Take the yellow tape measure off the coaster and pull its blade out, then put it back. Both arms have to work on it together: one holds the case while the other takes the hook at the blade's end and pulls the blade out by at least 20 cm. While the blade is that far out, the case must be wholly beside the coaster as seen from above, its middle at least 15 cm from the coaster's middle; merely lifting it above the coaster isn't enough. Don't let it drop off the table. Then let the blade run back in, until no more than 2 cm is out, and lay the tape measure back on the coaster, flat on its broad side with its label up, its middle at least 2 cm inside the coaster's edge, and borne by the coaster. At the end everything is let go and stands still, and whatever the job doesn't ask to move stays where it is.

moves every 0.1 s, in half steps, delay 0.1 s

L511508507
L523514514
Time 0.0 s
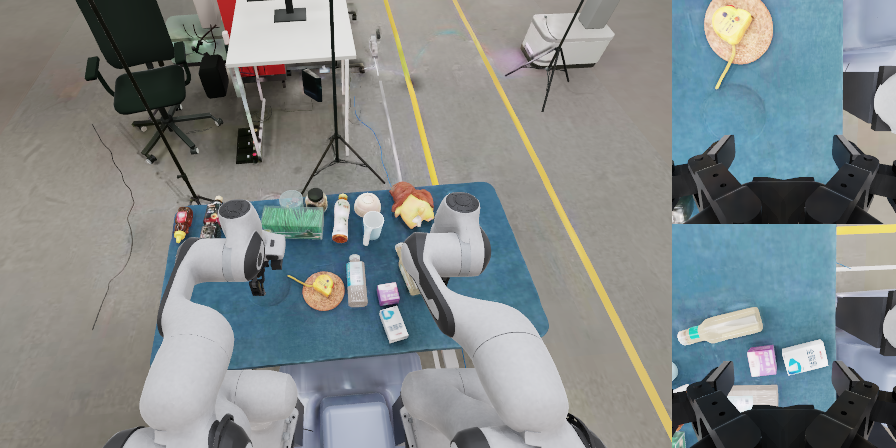C555 R559740372501600500502500400085e559655254 L435743369501600495502495400085e434654254

L544530530500504500500
L563544542500508500500
L572552544498508500500
L576560547498512498500
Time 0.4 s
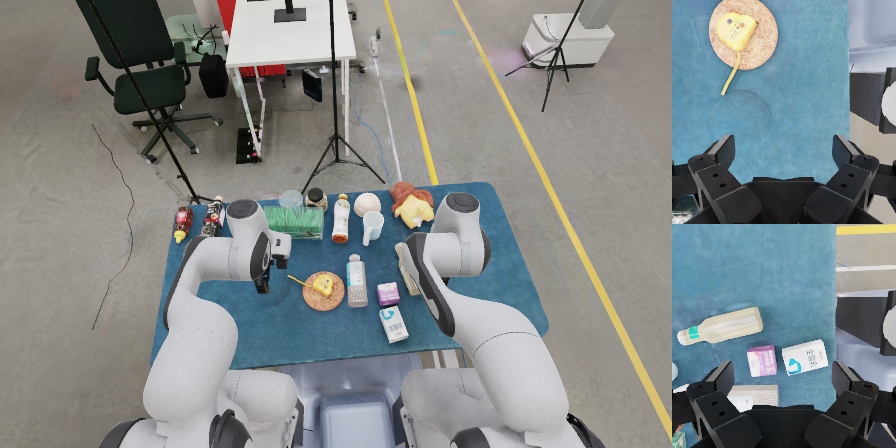C555 R559740372501600500502500400085e559655254 L441746372500600497497497400085e434653258

L578562551498514498500
L578562553498518498500
L578564555498520498500
L579568555496522498500
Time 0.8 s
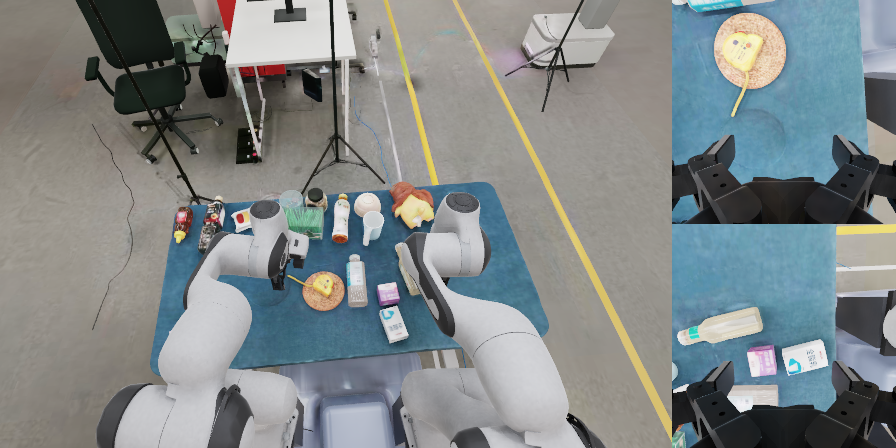C555 R559740372501600500502500400085e559655254 L451754379499600498489498401085e434649269

L578570553496524498500
L576574553496528498500
L572578550498530496500
L570580550498530496500
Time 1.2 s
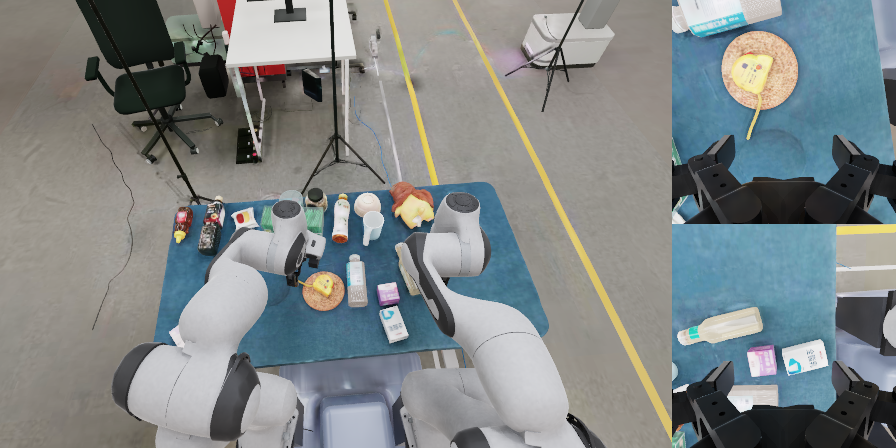C555 R559740372501600500502500400085e559655254 L461763385499600499476499403085e436647282

L564586548498532496500
L560588545498534498500
L558592543498536498500
L549592536498536500500
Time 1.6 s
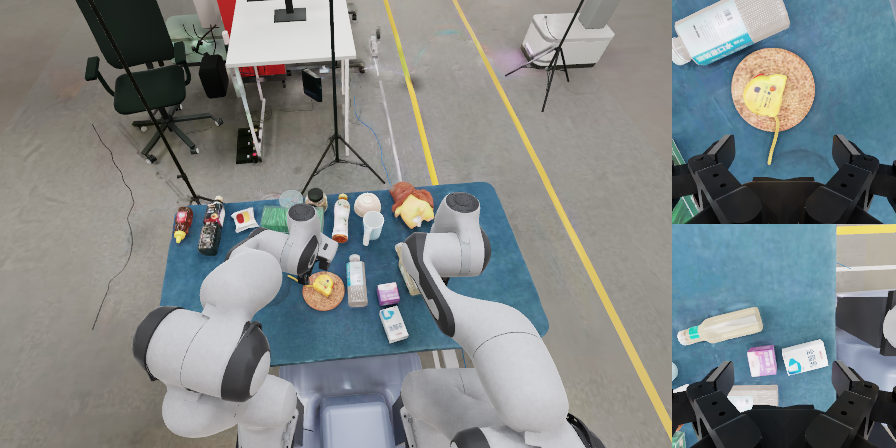C555 R559740372501600500502500400085e559655254 L469774391500600499462500407085e439647295

L539588532500536500500
L530580527500532500500
L520560522500524500500
L515550517500518500500
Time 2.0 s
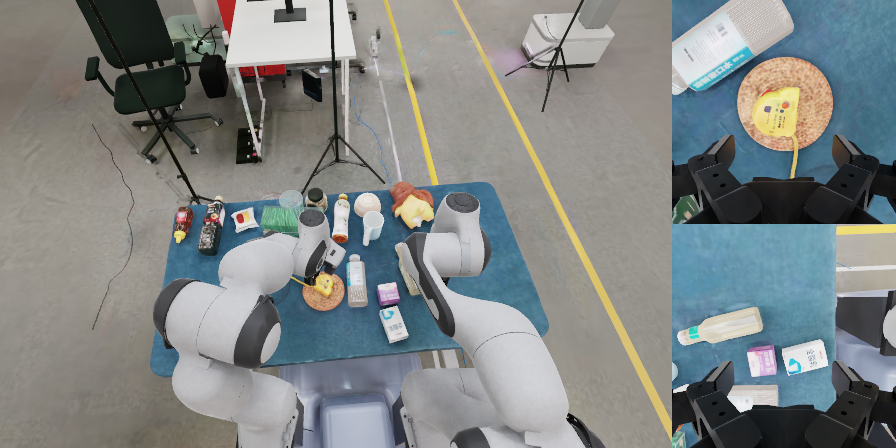C555 R559740372501600500502500400085e559655254 L474784393501600499449500414085e441649307

L513544515500516500500
L511540513500514502500
L509538511500512502500
L509534509500510500500
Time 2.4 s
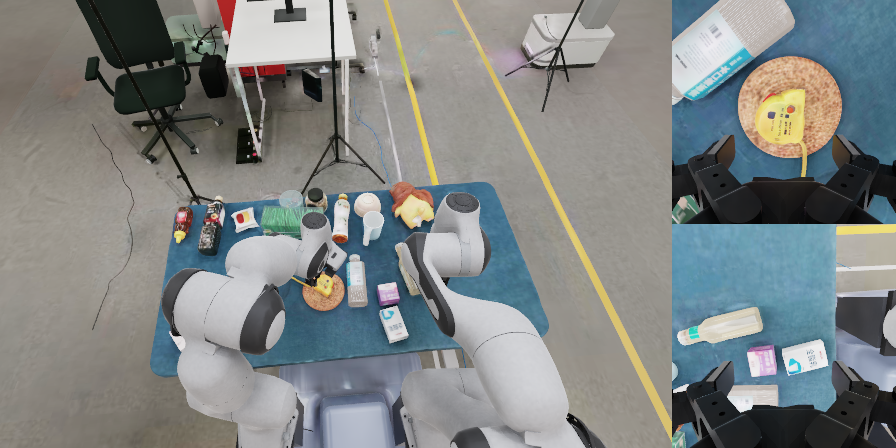C555 R559740372501600500502500400085e559655254 L475789395500600499445500416085e442650312

L509530509500510500500
L507530507500508500500
L507530507502508500500
L505528506502506500500
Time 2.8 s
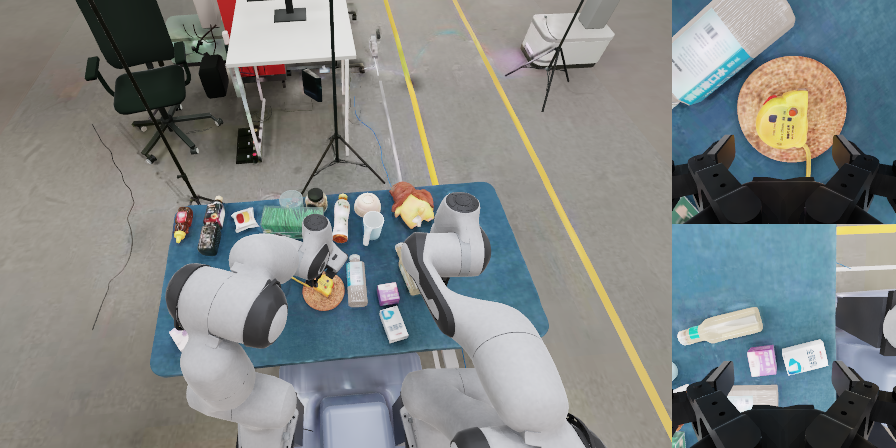C555 R559740372501600500502500400085e559655254 L475791395501600499443500418085e443651314

L506524505
L504520502
L504516502
L504512502
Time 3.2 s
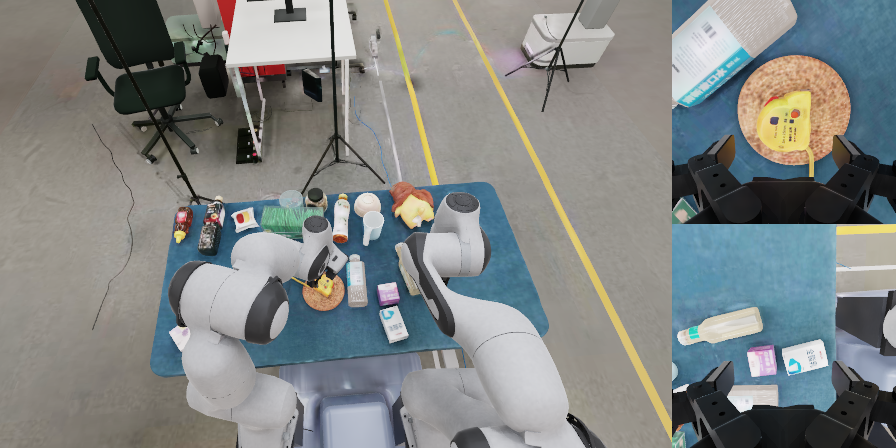C555 R559740372501600500502500400085e559655254 L475793395501600500443500418085e443652316

L504512502
L504512502
L504512502
L502508502
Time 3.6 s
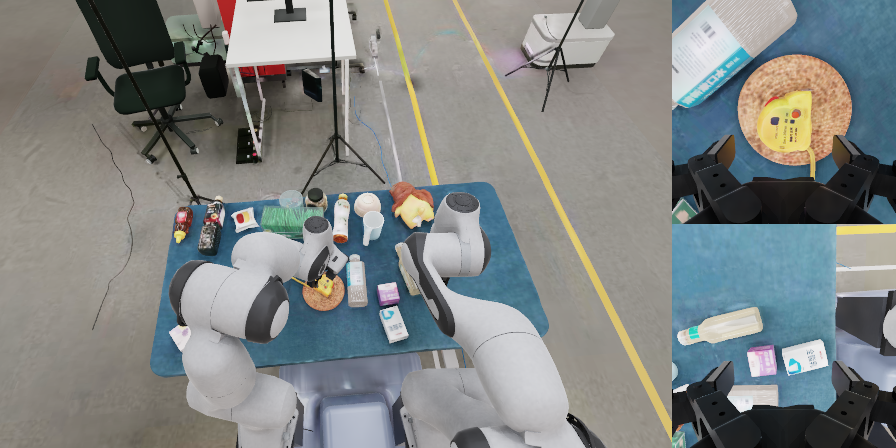C555 R559740372501600500502500400085e559655254 L476794395500600500442500419085e443652316

L502504502
hold
hold
hold
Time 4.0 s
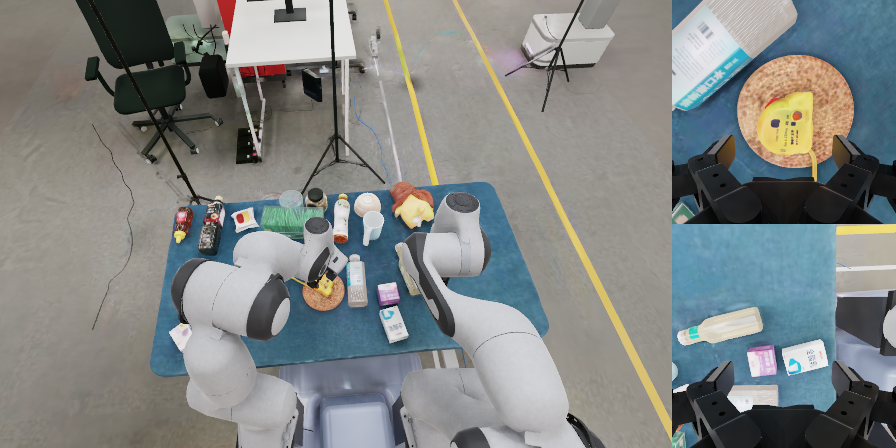C555 R559740372501600500502500400085e559655254 L476795396500600500441500419085e443652317

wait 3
L498512498
L496524496
L496548496498498500500
L496568498
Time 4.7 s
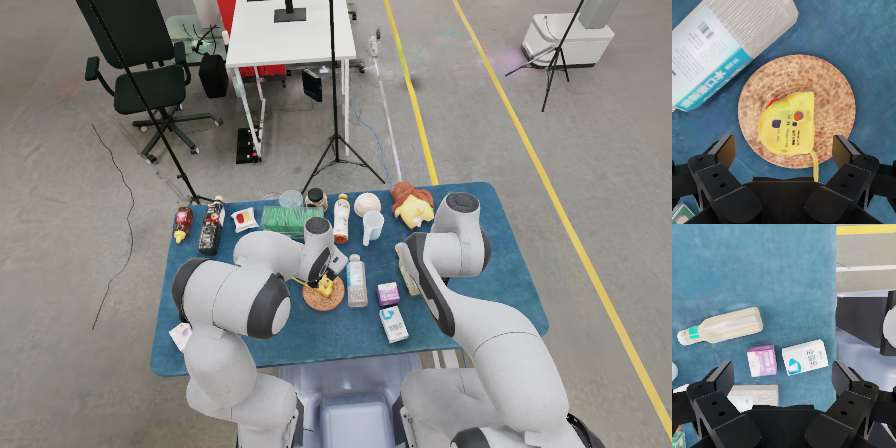C555 R559740372501600500502500400085e559655254 L476796396500600500441500419085e444653320

L494578497
L492578499
L492566503500494502500
L494554505502494502500
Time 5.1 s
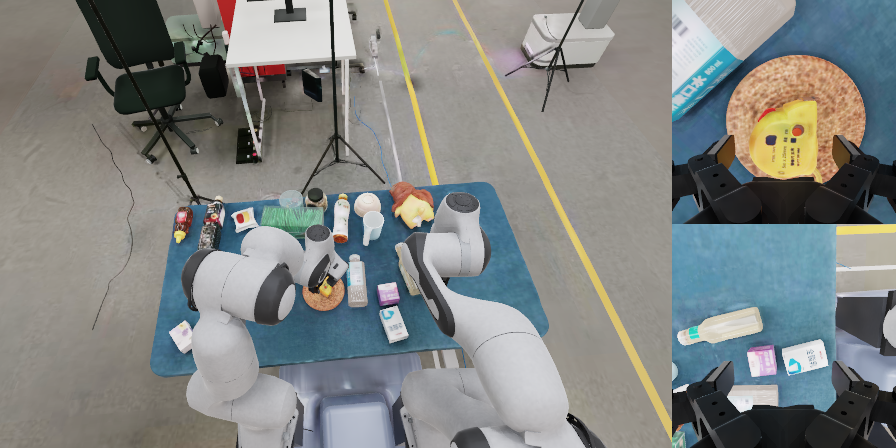C555 R559740372501600500502500400085e559655254 L476807394501600499440500420085e445657326

L497536508502494502500
L499524508502494500500
L499512508502494500500
L497506508502494502500
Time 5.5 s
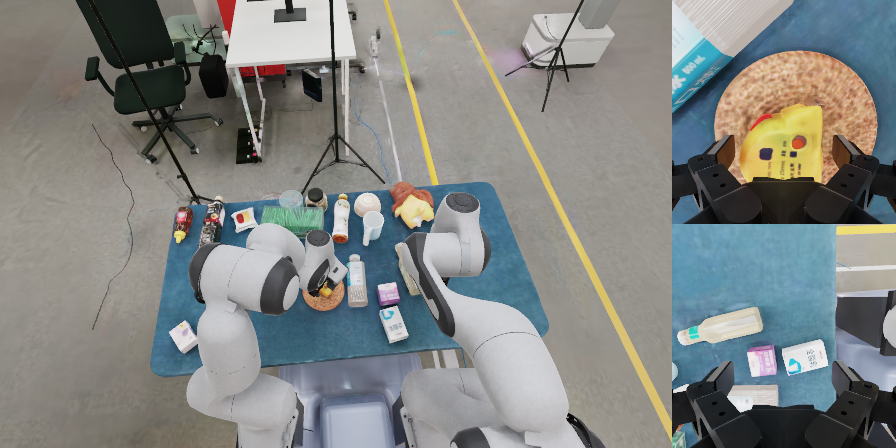C555 R559740372501600500502500400085e559655254 L476811395501600499440500420085e446659331

L495502506502494502460
L495502506502494502460
L496502504502494502460
L496502504502494502460
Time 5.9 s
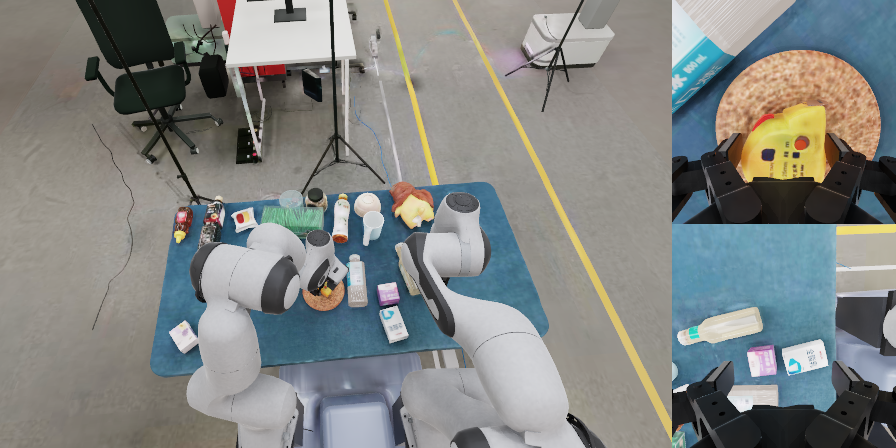C555 R559740372501600500502500400085e559655254 L476812395501600499441500420065e446660331

L496502504500494500460
L496502504500496500460
L496502504500496500460
L496502504
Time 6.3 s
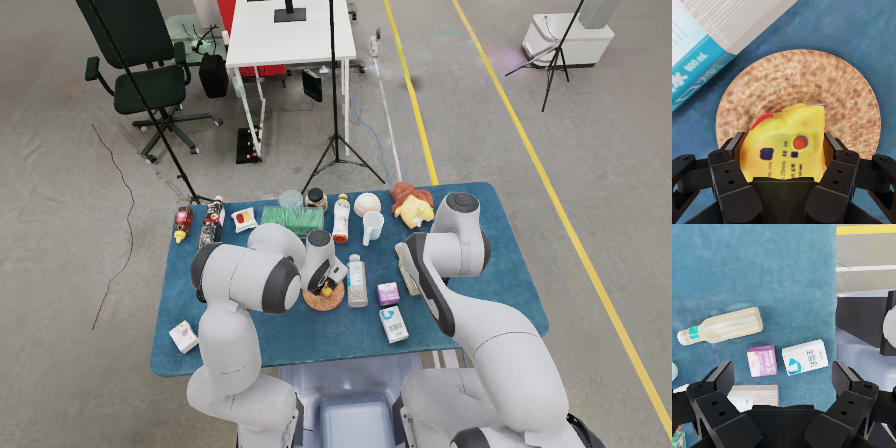C555 R559740372501600500502500400085e559655254 L476812395500600499441500419064e446660331

L496502504
L496502502
hold
R499502506500500502460 L500486500
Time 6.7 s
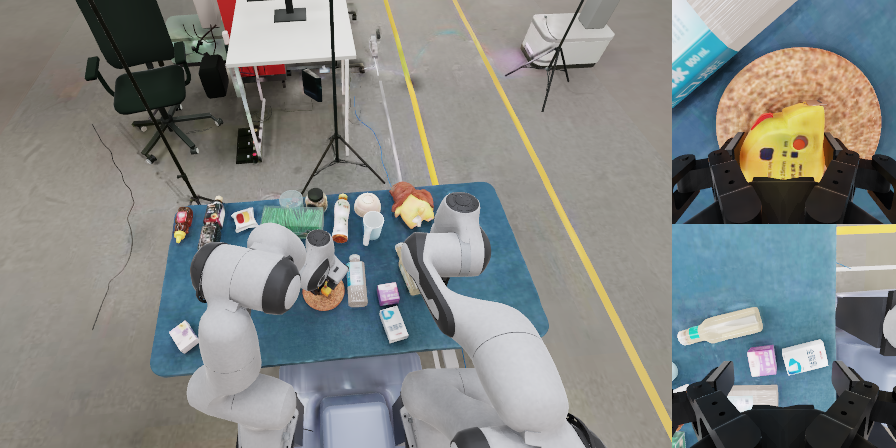C555 R559740372501600500502500400085e559655254 L475812395500600500443500418064e446660331

R497504512500502504460 L502470500
R496506518499504508460 L506442499500498500490
R494508524501508512460 L512412497498494502490
R494510526499508516460 L515394493496492502490
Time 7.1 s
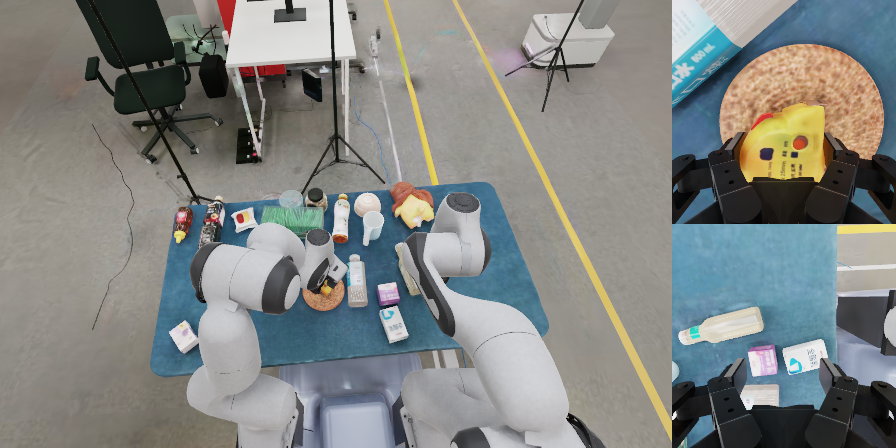C555 R559740373500600501501501400055e560654255 L475809397500600500443500418064e446659329

R492514527498512522466 L521388488492480503490
R489514531500514526475 L526394482488466505490
R487516533499516530484 L528408476483458507490
R487516533501516532494 L530420477481452506490
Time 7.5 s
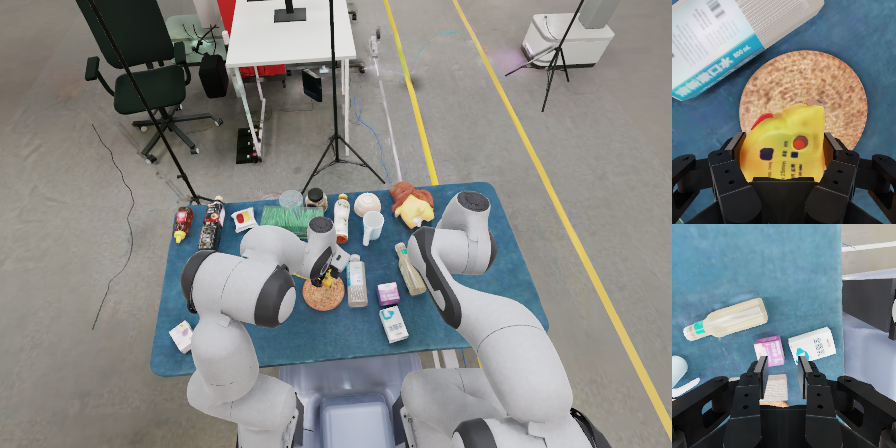C555 R558741376489599502493501400021e561653257 L477797398497600496456496411064e445655323

R485516533501514532500 L532430477480450504490
R483516535501514532500 L534434479478450504490
R481516534503512532500 L536436479478450502490
R479518534503512532500 L540436481478450500490
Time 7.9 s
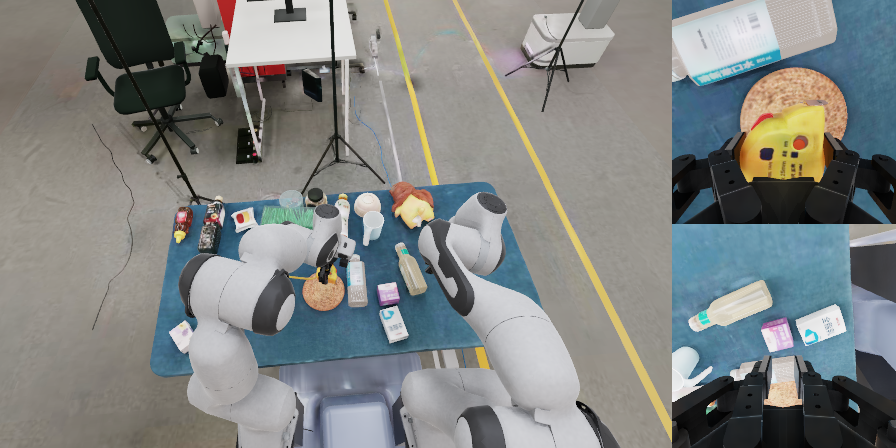C555 R556743379475597505484501401021e562652260 L480790397496599487480487403064e445654320

R479518532505514533500 L544438482476450498490
R479520532505514533500 L546440482476450498490
R479524530507514531500 L550442482476450496490
R480526526507514531500 L554446483476450496490
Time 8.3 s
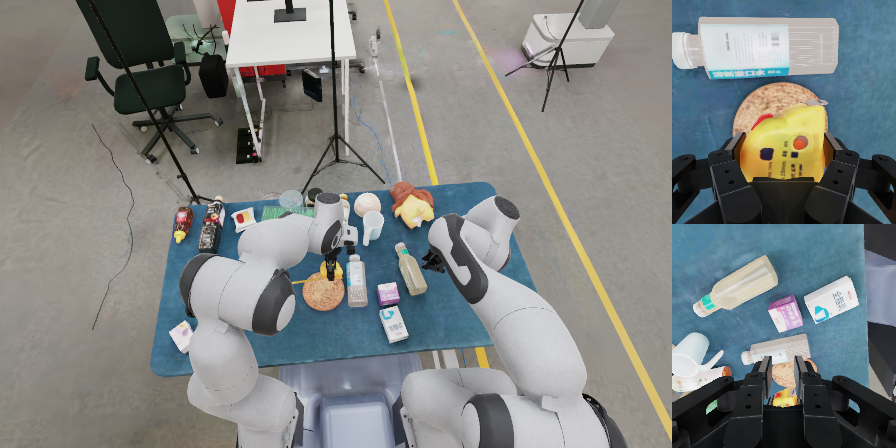C555 R554744384460591510476500403021e565651263 L484784397501598478506478403064e446654321

R478528524509514531500 L556450483474450494490
R476528524510514529500 L560454483475450492490
R476528524510514529500 L562456483475450490490
R476528524510514529500 L562456485475450490490
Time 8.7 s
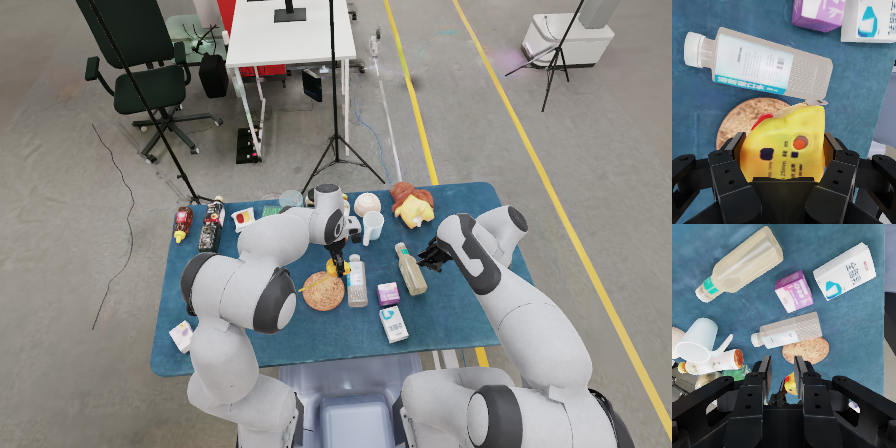C555 R551746387448584518468500405021e567651266 L490780397510595471531469410064e446655322

R476530524512516529500 L564456485477452488490
R478530522512516527500 L563456487477452486490
R476532522512516527500 L567456486477452484490
R476530520512514527500 L567458486477450484490
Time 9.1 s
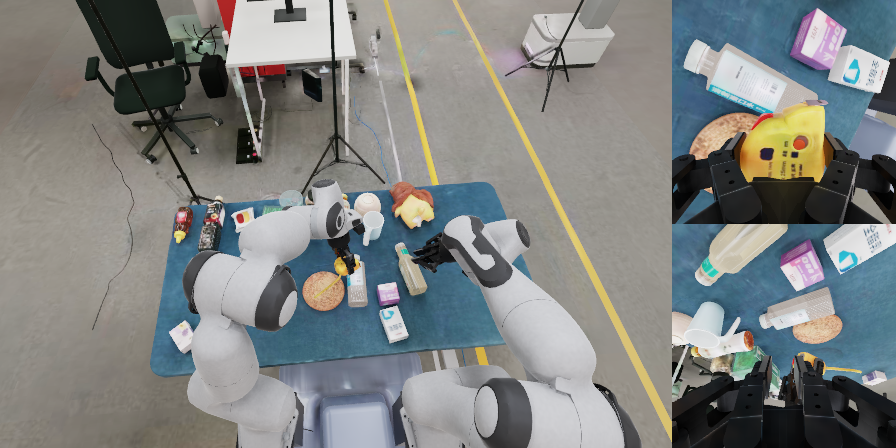C555 R548748391438574527460500408021e570650268 L498777397522592467551460424064e446655323

R476532522514514525500 L569458486479450482490
R476532522514516525500 L573460486480452480490
R470540525512514521500 L577462487484454481490
R464544527510514519500 L579466489486456481490
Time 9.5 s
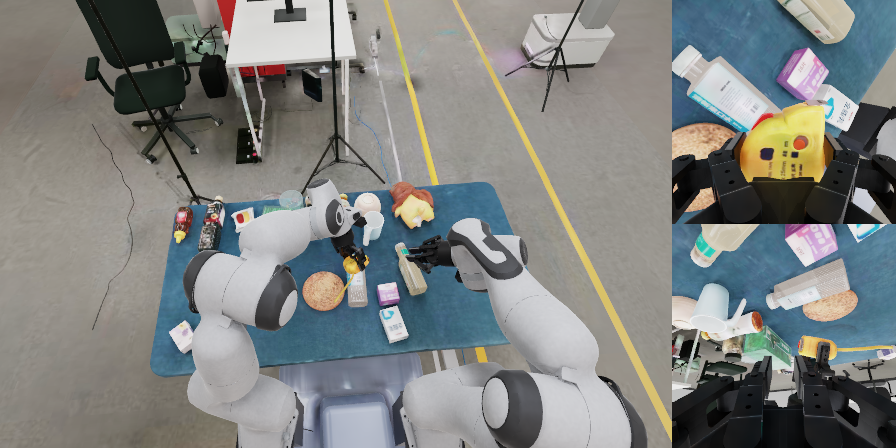C555 R545750394431562537452500412021e573650271 L506774397537587467566450443064e446655323

R472540520507508511500 L563472487491470485490
R476540518504504504500 L560476485495480490490
R480536518 L556480483497486492490
R482532519 L558478483497488492490
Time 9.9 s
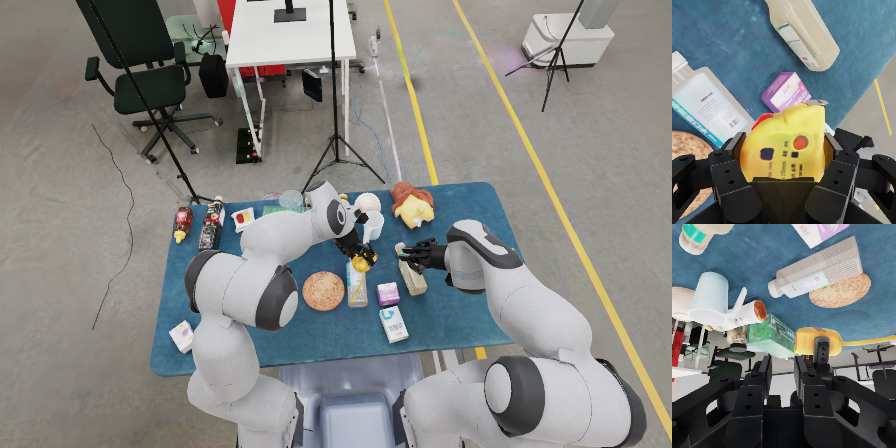C555 R540754396429557541450499414021e575649276 L512773397545584470571446455064e447655323

R484528521 L554478483499490490490
R490522519 L544480484499494492490
R492522519 L537480485499496492490
R492522519 L533480485499498494490
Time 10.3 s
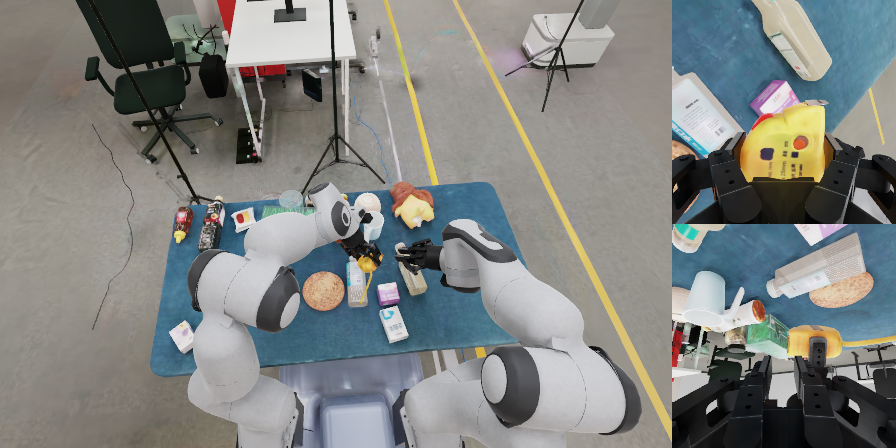C555 R538756397429557541450499414021e574649280 L516773397547583471572445458064e448655323

R490522519 L535480487501498492490
R490524517 L535478487501498492490
R490522517 L533478487501498492490
R492522517 L529478487501500494490
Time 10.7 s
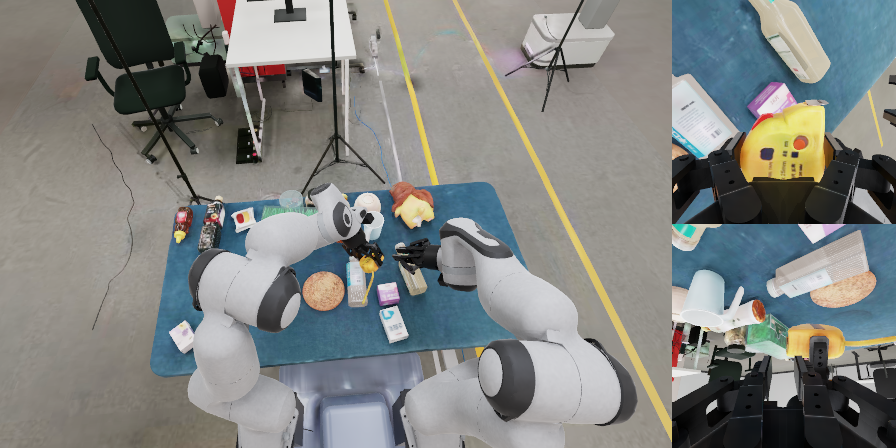C555 R536757398429556541450499414021e573648282 L518773397547583471572445459064e448656323

R495518516 L525478486501500494490
R497516514 L525478488499500494490
R499514512 L523478488499500494490
R501512510 L521478490
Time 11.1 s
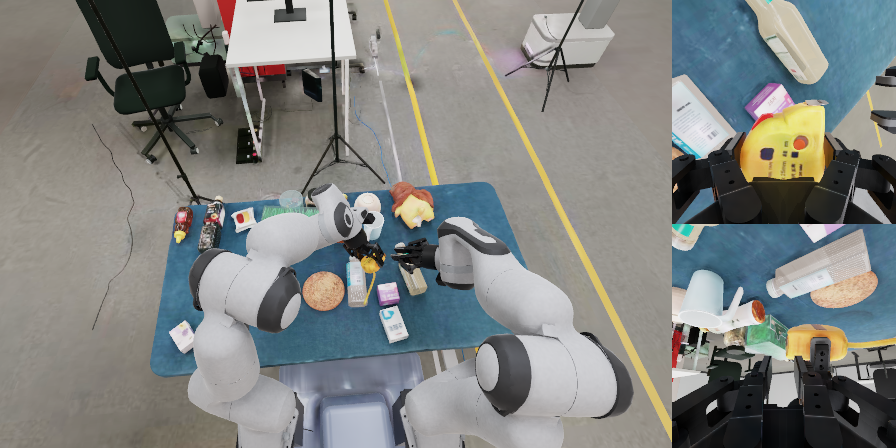C555 R535758399429557541450499414021e573648284 L519772396548583471572444459064e448656323

R501512510 L513482491
R501512510 L503484494
R499512508 L496488498
R499510506 L492494497
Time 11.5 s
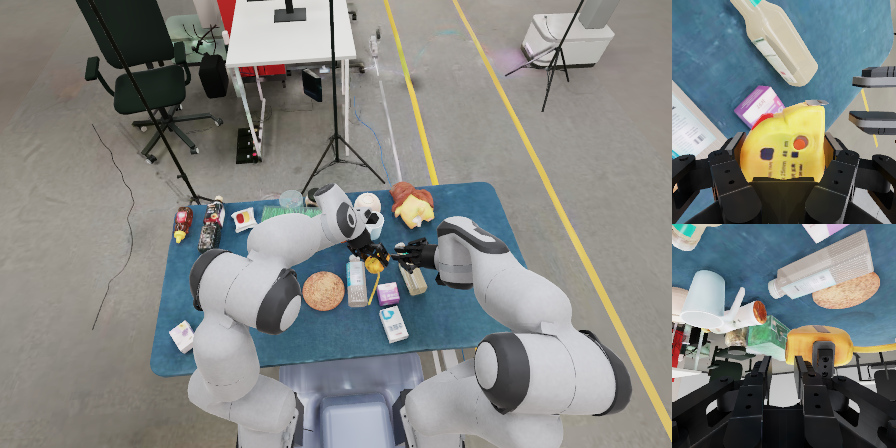C555 R535759400429557542449500414021e572648285 L522770396550582471571443459064e448655322

R502506504 L492498495
L495500494
L497502490
R500496498 L499502490
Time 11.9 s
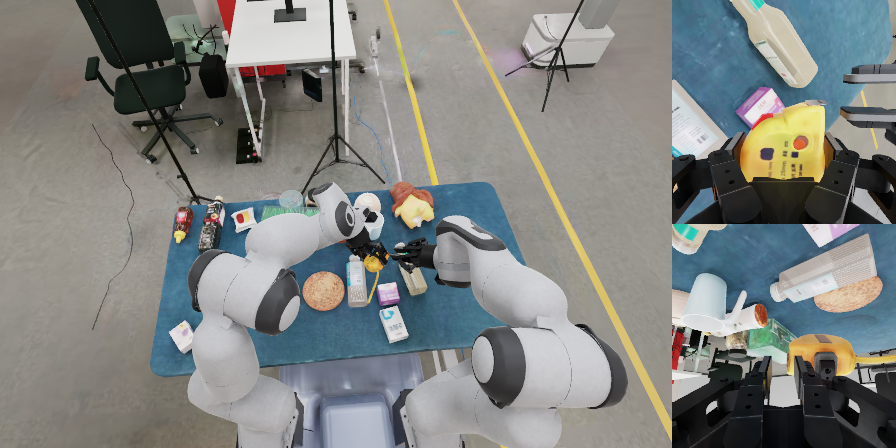C555 R536760401430558541449500414021e572648287 L521770396550582472571443459064e448655322

R498496498 L499500494
R498496498
R498496498
R498496496
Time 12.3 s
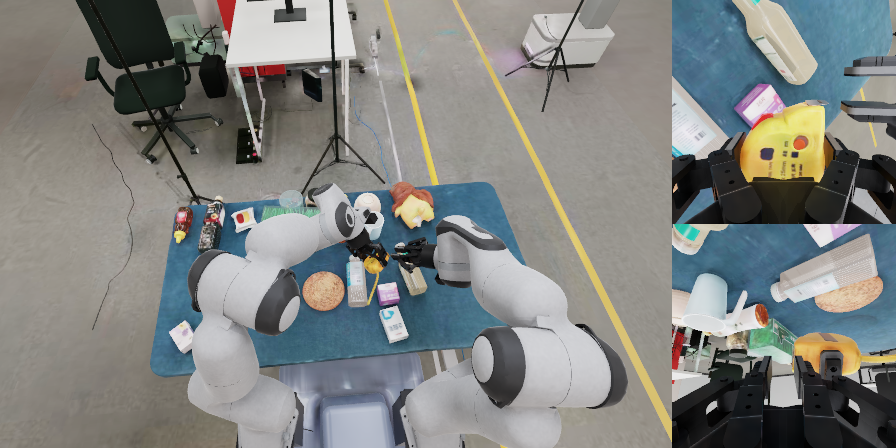C555 R536760401430558542449500414021e572648287 L521770395550582471571442459064e448655322

R498496498
R498496496
R498496498
R498496498
R498496496
R498496496
R498498496
R498500496
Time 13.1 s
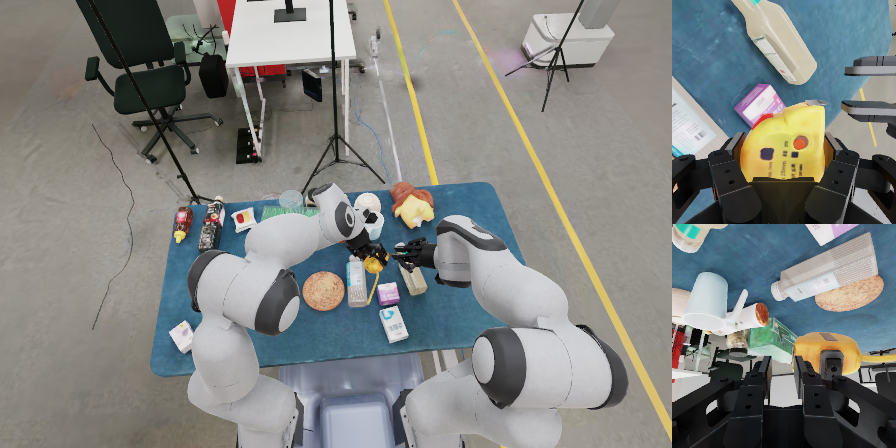C555 R536759401430557542449501414021e572648287 L521770395550582471571442459064e448655322

R498502496
R498502496
R498502496
hold
hold
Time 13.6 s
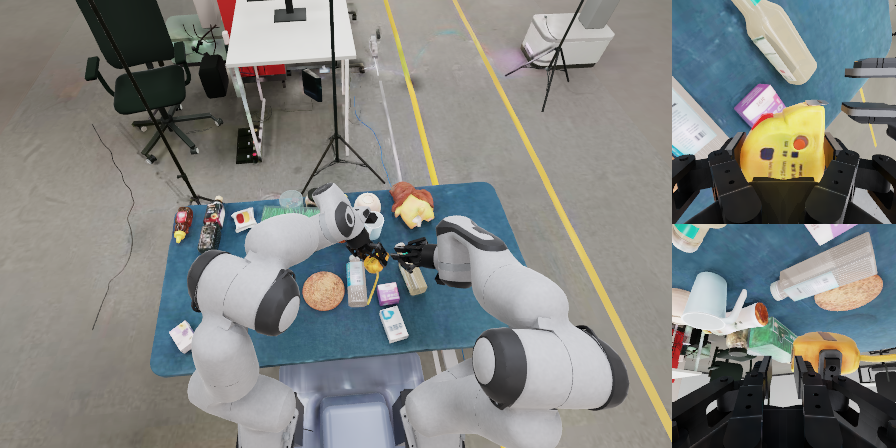C555 R535760400429557542449500414021e572648286 L521770395550582471571442459064e448655322

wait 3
R494504499498498500500
R490508499
R488510499496496500500
R486514501
R484516505
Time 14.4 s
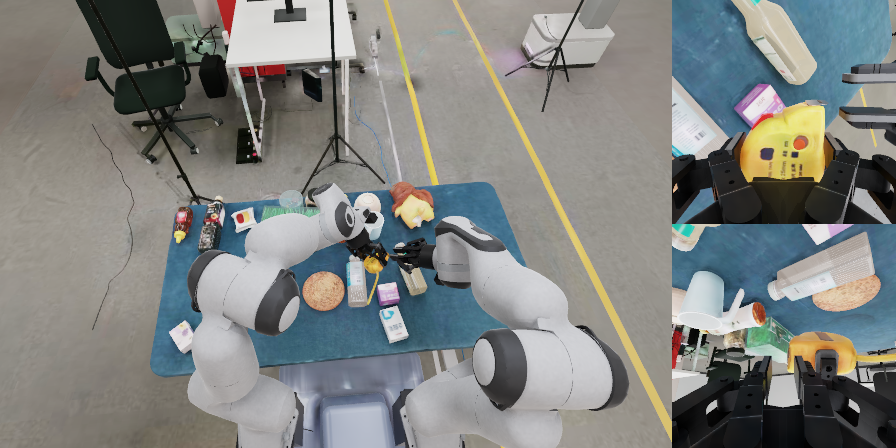C555 R534760400429557541450500413021e572648286 L521770395550582471571442459064e448655322

R483518507
R485520509
R489520509
R493518511
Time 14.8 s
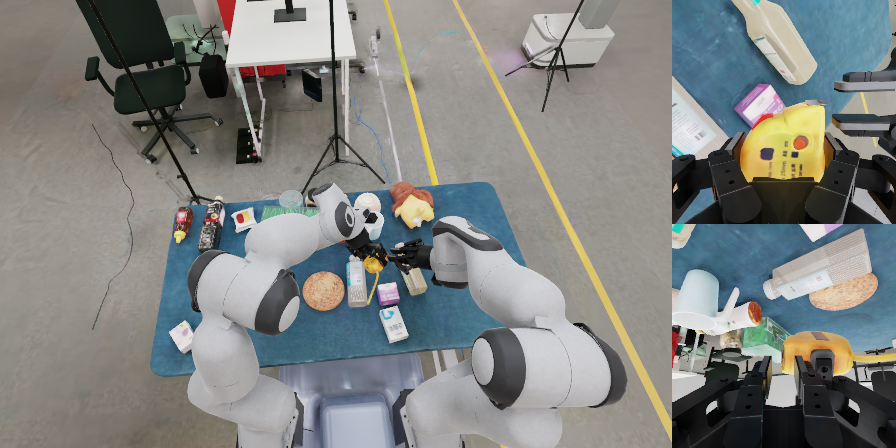C555 R532761399428557540451499413021e572648287 L521770395550582471571442459064e448655322

R497516512
R499512512
R499512512
R499510512
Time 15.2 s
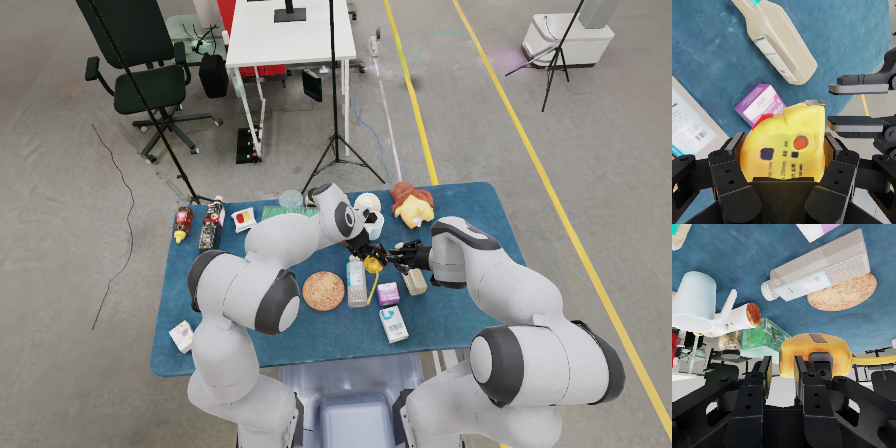C555 R532761399428558540450498413021e571648288 L521770395550582471571442459064e448655322

R499510512
R499508512
R501504510
R499500506
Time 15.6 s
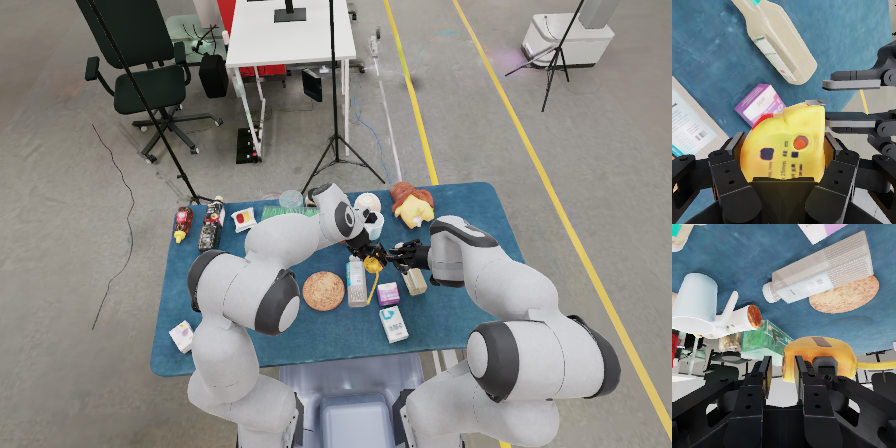C555 R531763400429558539451499413021e570647290 L521770396550582471571442459064e448655322

R502500502
L504500498
L504500498
L504500498
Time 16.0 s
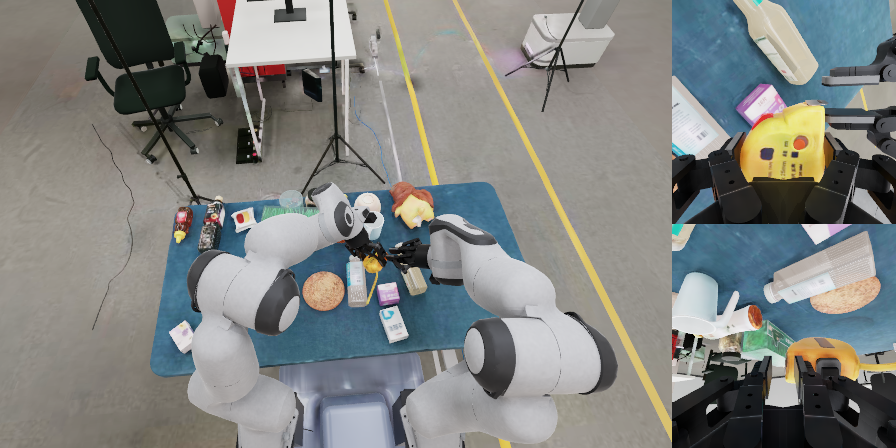C555 R531763401429558539451499413021e570647291 L521770396550582471571442459064e448655322

R500498498500500502479 L504500498
R500498498500500500479 L504500498
R502498498500500500482 L504500498
R502498498500500500491 L504500498
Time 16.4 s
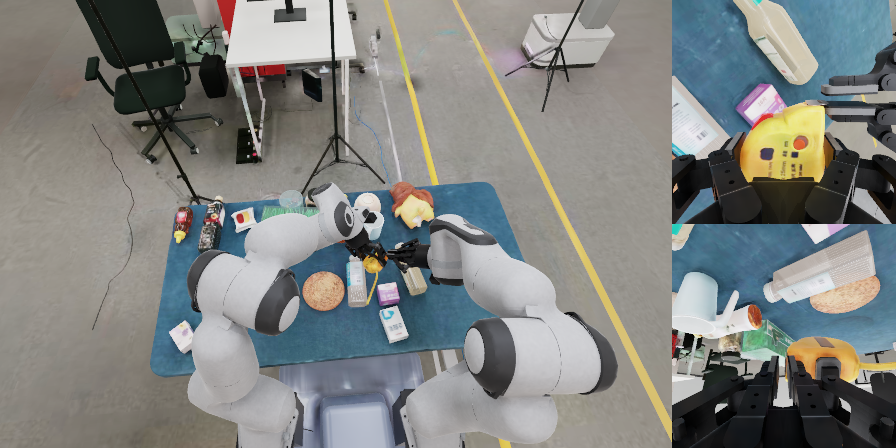C555 R531762401429558539451499413004e570647291 L521770395550582471571442459064e448655322

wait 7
R504500504
R509500513
R521500534
R531500557
R541500580
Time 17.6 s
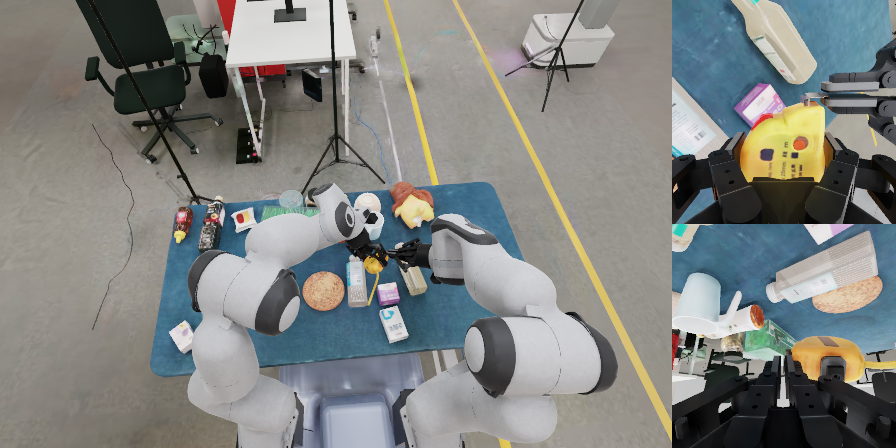C555 R533762403429558540451499413004e569647293 L521770395550582471570442459064e448655322

R548502595
R548504597 L496504500
R551504601 L496504498
R551504603 L496504498
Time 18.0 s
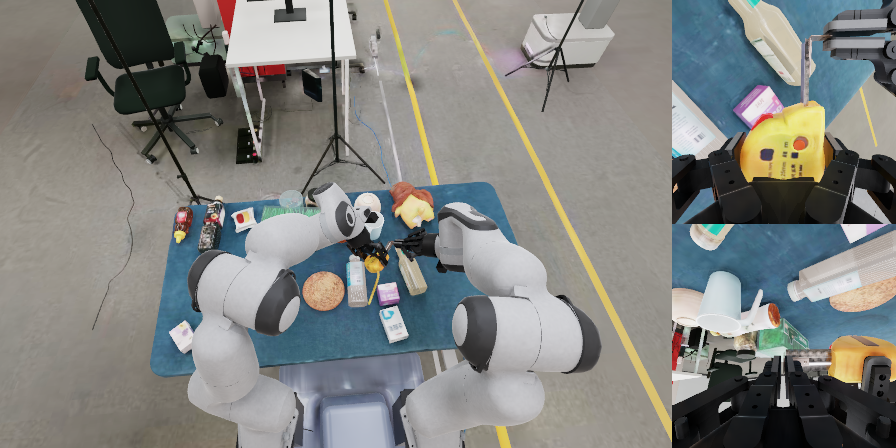C555 R540762414429558540451499413004e566648303 L522769396550582471570442458064e448655322

R551504601 L496504498
R551504603 L496504498
R553506605 L496504498
R553506603 L496504498
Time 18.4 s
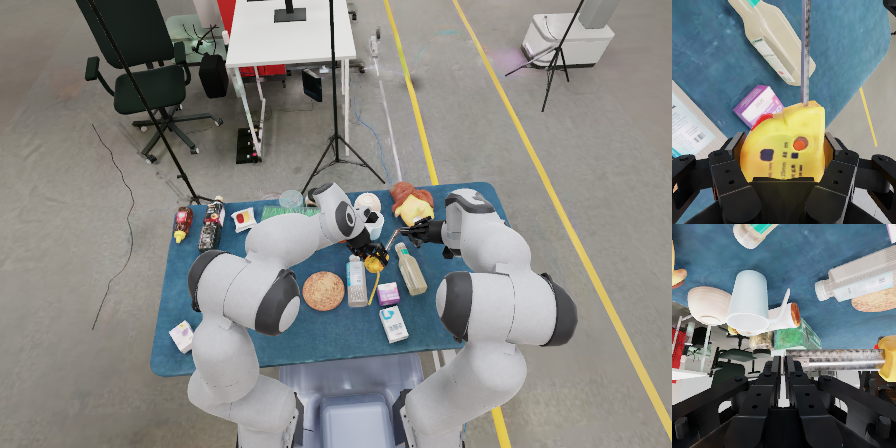C555 R546762426429557540451500413004e562651314 L522770396550582471570442458064e448655322

R555506605 L496504500
R553506601 L496502500
R550506593
R542506576
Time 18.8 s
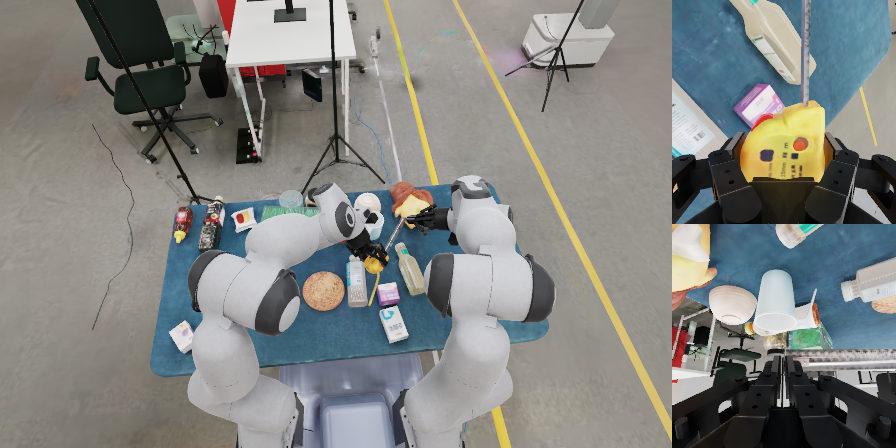C555 R552762438428558539452501412004e559655325 L521770395550582471570442459064e448655322

R536506567
R531504559
R530504553 L498498504
R526504546 L500498504
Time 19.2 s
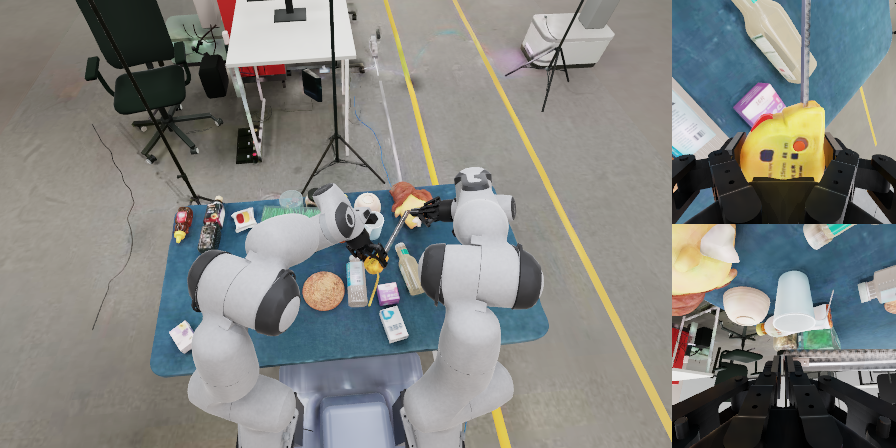C555 R556762444428558539453500412004e558658331 L521770395550582470571442459064e448655322

R524504542 L500498504
R521504538 L500498504
R521504536 L500498504
R521504534 L500498504
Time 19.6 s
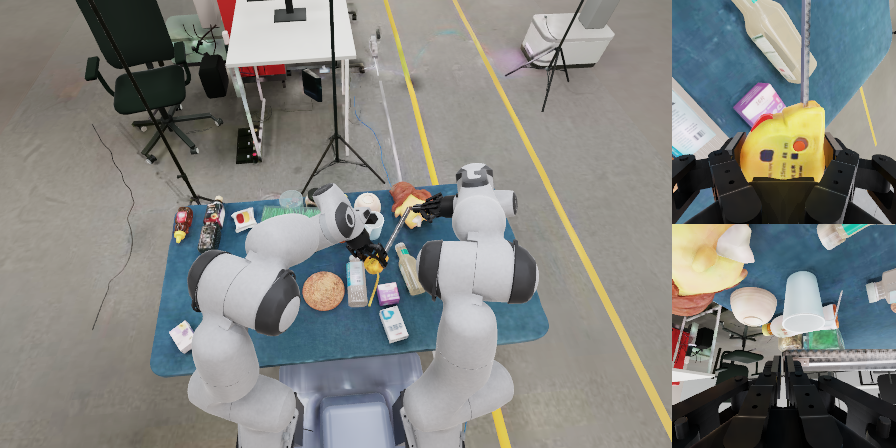C555 R558762448428558538453500412004e558660334 L521770395550582470571442459064e448655322

R519504534 L500498504
R517504530 L500498504
R514504523 L500498504
R512504519 L500498504
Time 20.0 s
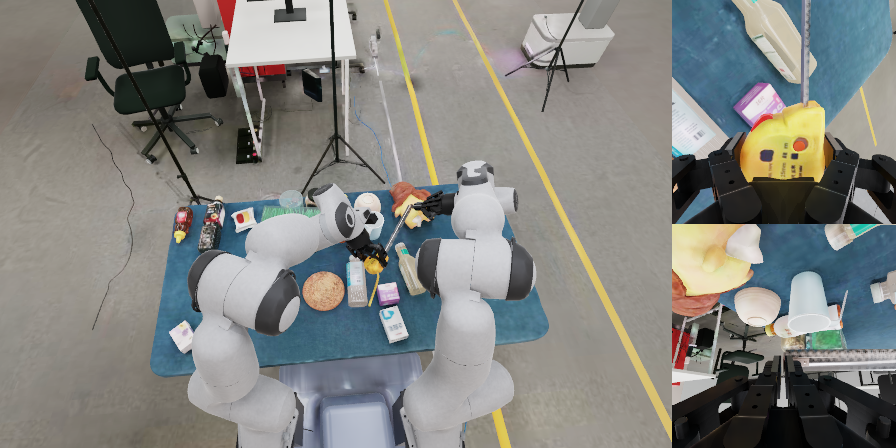C555 R559762450428558538453500412004e558661336 L521770395550582470571442459064e448655322

R511504517 L500498504
R511502517 L500498504
R511502517 L500498504
R511502515
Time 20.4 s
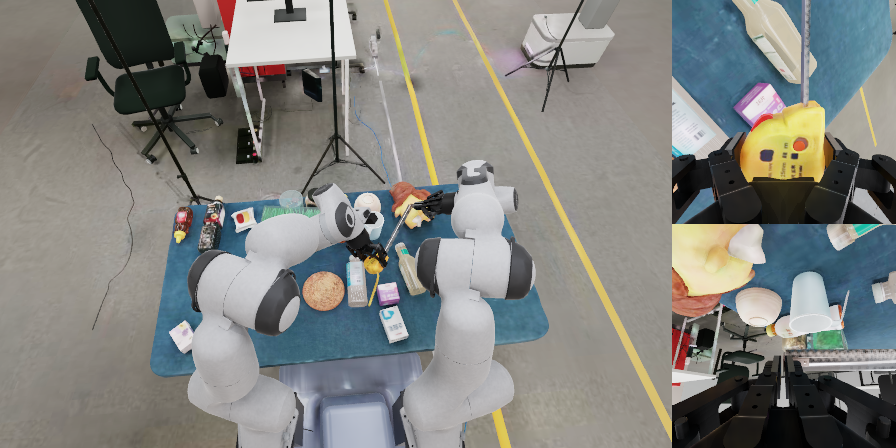C555 R559762451429559538453500412004e558662337 L521770395550582471571442459064e448655322

R507502511
R503500506
hold
hold
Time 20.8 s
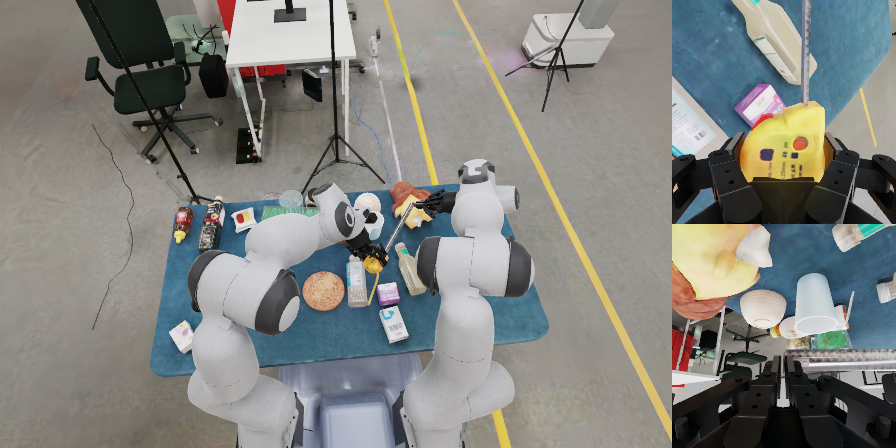C555 R561763452429559539451499413004e558663338 L521770395550582471571442459064e448655322

R496498500
R496498498
R496498498
R491498487
R486498479
R472498451
R458496426
R459494422
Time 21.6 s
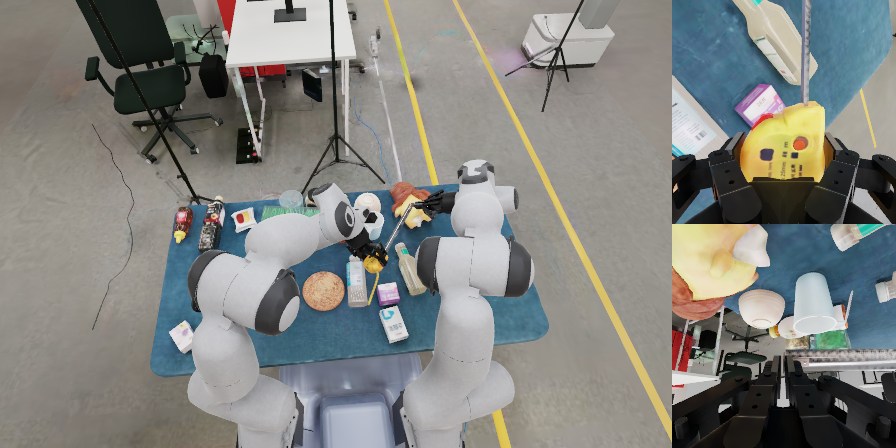C555 R559764450428558538451498413004e558662337 L521770396550582471571442460064e448655322

R450492409
R445490399
R440490388
R448490405
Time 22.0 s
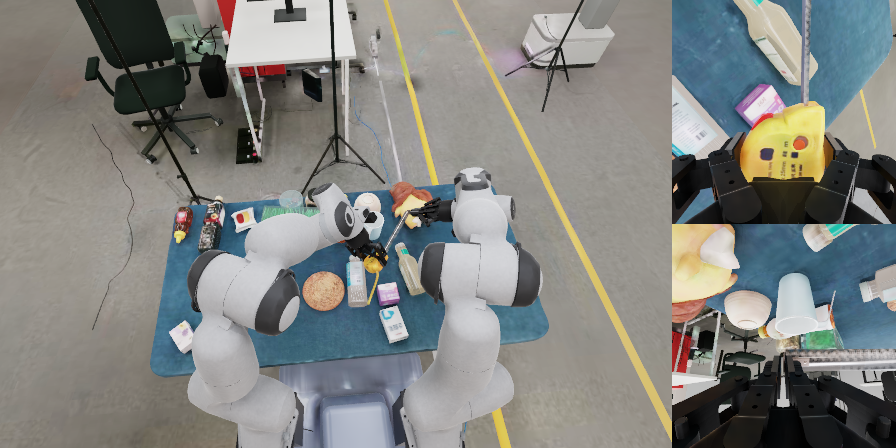C555 R554764441429558539450498413004e558657330 L521770396550582471571442460064e448655322

R446490401
R445492397
R440492386
R450492405
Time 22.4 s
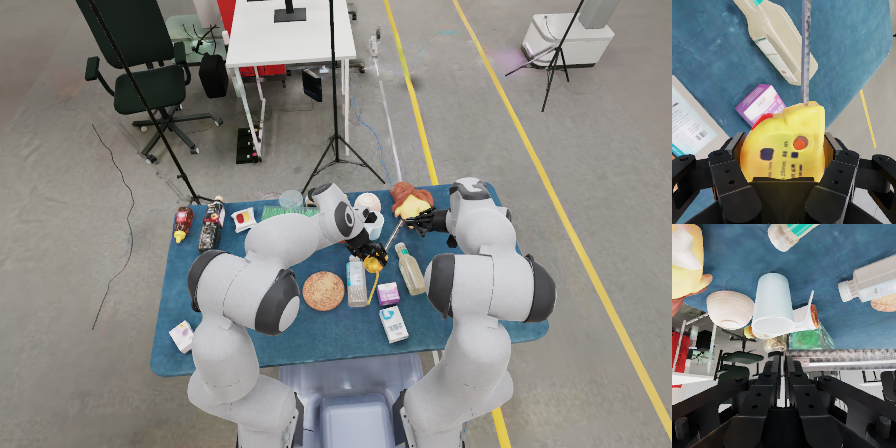C555 R549763431429558540450498414004e560653320 L521770396550582471571442460064e448655322

R446492401
R445492397
R443494397
R443494397
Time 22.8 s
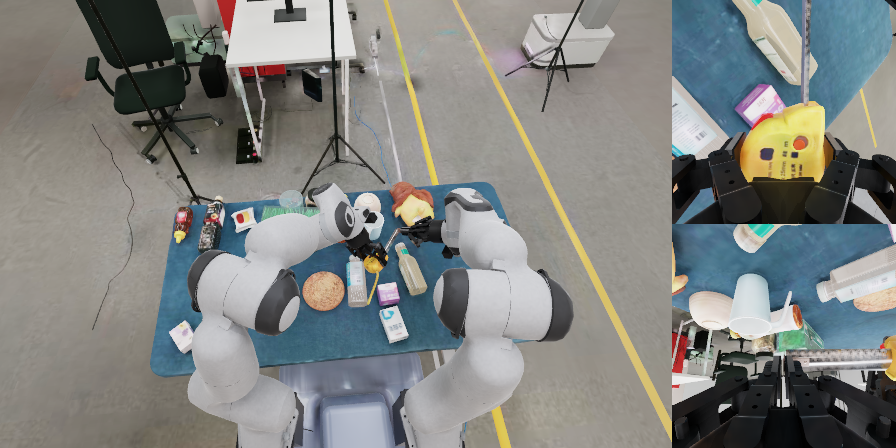C555 R544763421429558540450497414004e562650311 L521770396550582471571442459064e448655322

R446494403
R451494413
R458494428
R463496437
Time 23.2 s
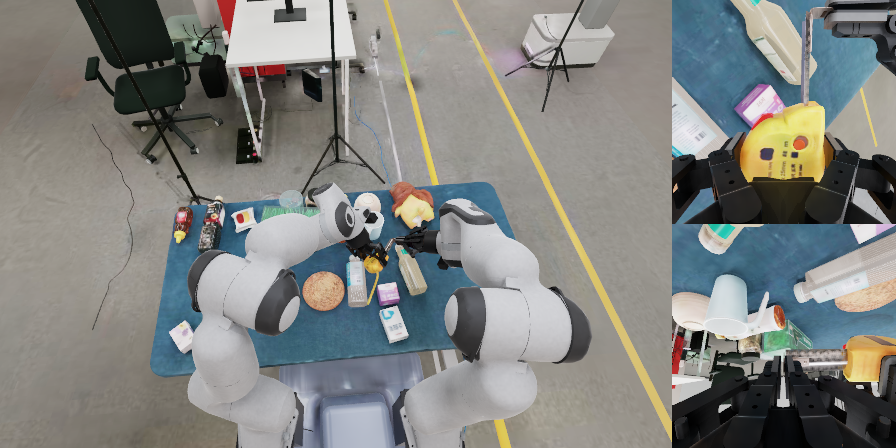C555 R539763412429558539450497414004e565648303 L521770395550582471571442459064e448655322

R469496445
R470496451
R472496455
R474496458
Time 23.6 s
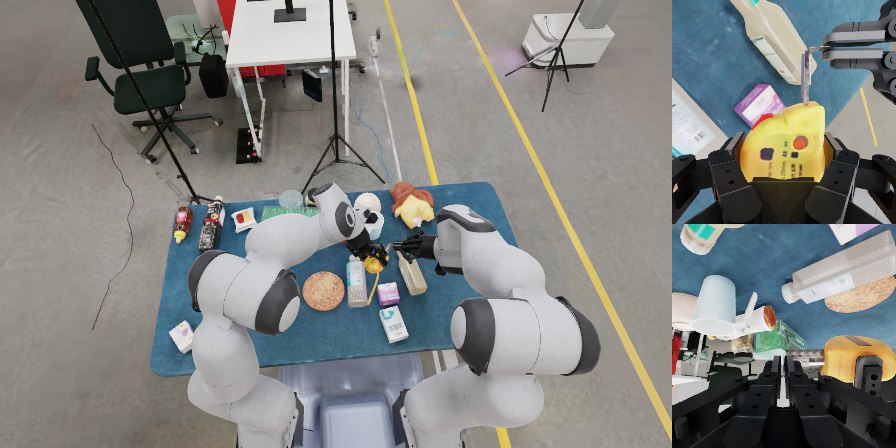C555 R537763408429558539450497413004e566647298 L521770395550582471571442459064e448655322

R475496460
R475496460
R479496464
R481496470
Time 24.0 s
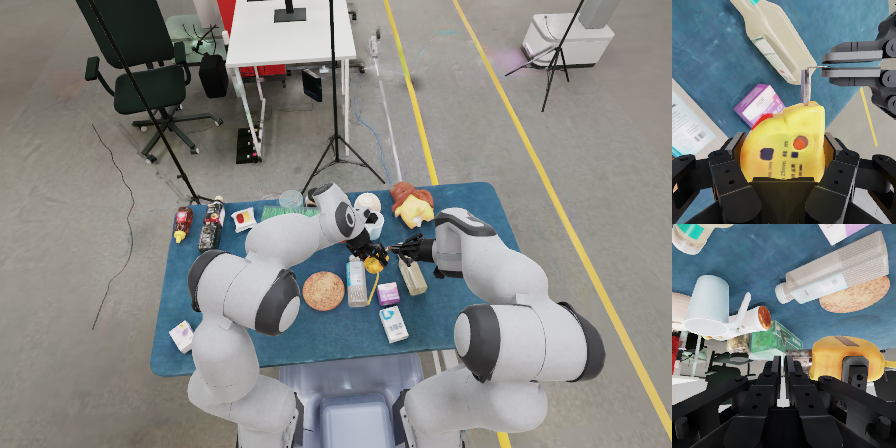C555 R535763405429558539451497413004e567647296 L521770395550582471571442459064e448655322

R484496475
R486496477
R486496479
R486496479
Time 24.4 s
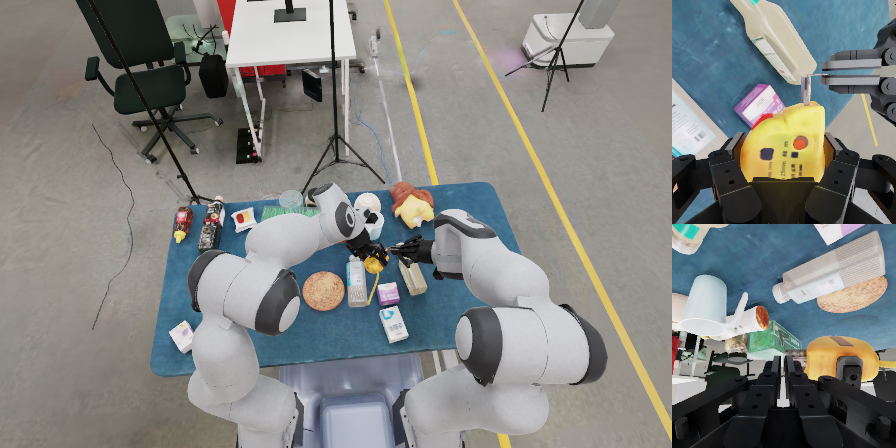C555 R535763405429558539451497413004e567647294 L521770395550582471571442459064e448655322

R488496481
R491498485
R497498492
hold
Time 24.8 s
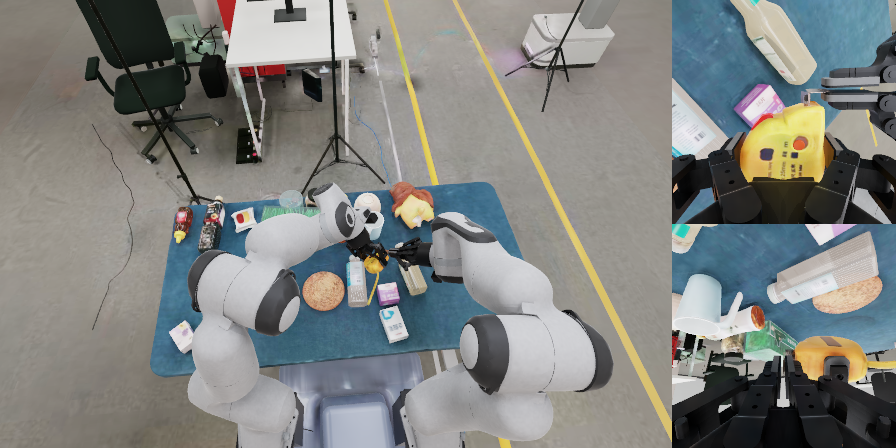C555 R533762402429559539451498413004e568647292 L521770395550582471571442459064e448655322

R504498504
R503498506
R503498506
R503498506
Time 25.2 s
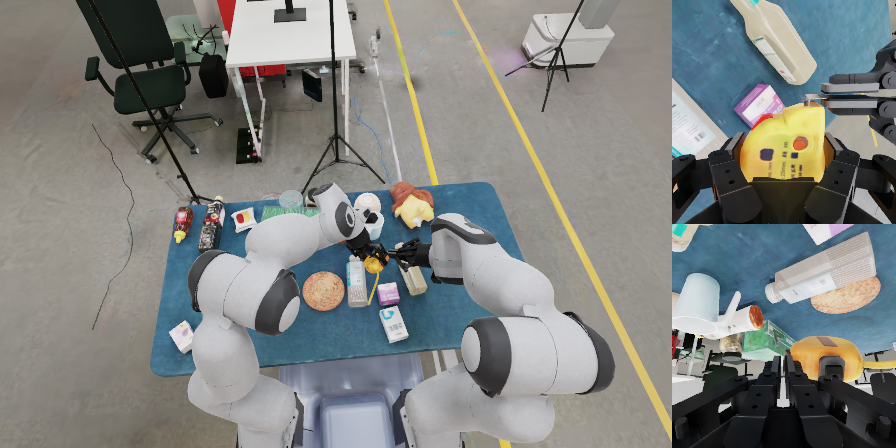C555 R532762401429558539451499413005e569647291 L521770395550582471571442459064e448655322

R505498506
R503500506
R503500506
R504500504500500500514
R504500504500500500509
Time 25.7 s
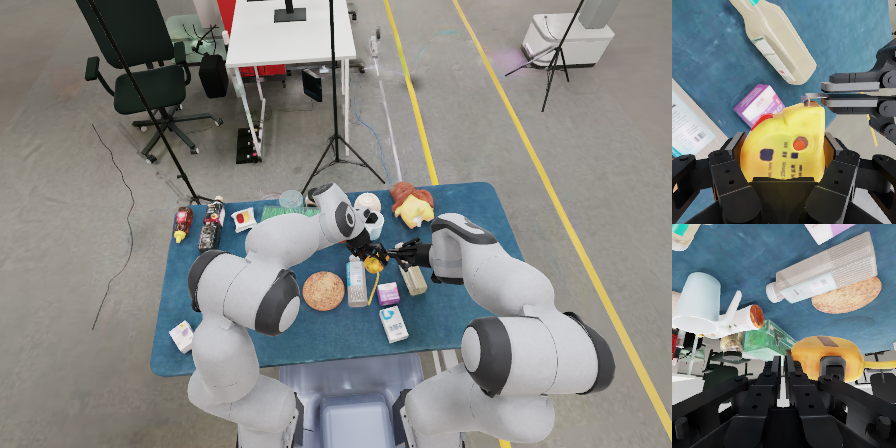C555 R533762402429558539451499413005e569647291 L521770395550582471570442459064e448655322

R502500504500500500508
hold
R495508494
R493510491
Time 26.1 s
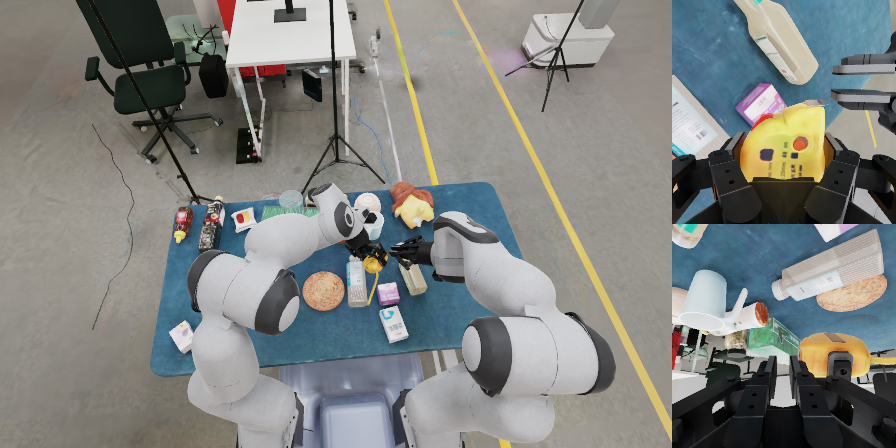C555 R534761403429558540451500413013e569647291 L521770395550582471571442460064e448655322

R493510491 L504498500
R495510492 L504498500
R495510494
R496508496
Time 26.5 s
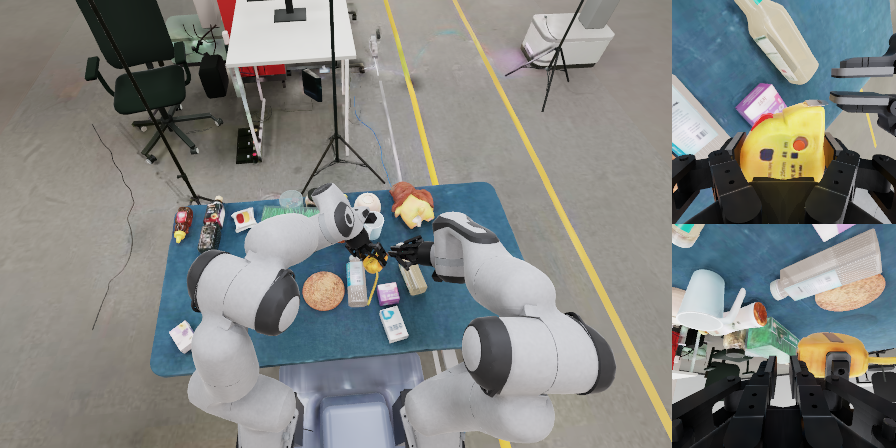C555 R533761403429558540451500413013e569647291 L521770395550582471571442460064e448655322

R506500495
R517490493
R543472490 L492500499
R567456488 L482500500502504500490
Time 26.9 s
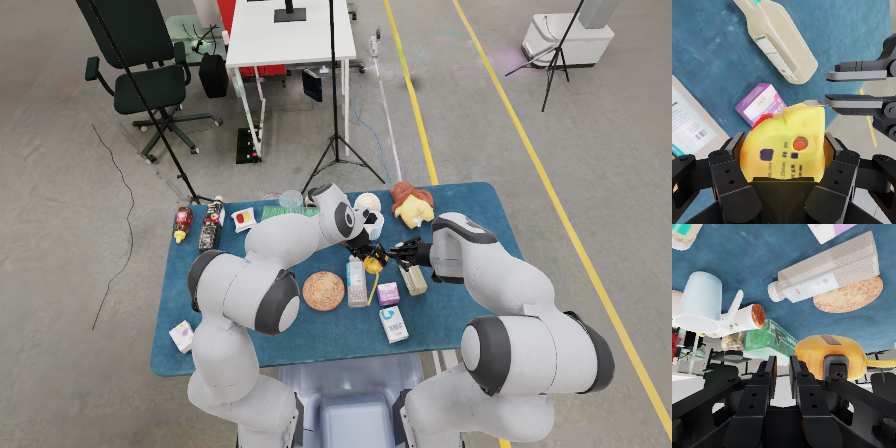C555 R534762402429559539452500412013e569647291 L521770395550582471571442460064e448655322

R569450488 L478500500
R577440495 L460500500504512502490
R580436499 L442502499505520506490
R574442500 L436502498505522506490
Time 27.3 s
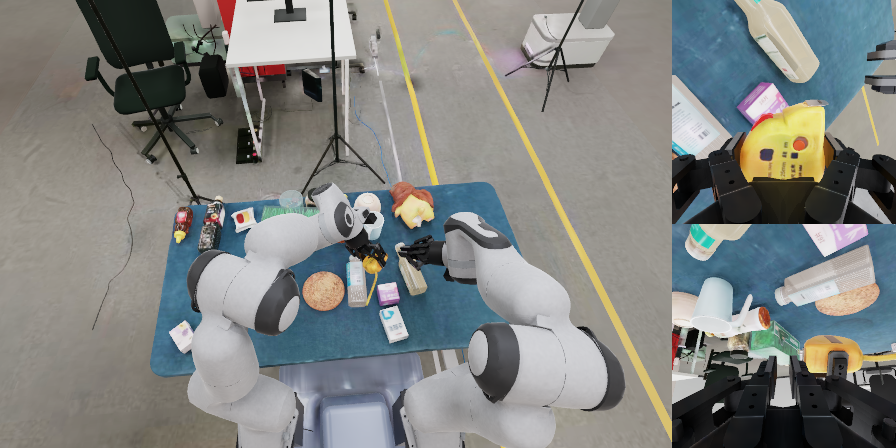C555 R544757401429558539452500412013e571648286 L518771395547583470570444456064e447655322

R574444506500502502540 L432500498507532509490
R571450510498502502540 L432500498509540509490
R559460509498502502540 L434500498511548511490
R549468508496502500540 L436502500513550511490
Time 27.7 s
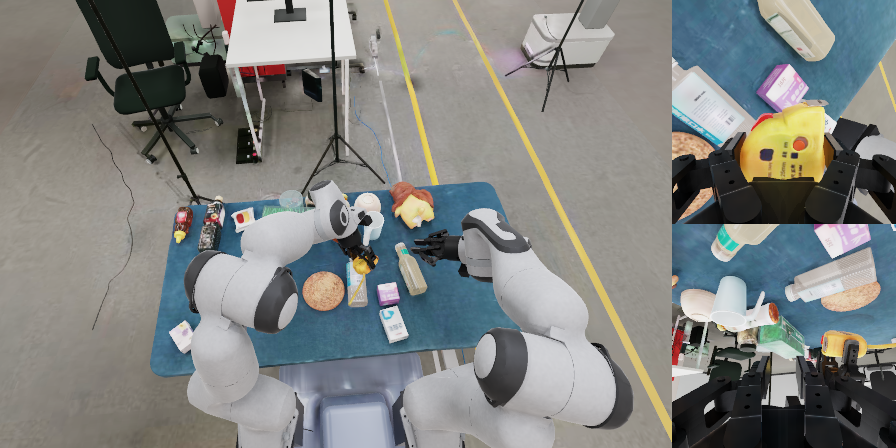C555 R553751403428557540451500413033e572648283 L509772395537586466564450442064e447655322

R534478505496500500540 L438504501513552511490
R522486500496500500540 L440508501513552509490
R516490499496500500535 L440510501513552509490
R516494497496500498527 L442512501515552507490
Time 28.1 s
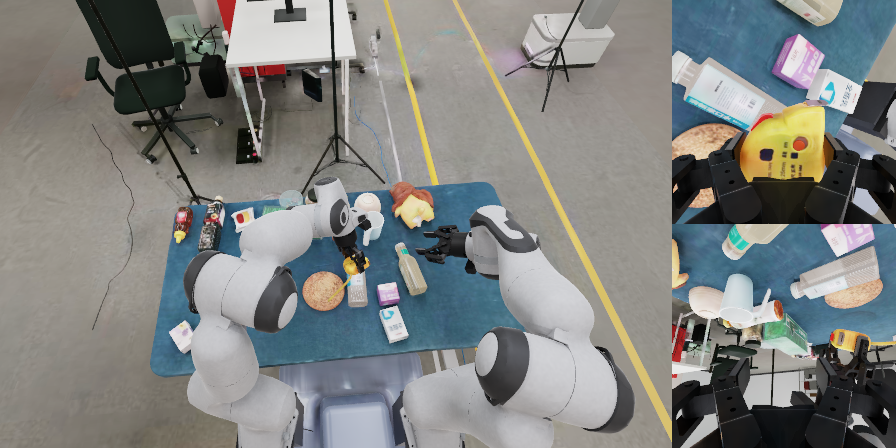C555 R555749403428557540451500413067e572648283 L502774395523591465549458424064e446655322

R516494497496500498518 L444514501515552507490
R516494497496500498509 L444518499515552507490
R514492499 L446522495518554506490
R510494501 L448524495520554504490
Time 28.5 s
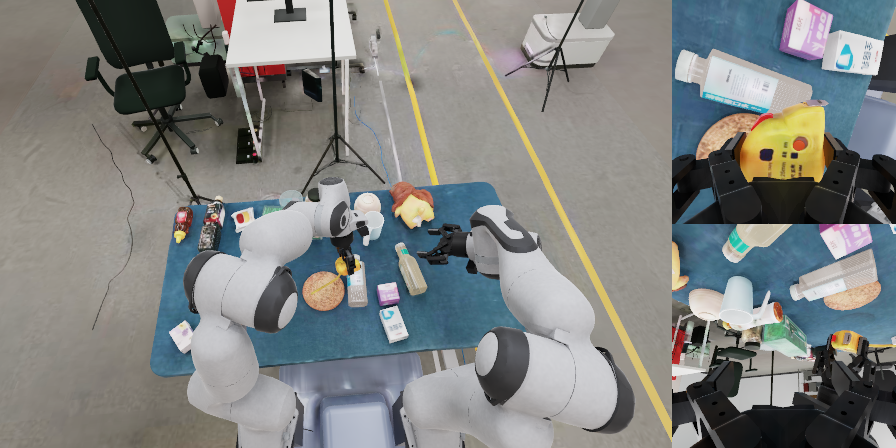C555 R556748403429558540451500413085e572648283 L495776396510594467529465411064e446655322

R506496501 L452526496522554502490
L454526494522554502490
L458526494524554500490
L461526493524554498490
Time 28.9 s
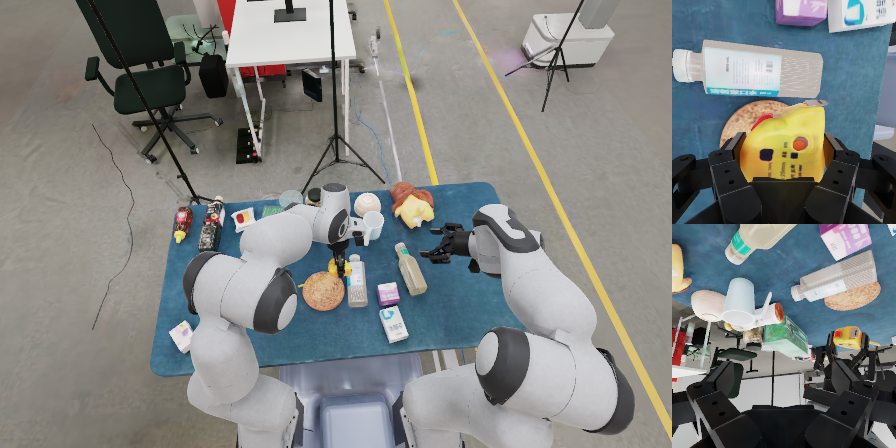C555 R557748403429558539451499413085e572648283 L489781396501596474505474404064e446654321

L462526493524554496490
L462526493522554496490
L462528493522554496490
L464528493523554494490
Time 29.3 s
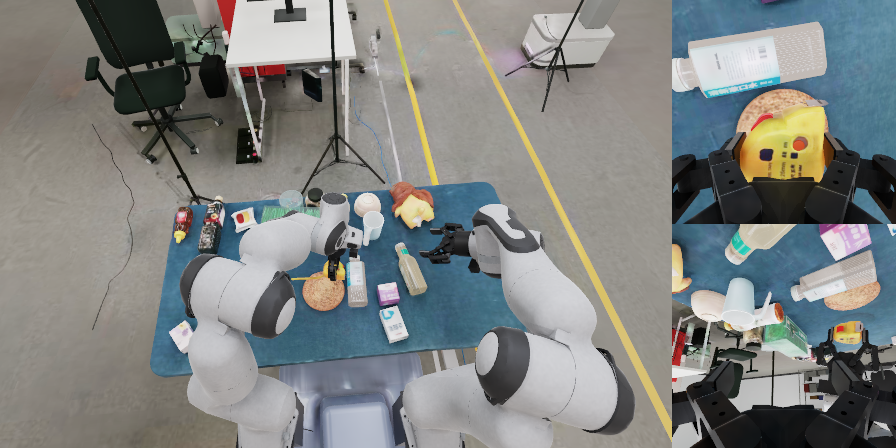C555 R557748403429558539451499413085e572648283 L485785396497599483480483404064e446653319

L464530493523554492490
L464532493523554492490
L458546494521552492490
L456560494519548492490
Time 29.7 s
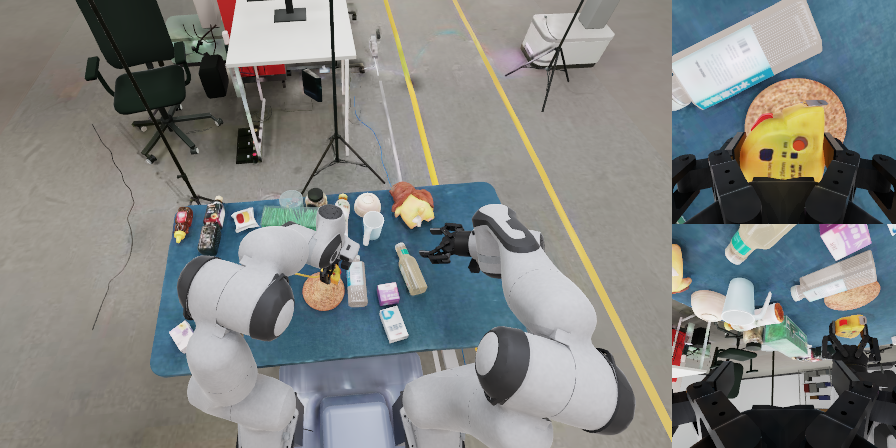C555 R557748403429558539451499413085e572648283 L482791396498600493455493411064e445653319

L458572494515534493490
L466574497510520497490
L474572500506512499490
L482558504504508498490
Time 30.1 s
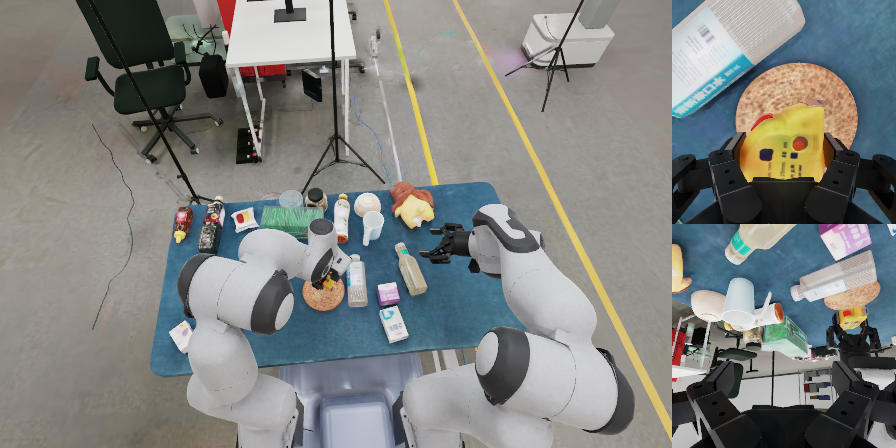C555 R557748403429558539451499413085e572648283 L477800394500600498444498417064e445655322

L487548507504506498490
L487540509504504498490
L489534509
L489530509
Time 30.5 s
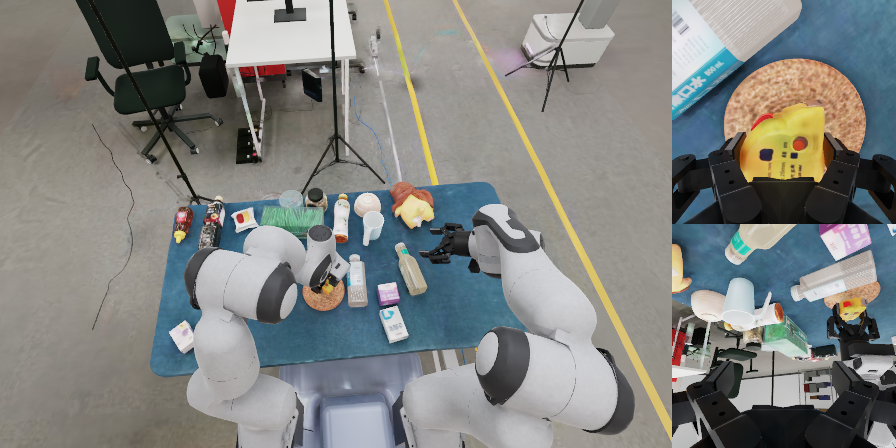C555 R557748403429558539451499413085e572648283 L477806394500600498443498418064e446657327

L491528509
L491524511
L493524511
L493524511
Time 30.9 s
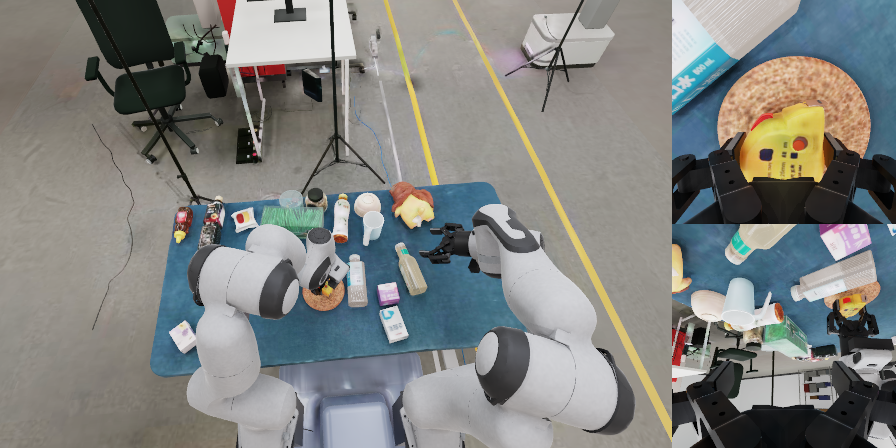C555 R557748403429558539451499413085e572648283 L476809394500600498443498418064e446658329

L493520511
L495516512
L495512512
L495508512
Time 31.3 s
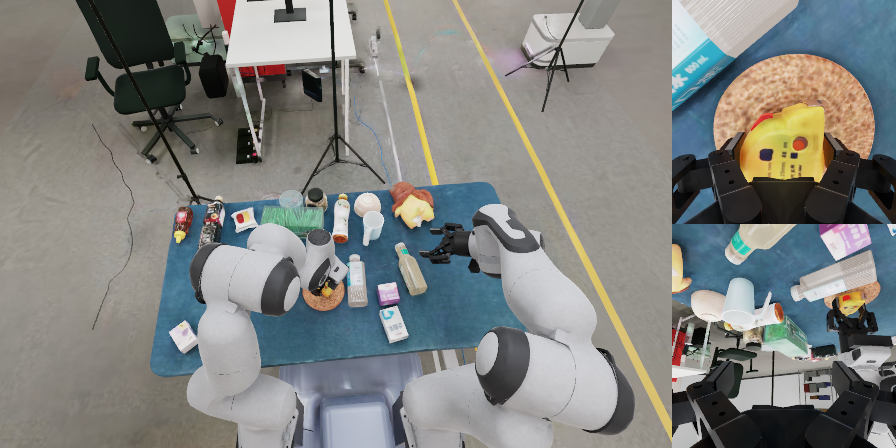C555 R557748403429558539451499413085e572648283 L476811394500600498443498418064e446659330

L495506512
L495506510
L495506508
L498506504
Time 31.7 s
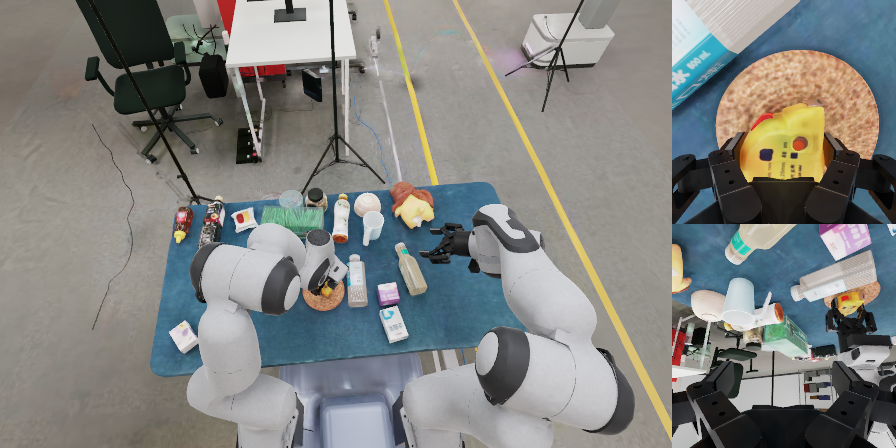C555 R557748403429558539451499413085e572648283 L476811395500600499443500418064e446660331

hold
hold
hold
hold
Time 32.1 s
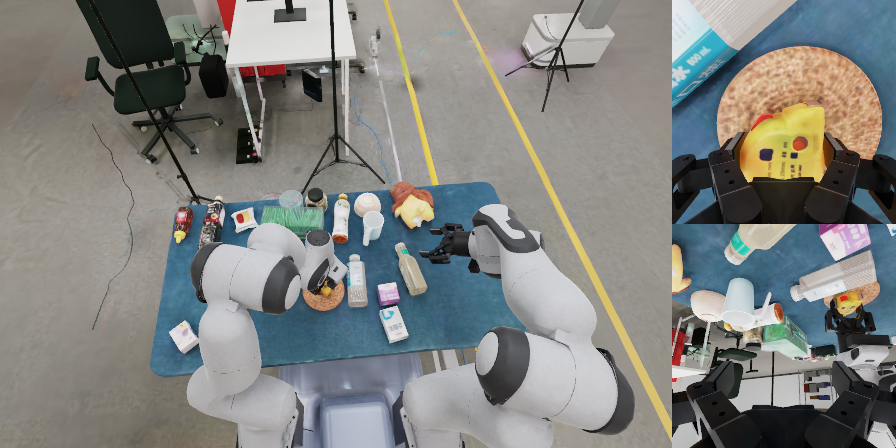C555 R557748403429558539451499413085e572648283 L475811396500600500442500418064e446660331

L500504498500500500521
L500504498500500500521
L500504498500500500521
L500502498500500500514
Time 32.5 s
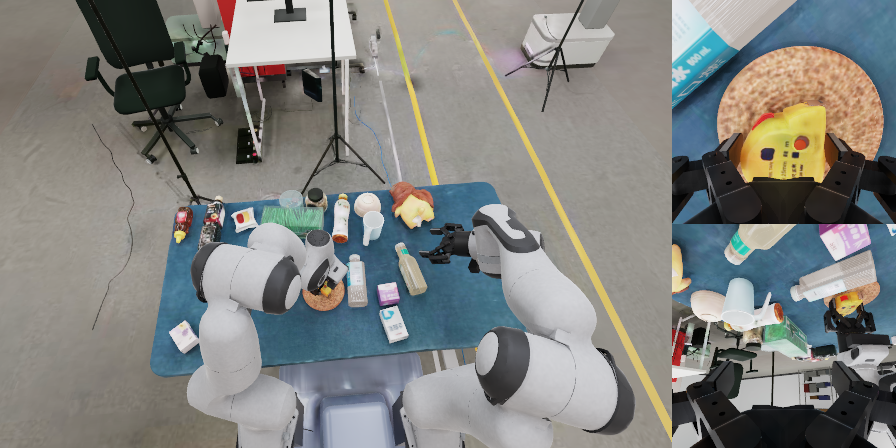C555 R557748403429558539451499413085e572648283 L476812396501600500442500418080e447660331

L498498498500500500505
hold
L498496498
L498496498
L498496498
L498496498
L498496498
L498496498
L498486498
L498478498
L498450498
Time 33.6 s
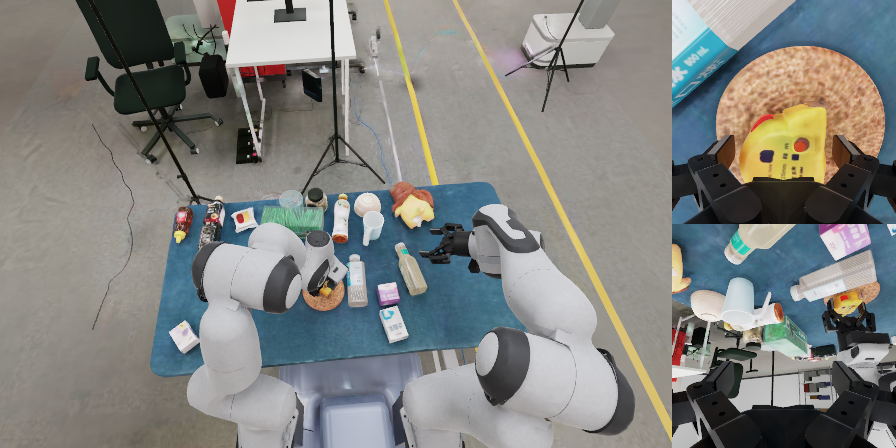C555 R557748403429558539451499413085e572648283 L476812396501600500442501418085e446659331

L498428496
L497398490
L497378486
L500376482
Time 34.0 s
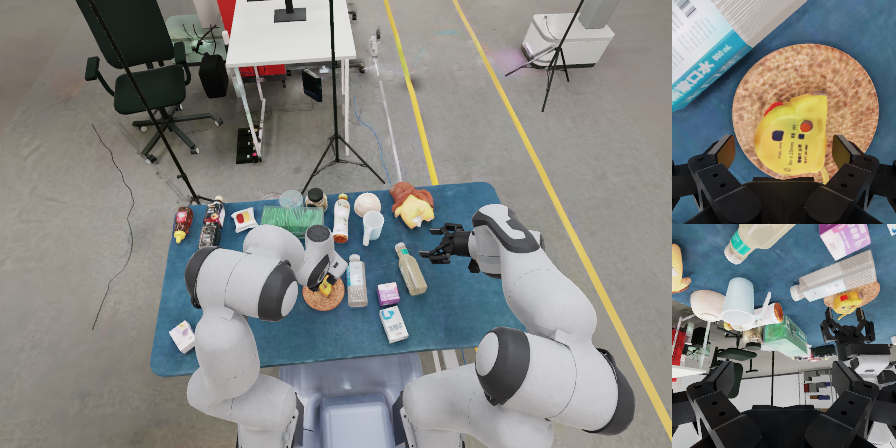C555 R557748403429558539451499413085e572648283 L476801398500600502442502418085e445656324

L498382478
L498410476494500499500
L498436476492500499500
L500466476492500497500
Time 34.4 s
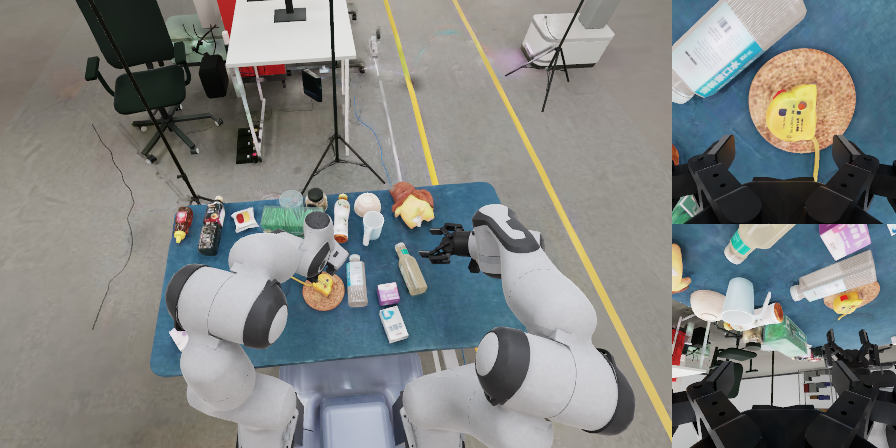C555 R557748403429558539451499413085e572648283 L475786398499600503443502418085e443651313

L502486478492500497500
L502496480492502497500
L502500480492502497500
L504498482492502497500
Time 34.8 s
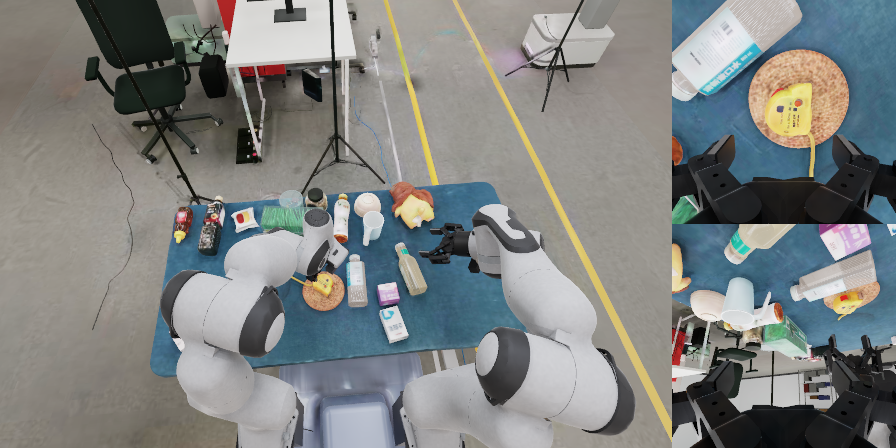C555 R557748403429558539451499413085e572648283 L475785397499600503443502418085e442650310

L504498482492500497500
L503496486494500497500
L501496492
L500496496
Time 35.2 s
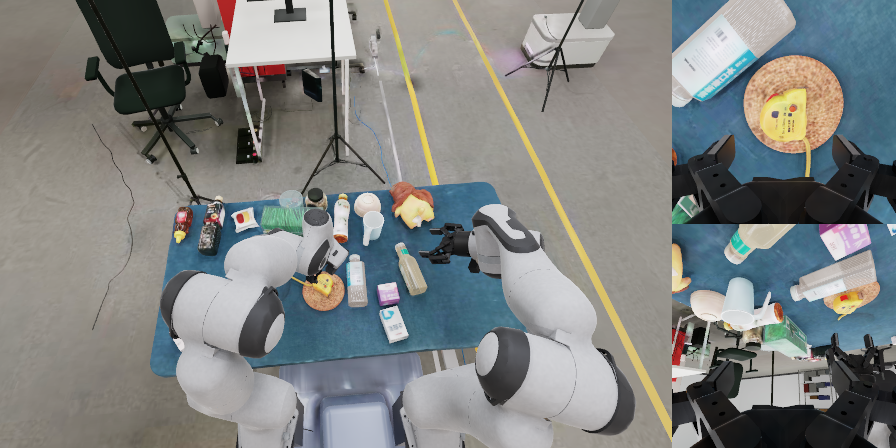C555 R557748403429558539451499413085e572648283 L476785395500600500442500418085e442650309

hold
hold
hold
hold
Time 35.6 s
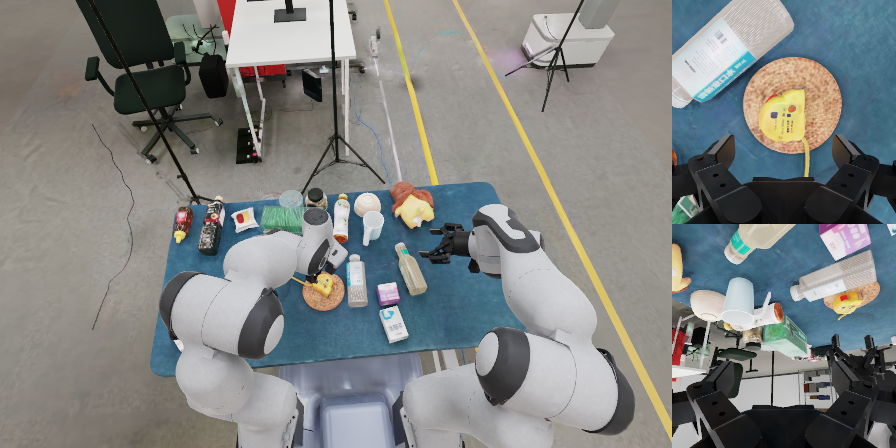C555 R557748403429558539451499413085e572648283 L476784395500600499442500418085e442650309

hold
hold
hold
hold
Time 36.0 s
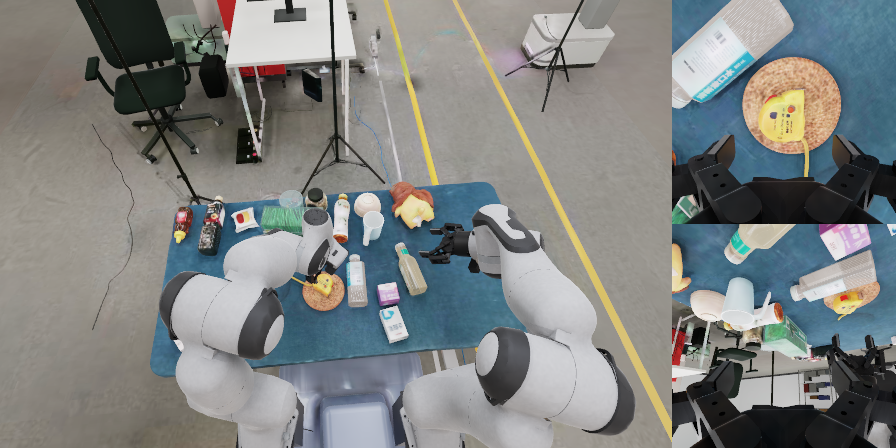C555 R557748403429558539451499413085e572648283 L475784395500600499442499418085e442650309

hold
hold
hold
hold
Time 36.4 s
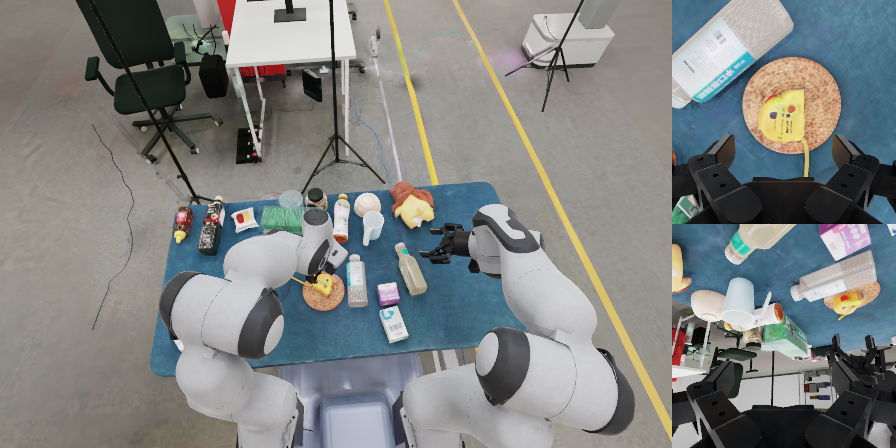C555 R557748403429558539451499413085e572648283 L475784395500600499442499418085e442650309

hold
hold
hold
hold
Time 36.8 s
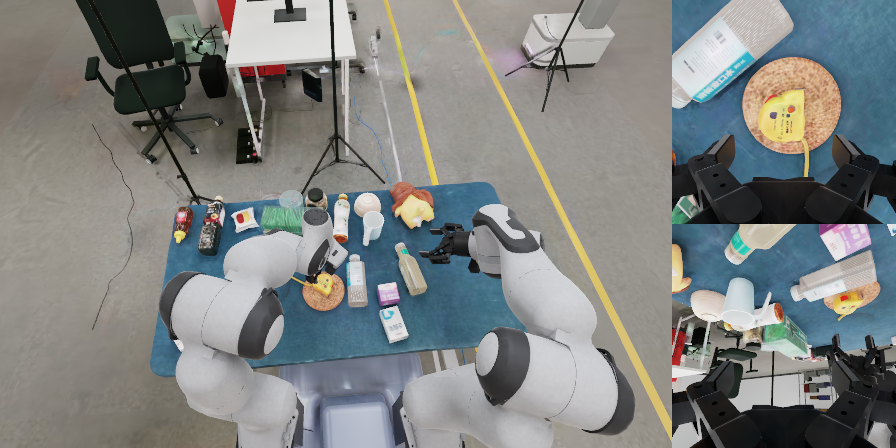C555 R557748403429558539451499413085e572648283 L475784395500600499442499418085e442650309

done
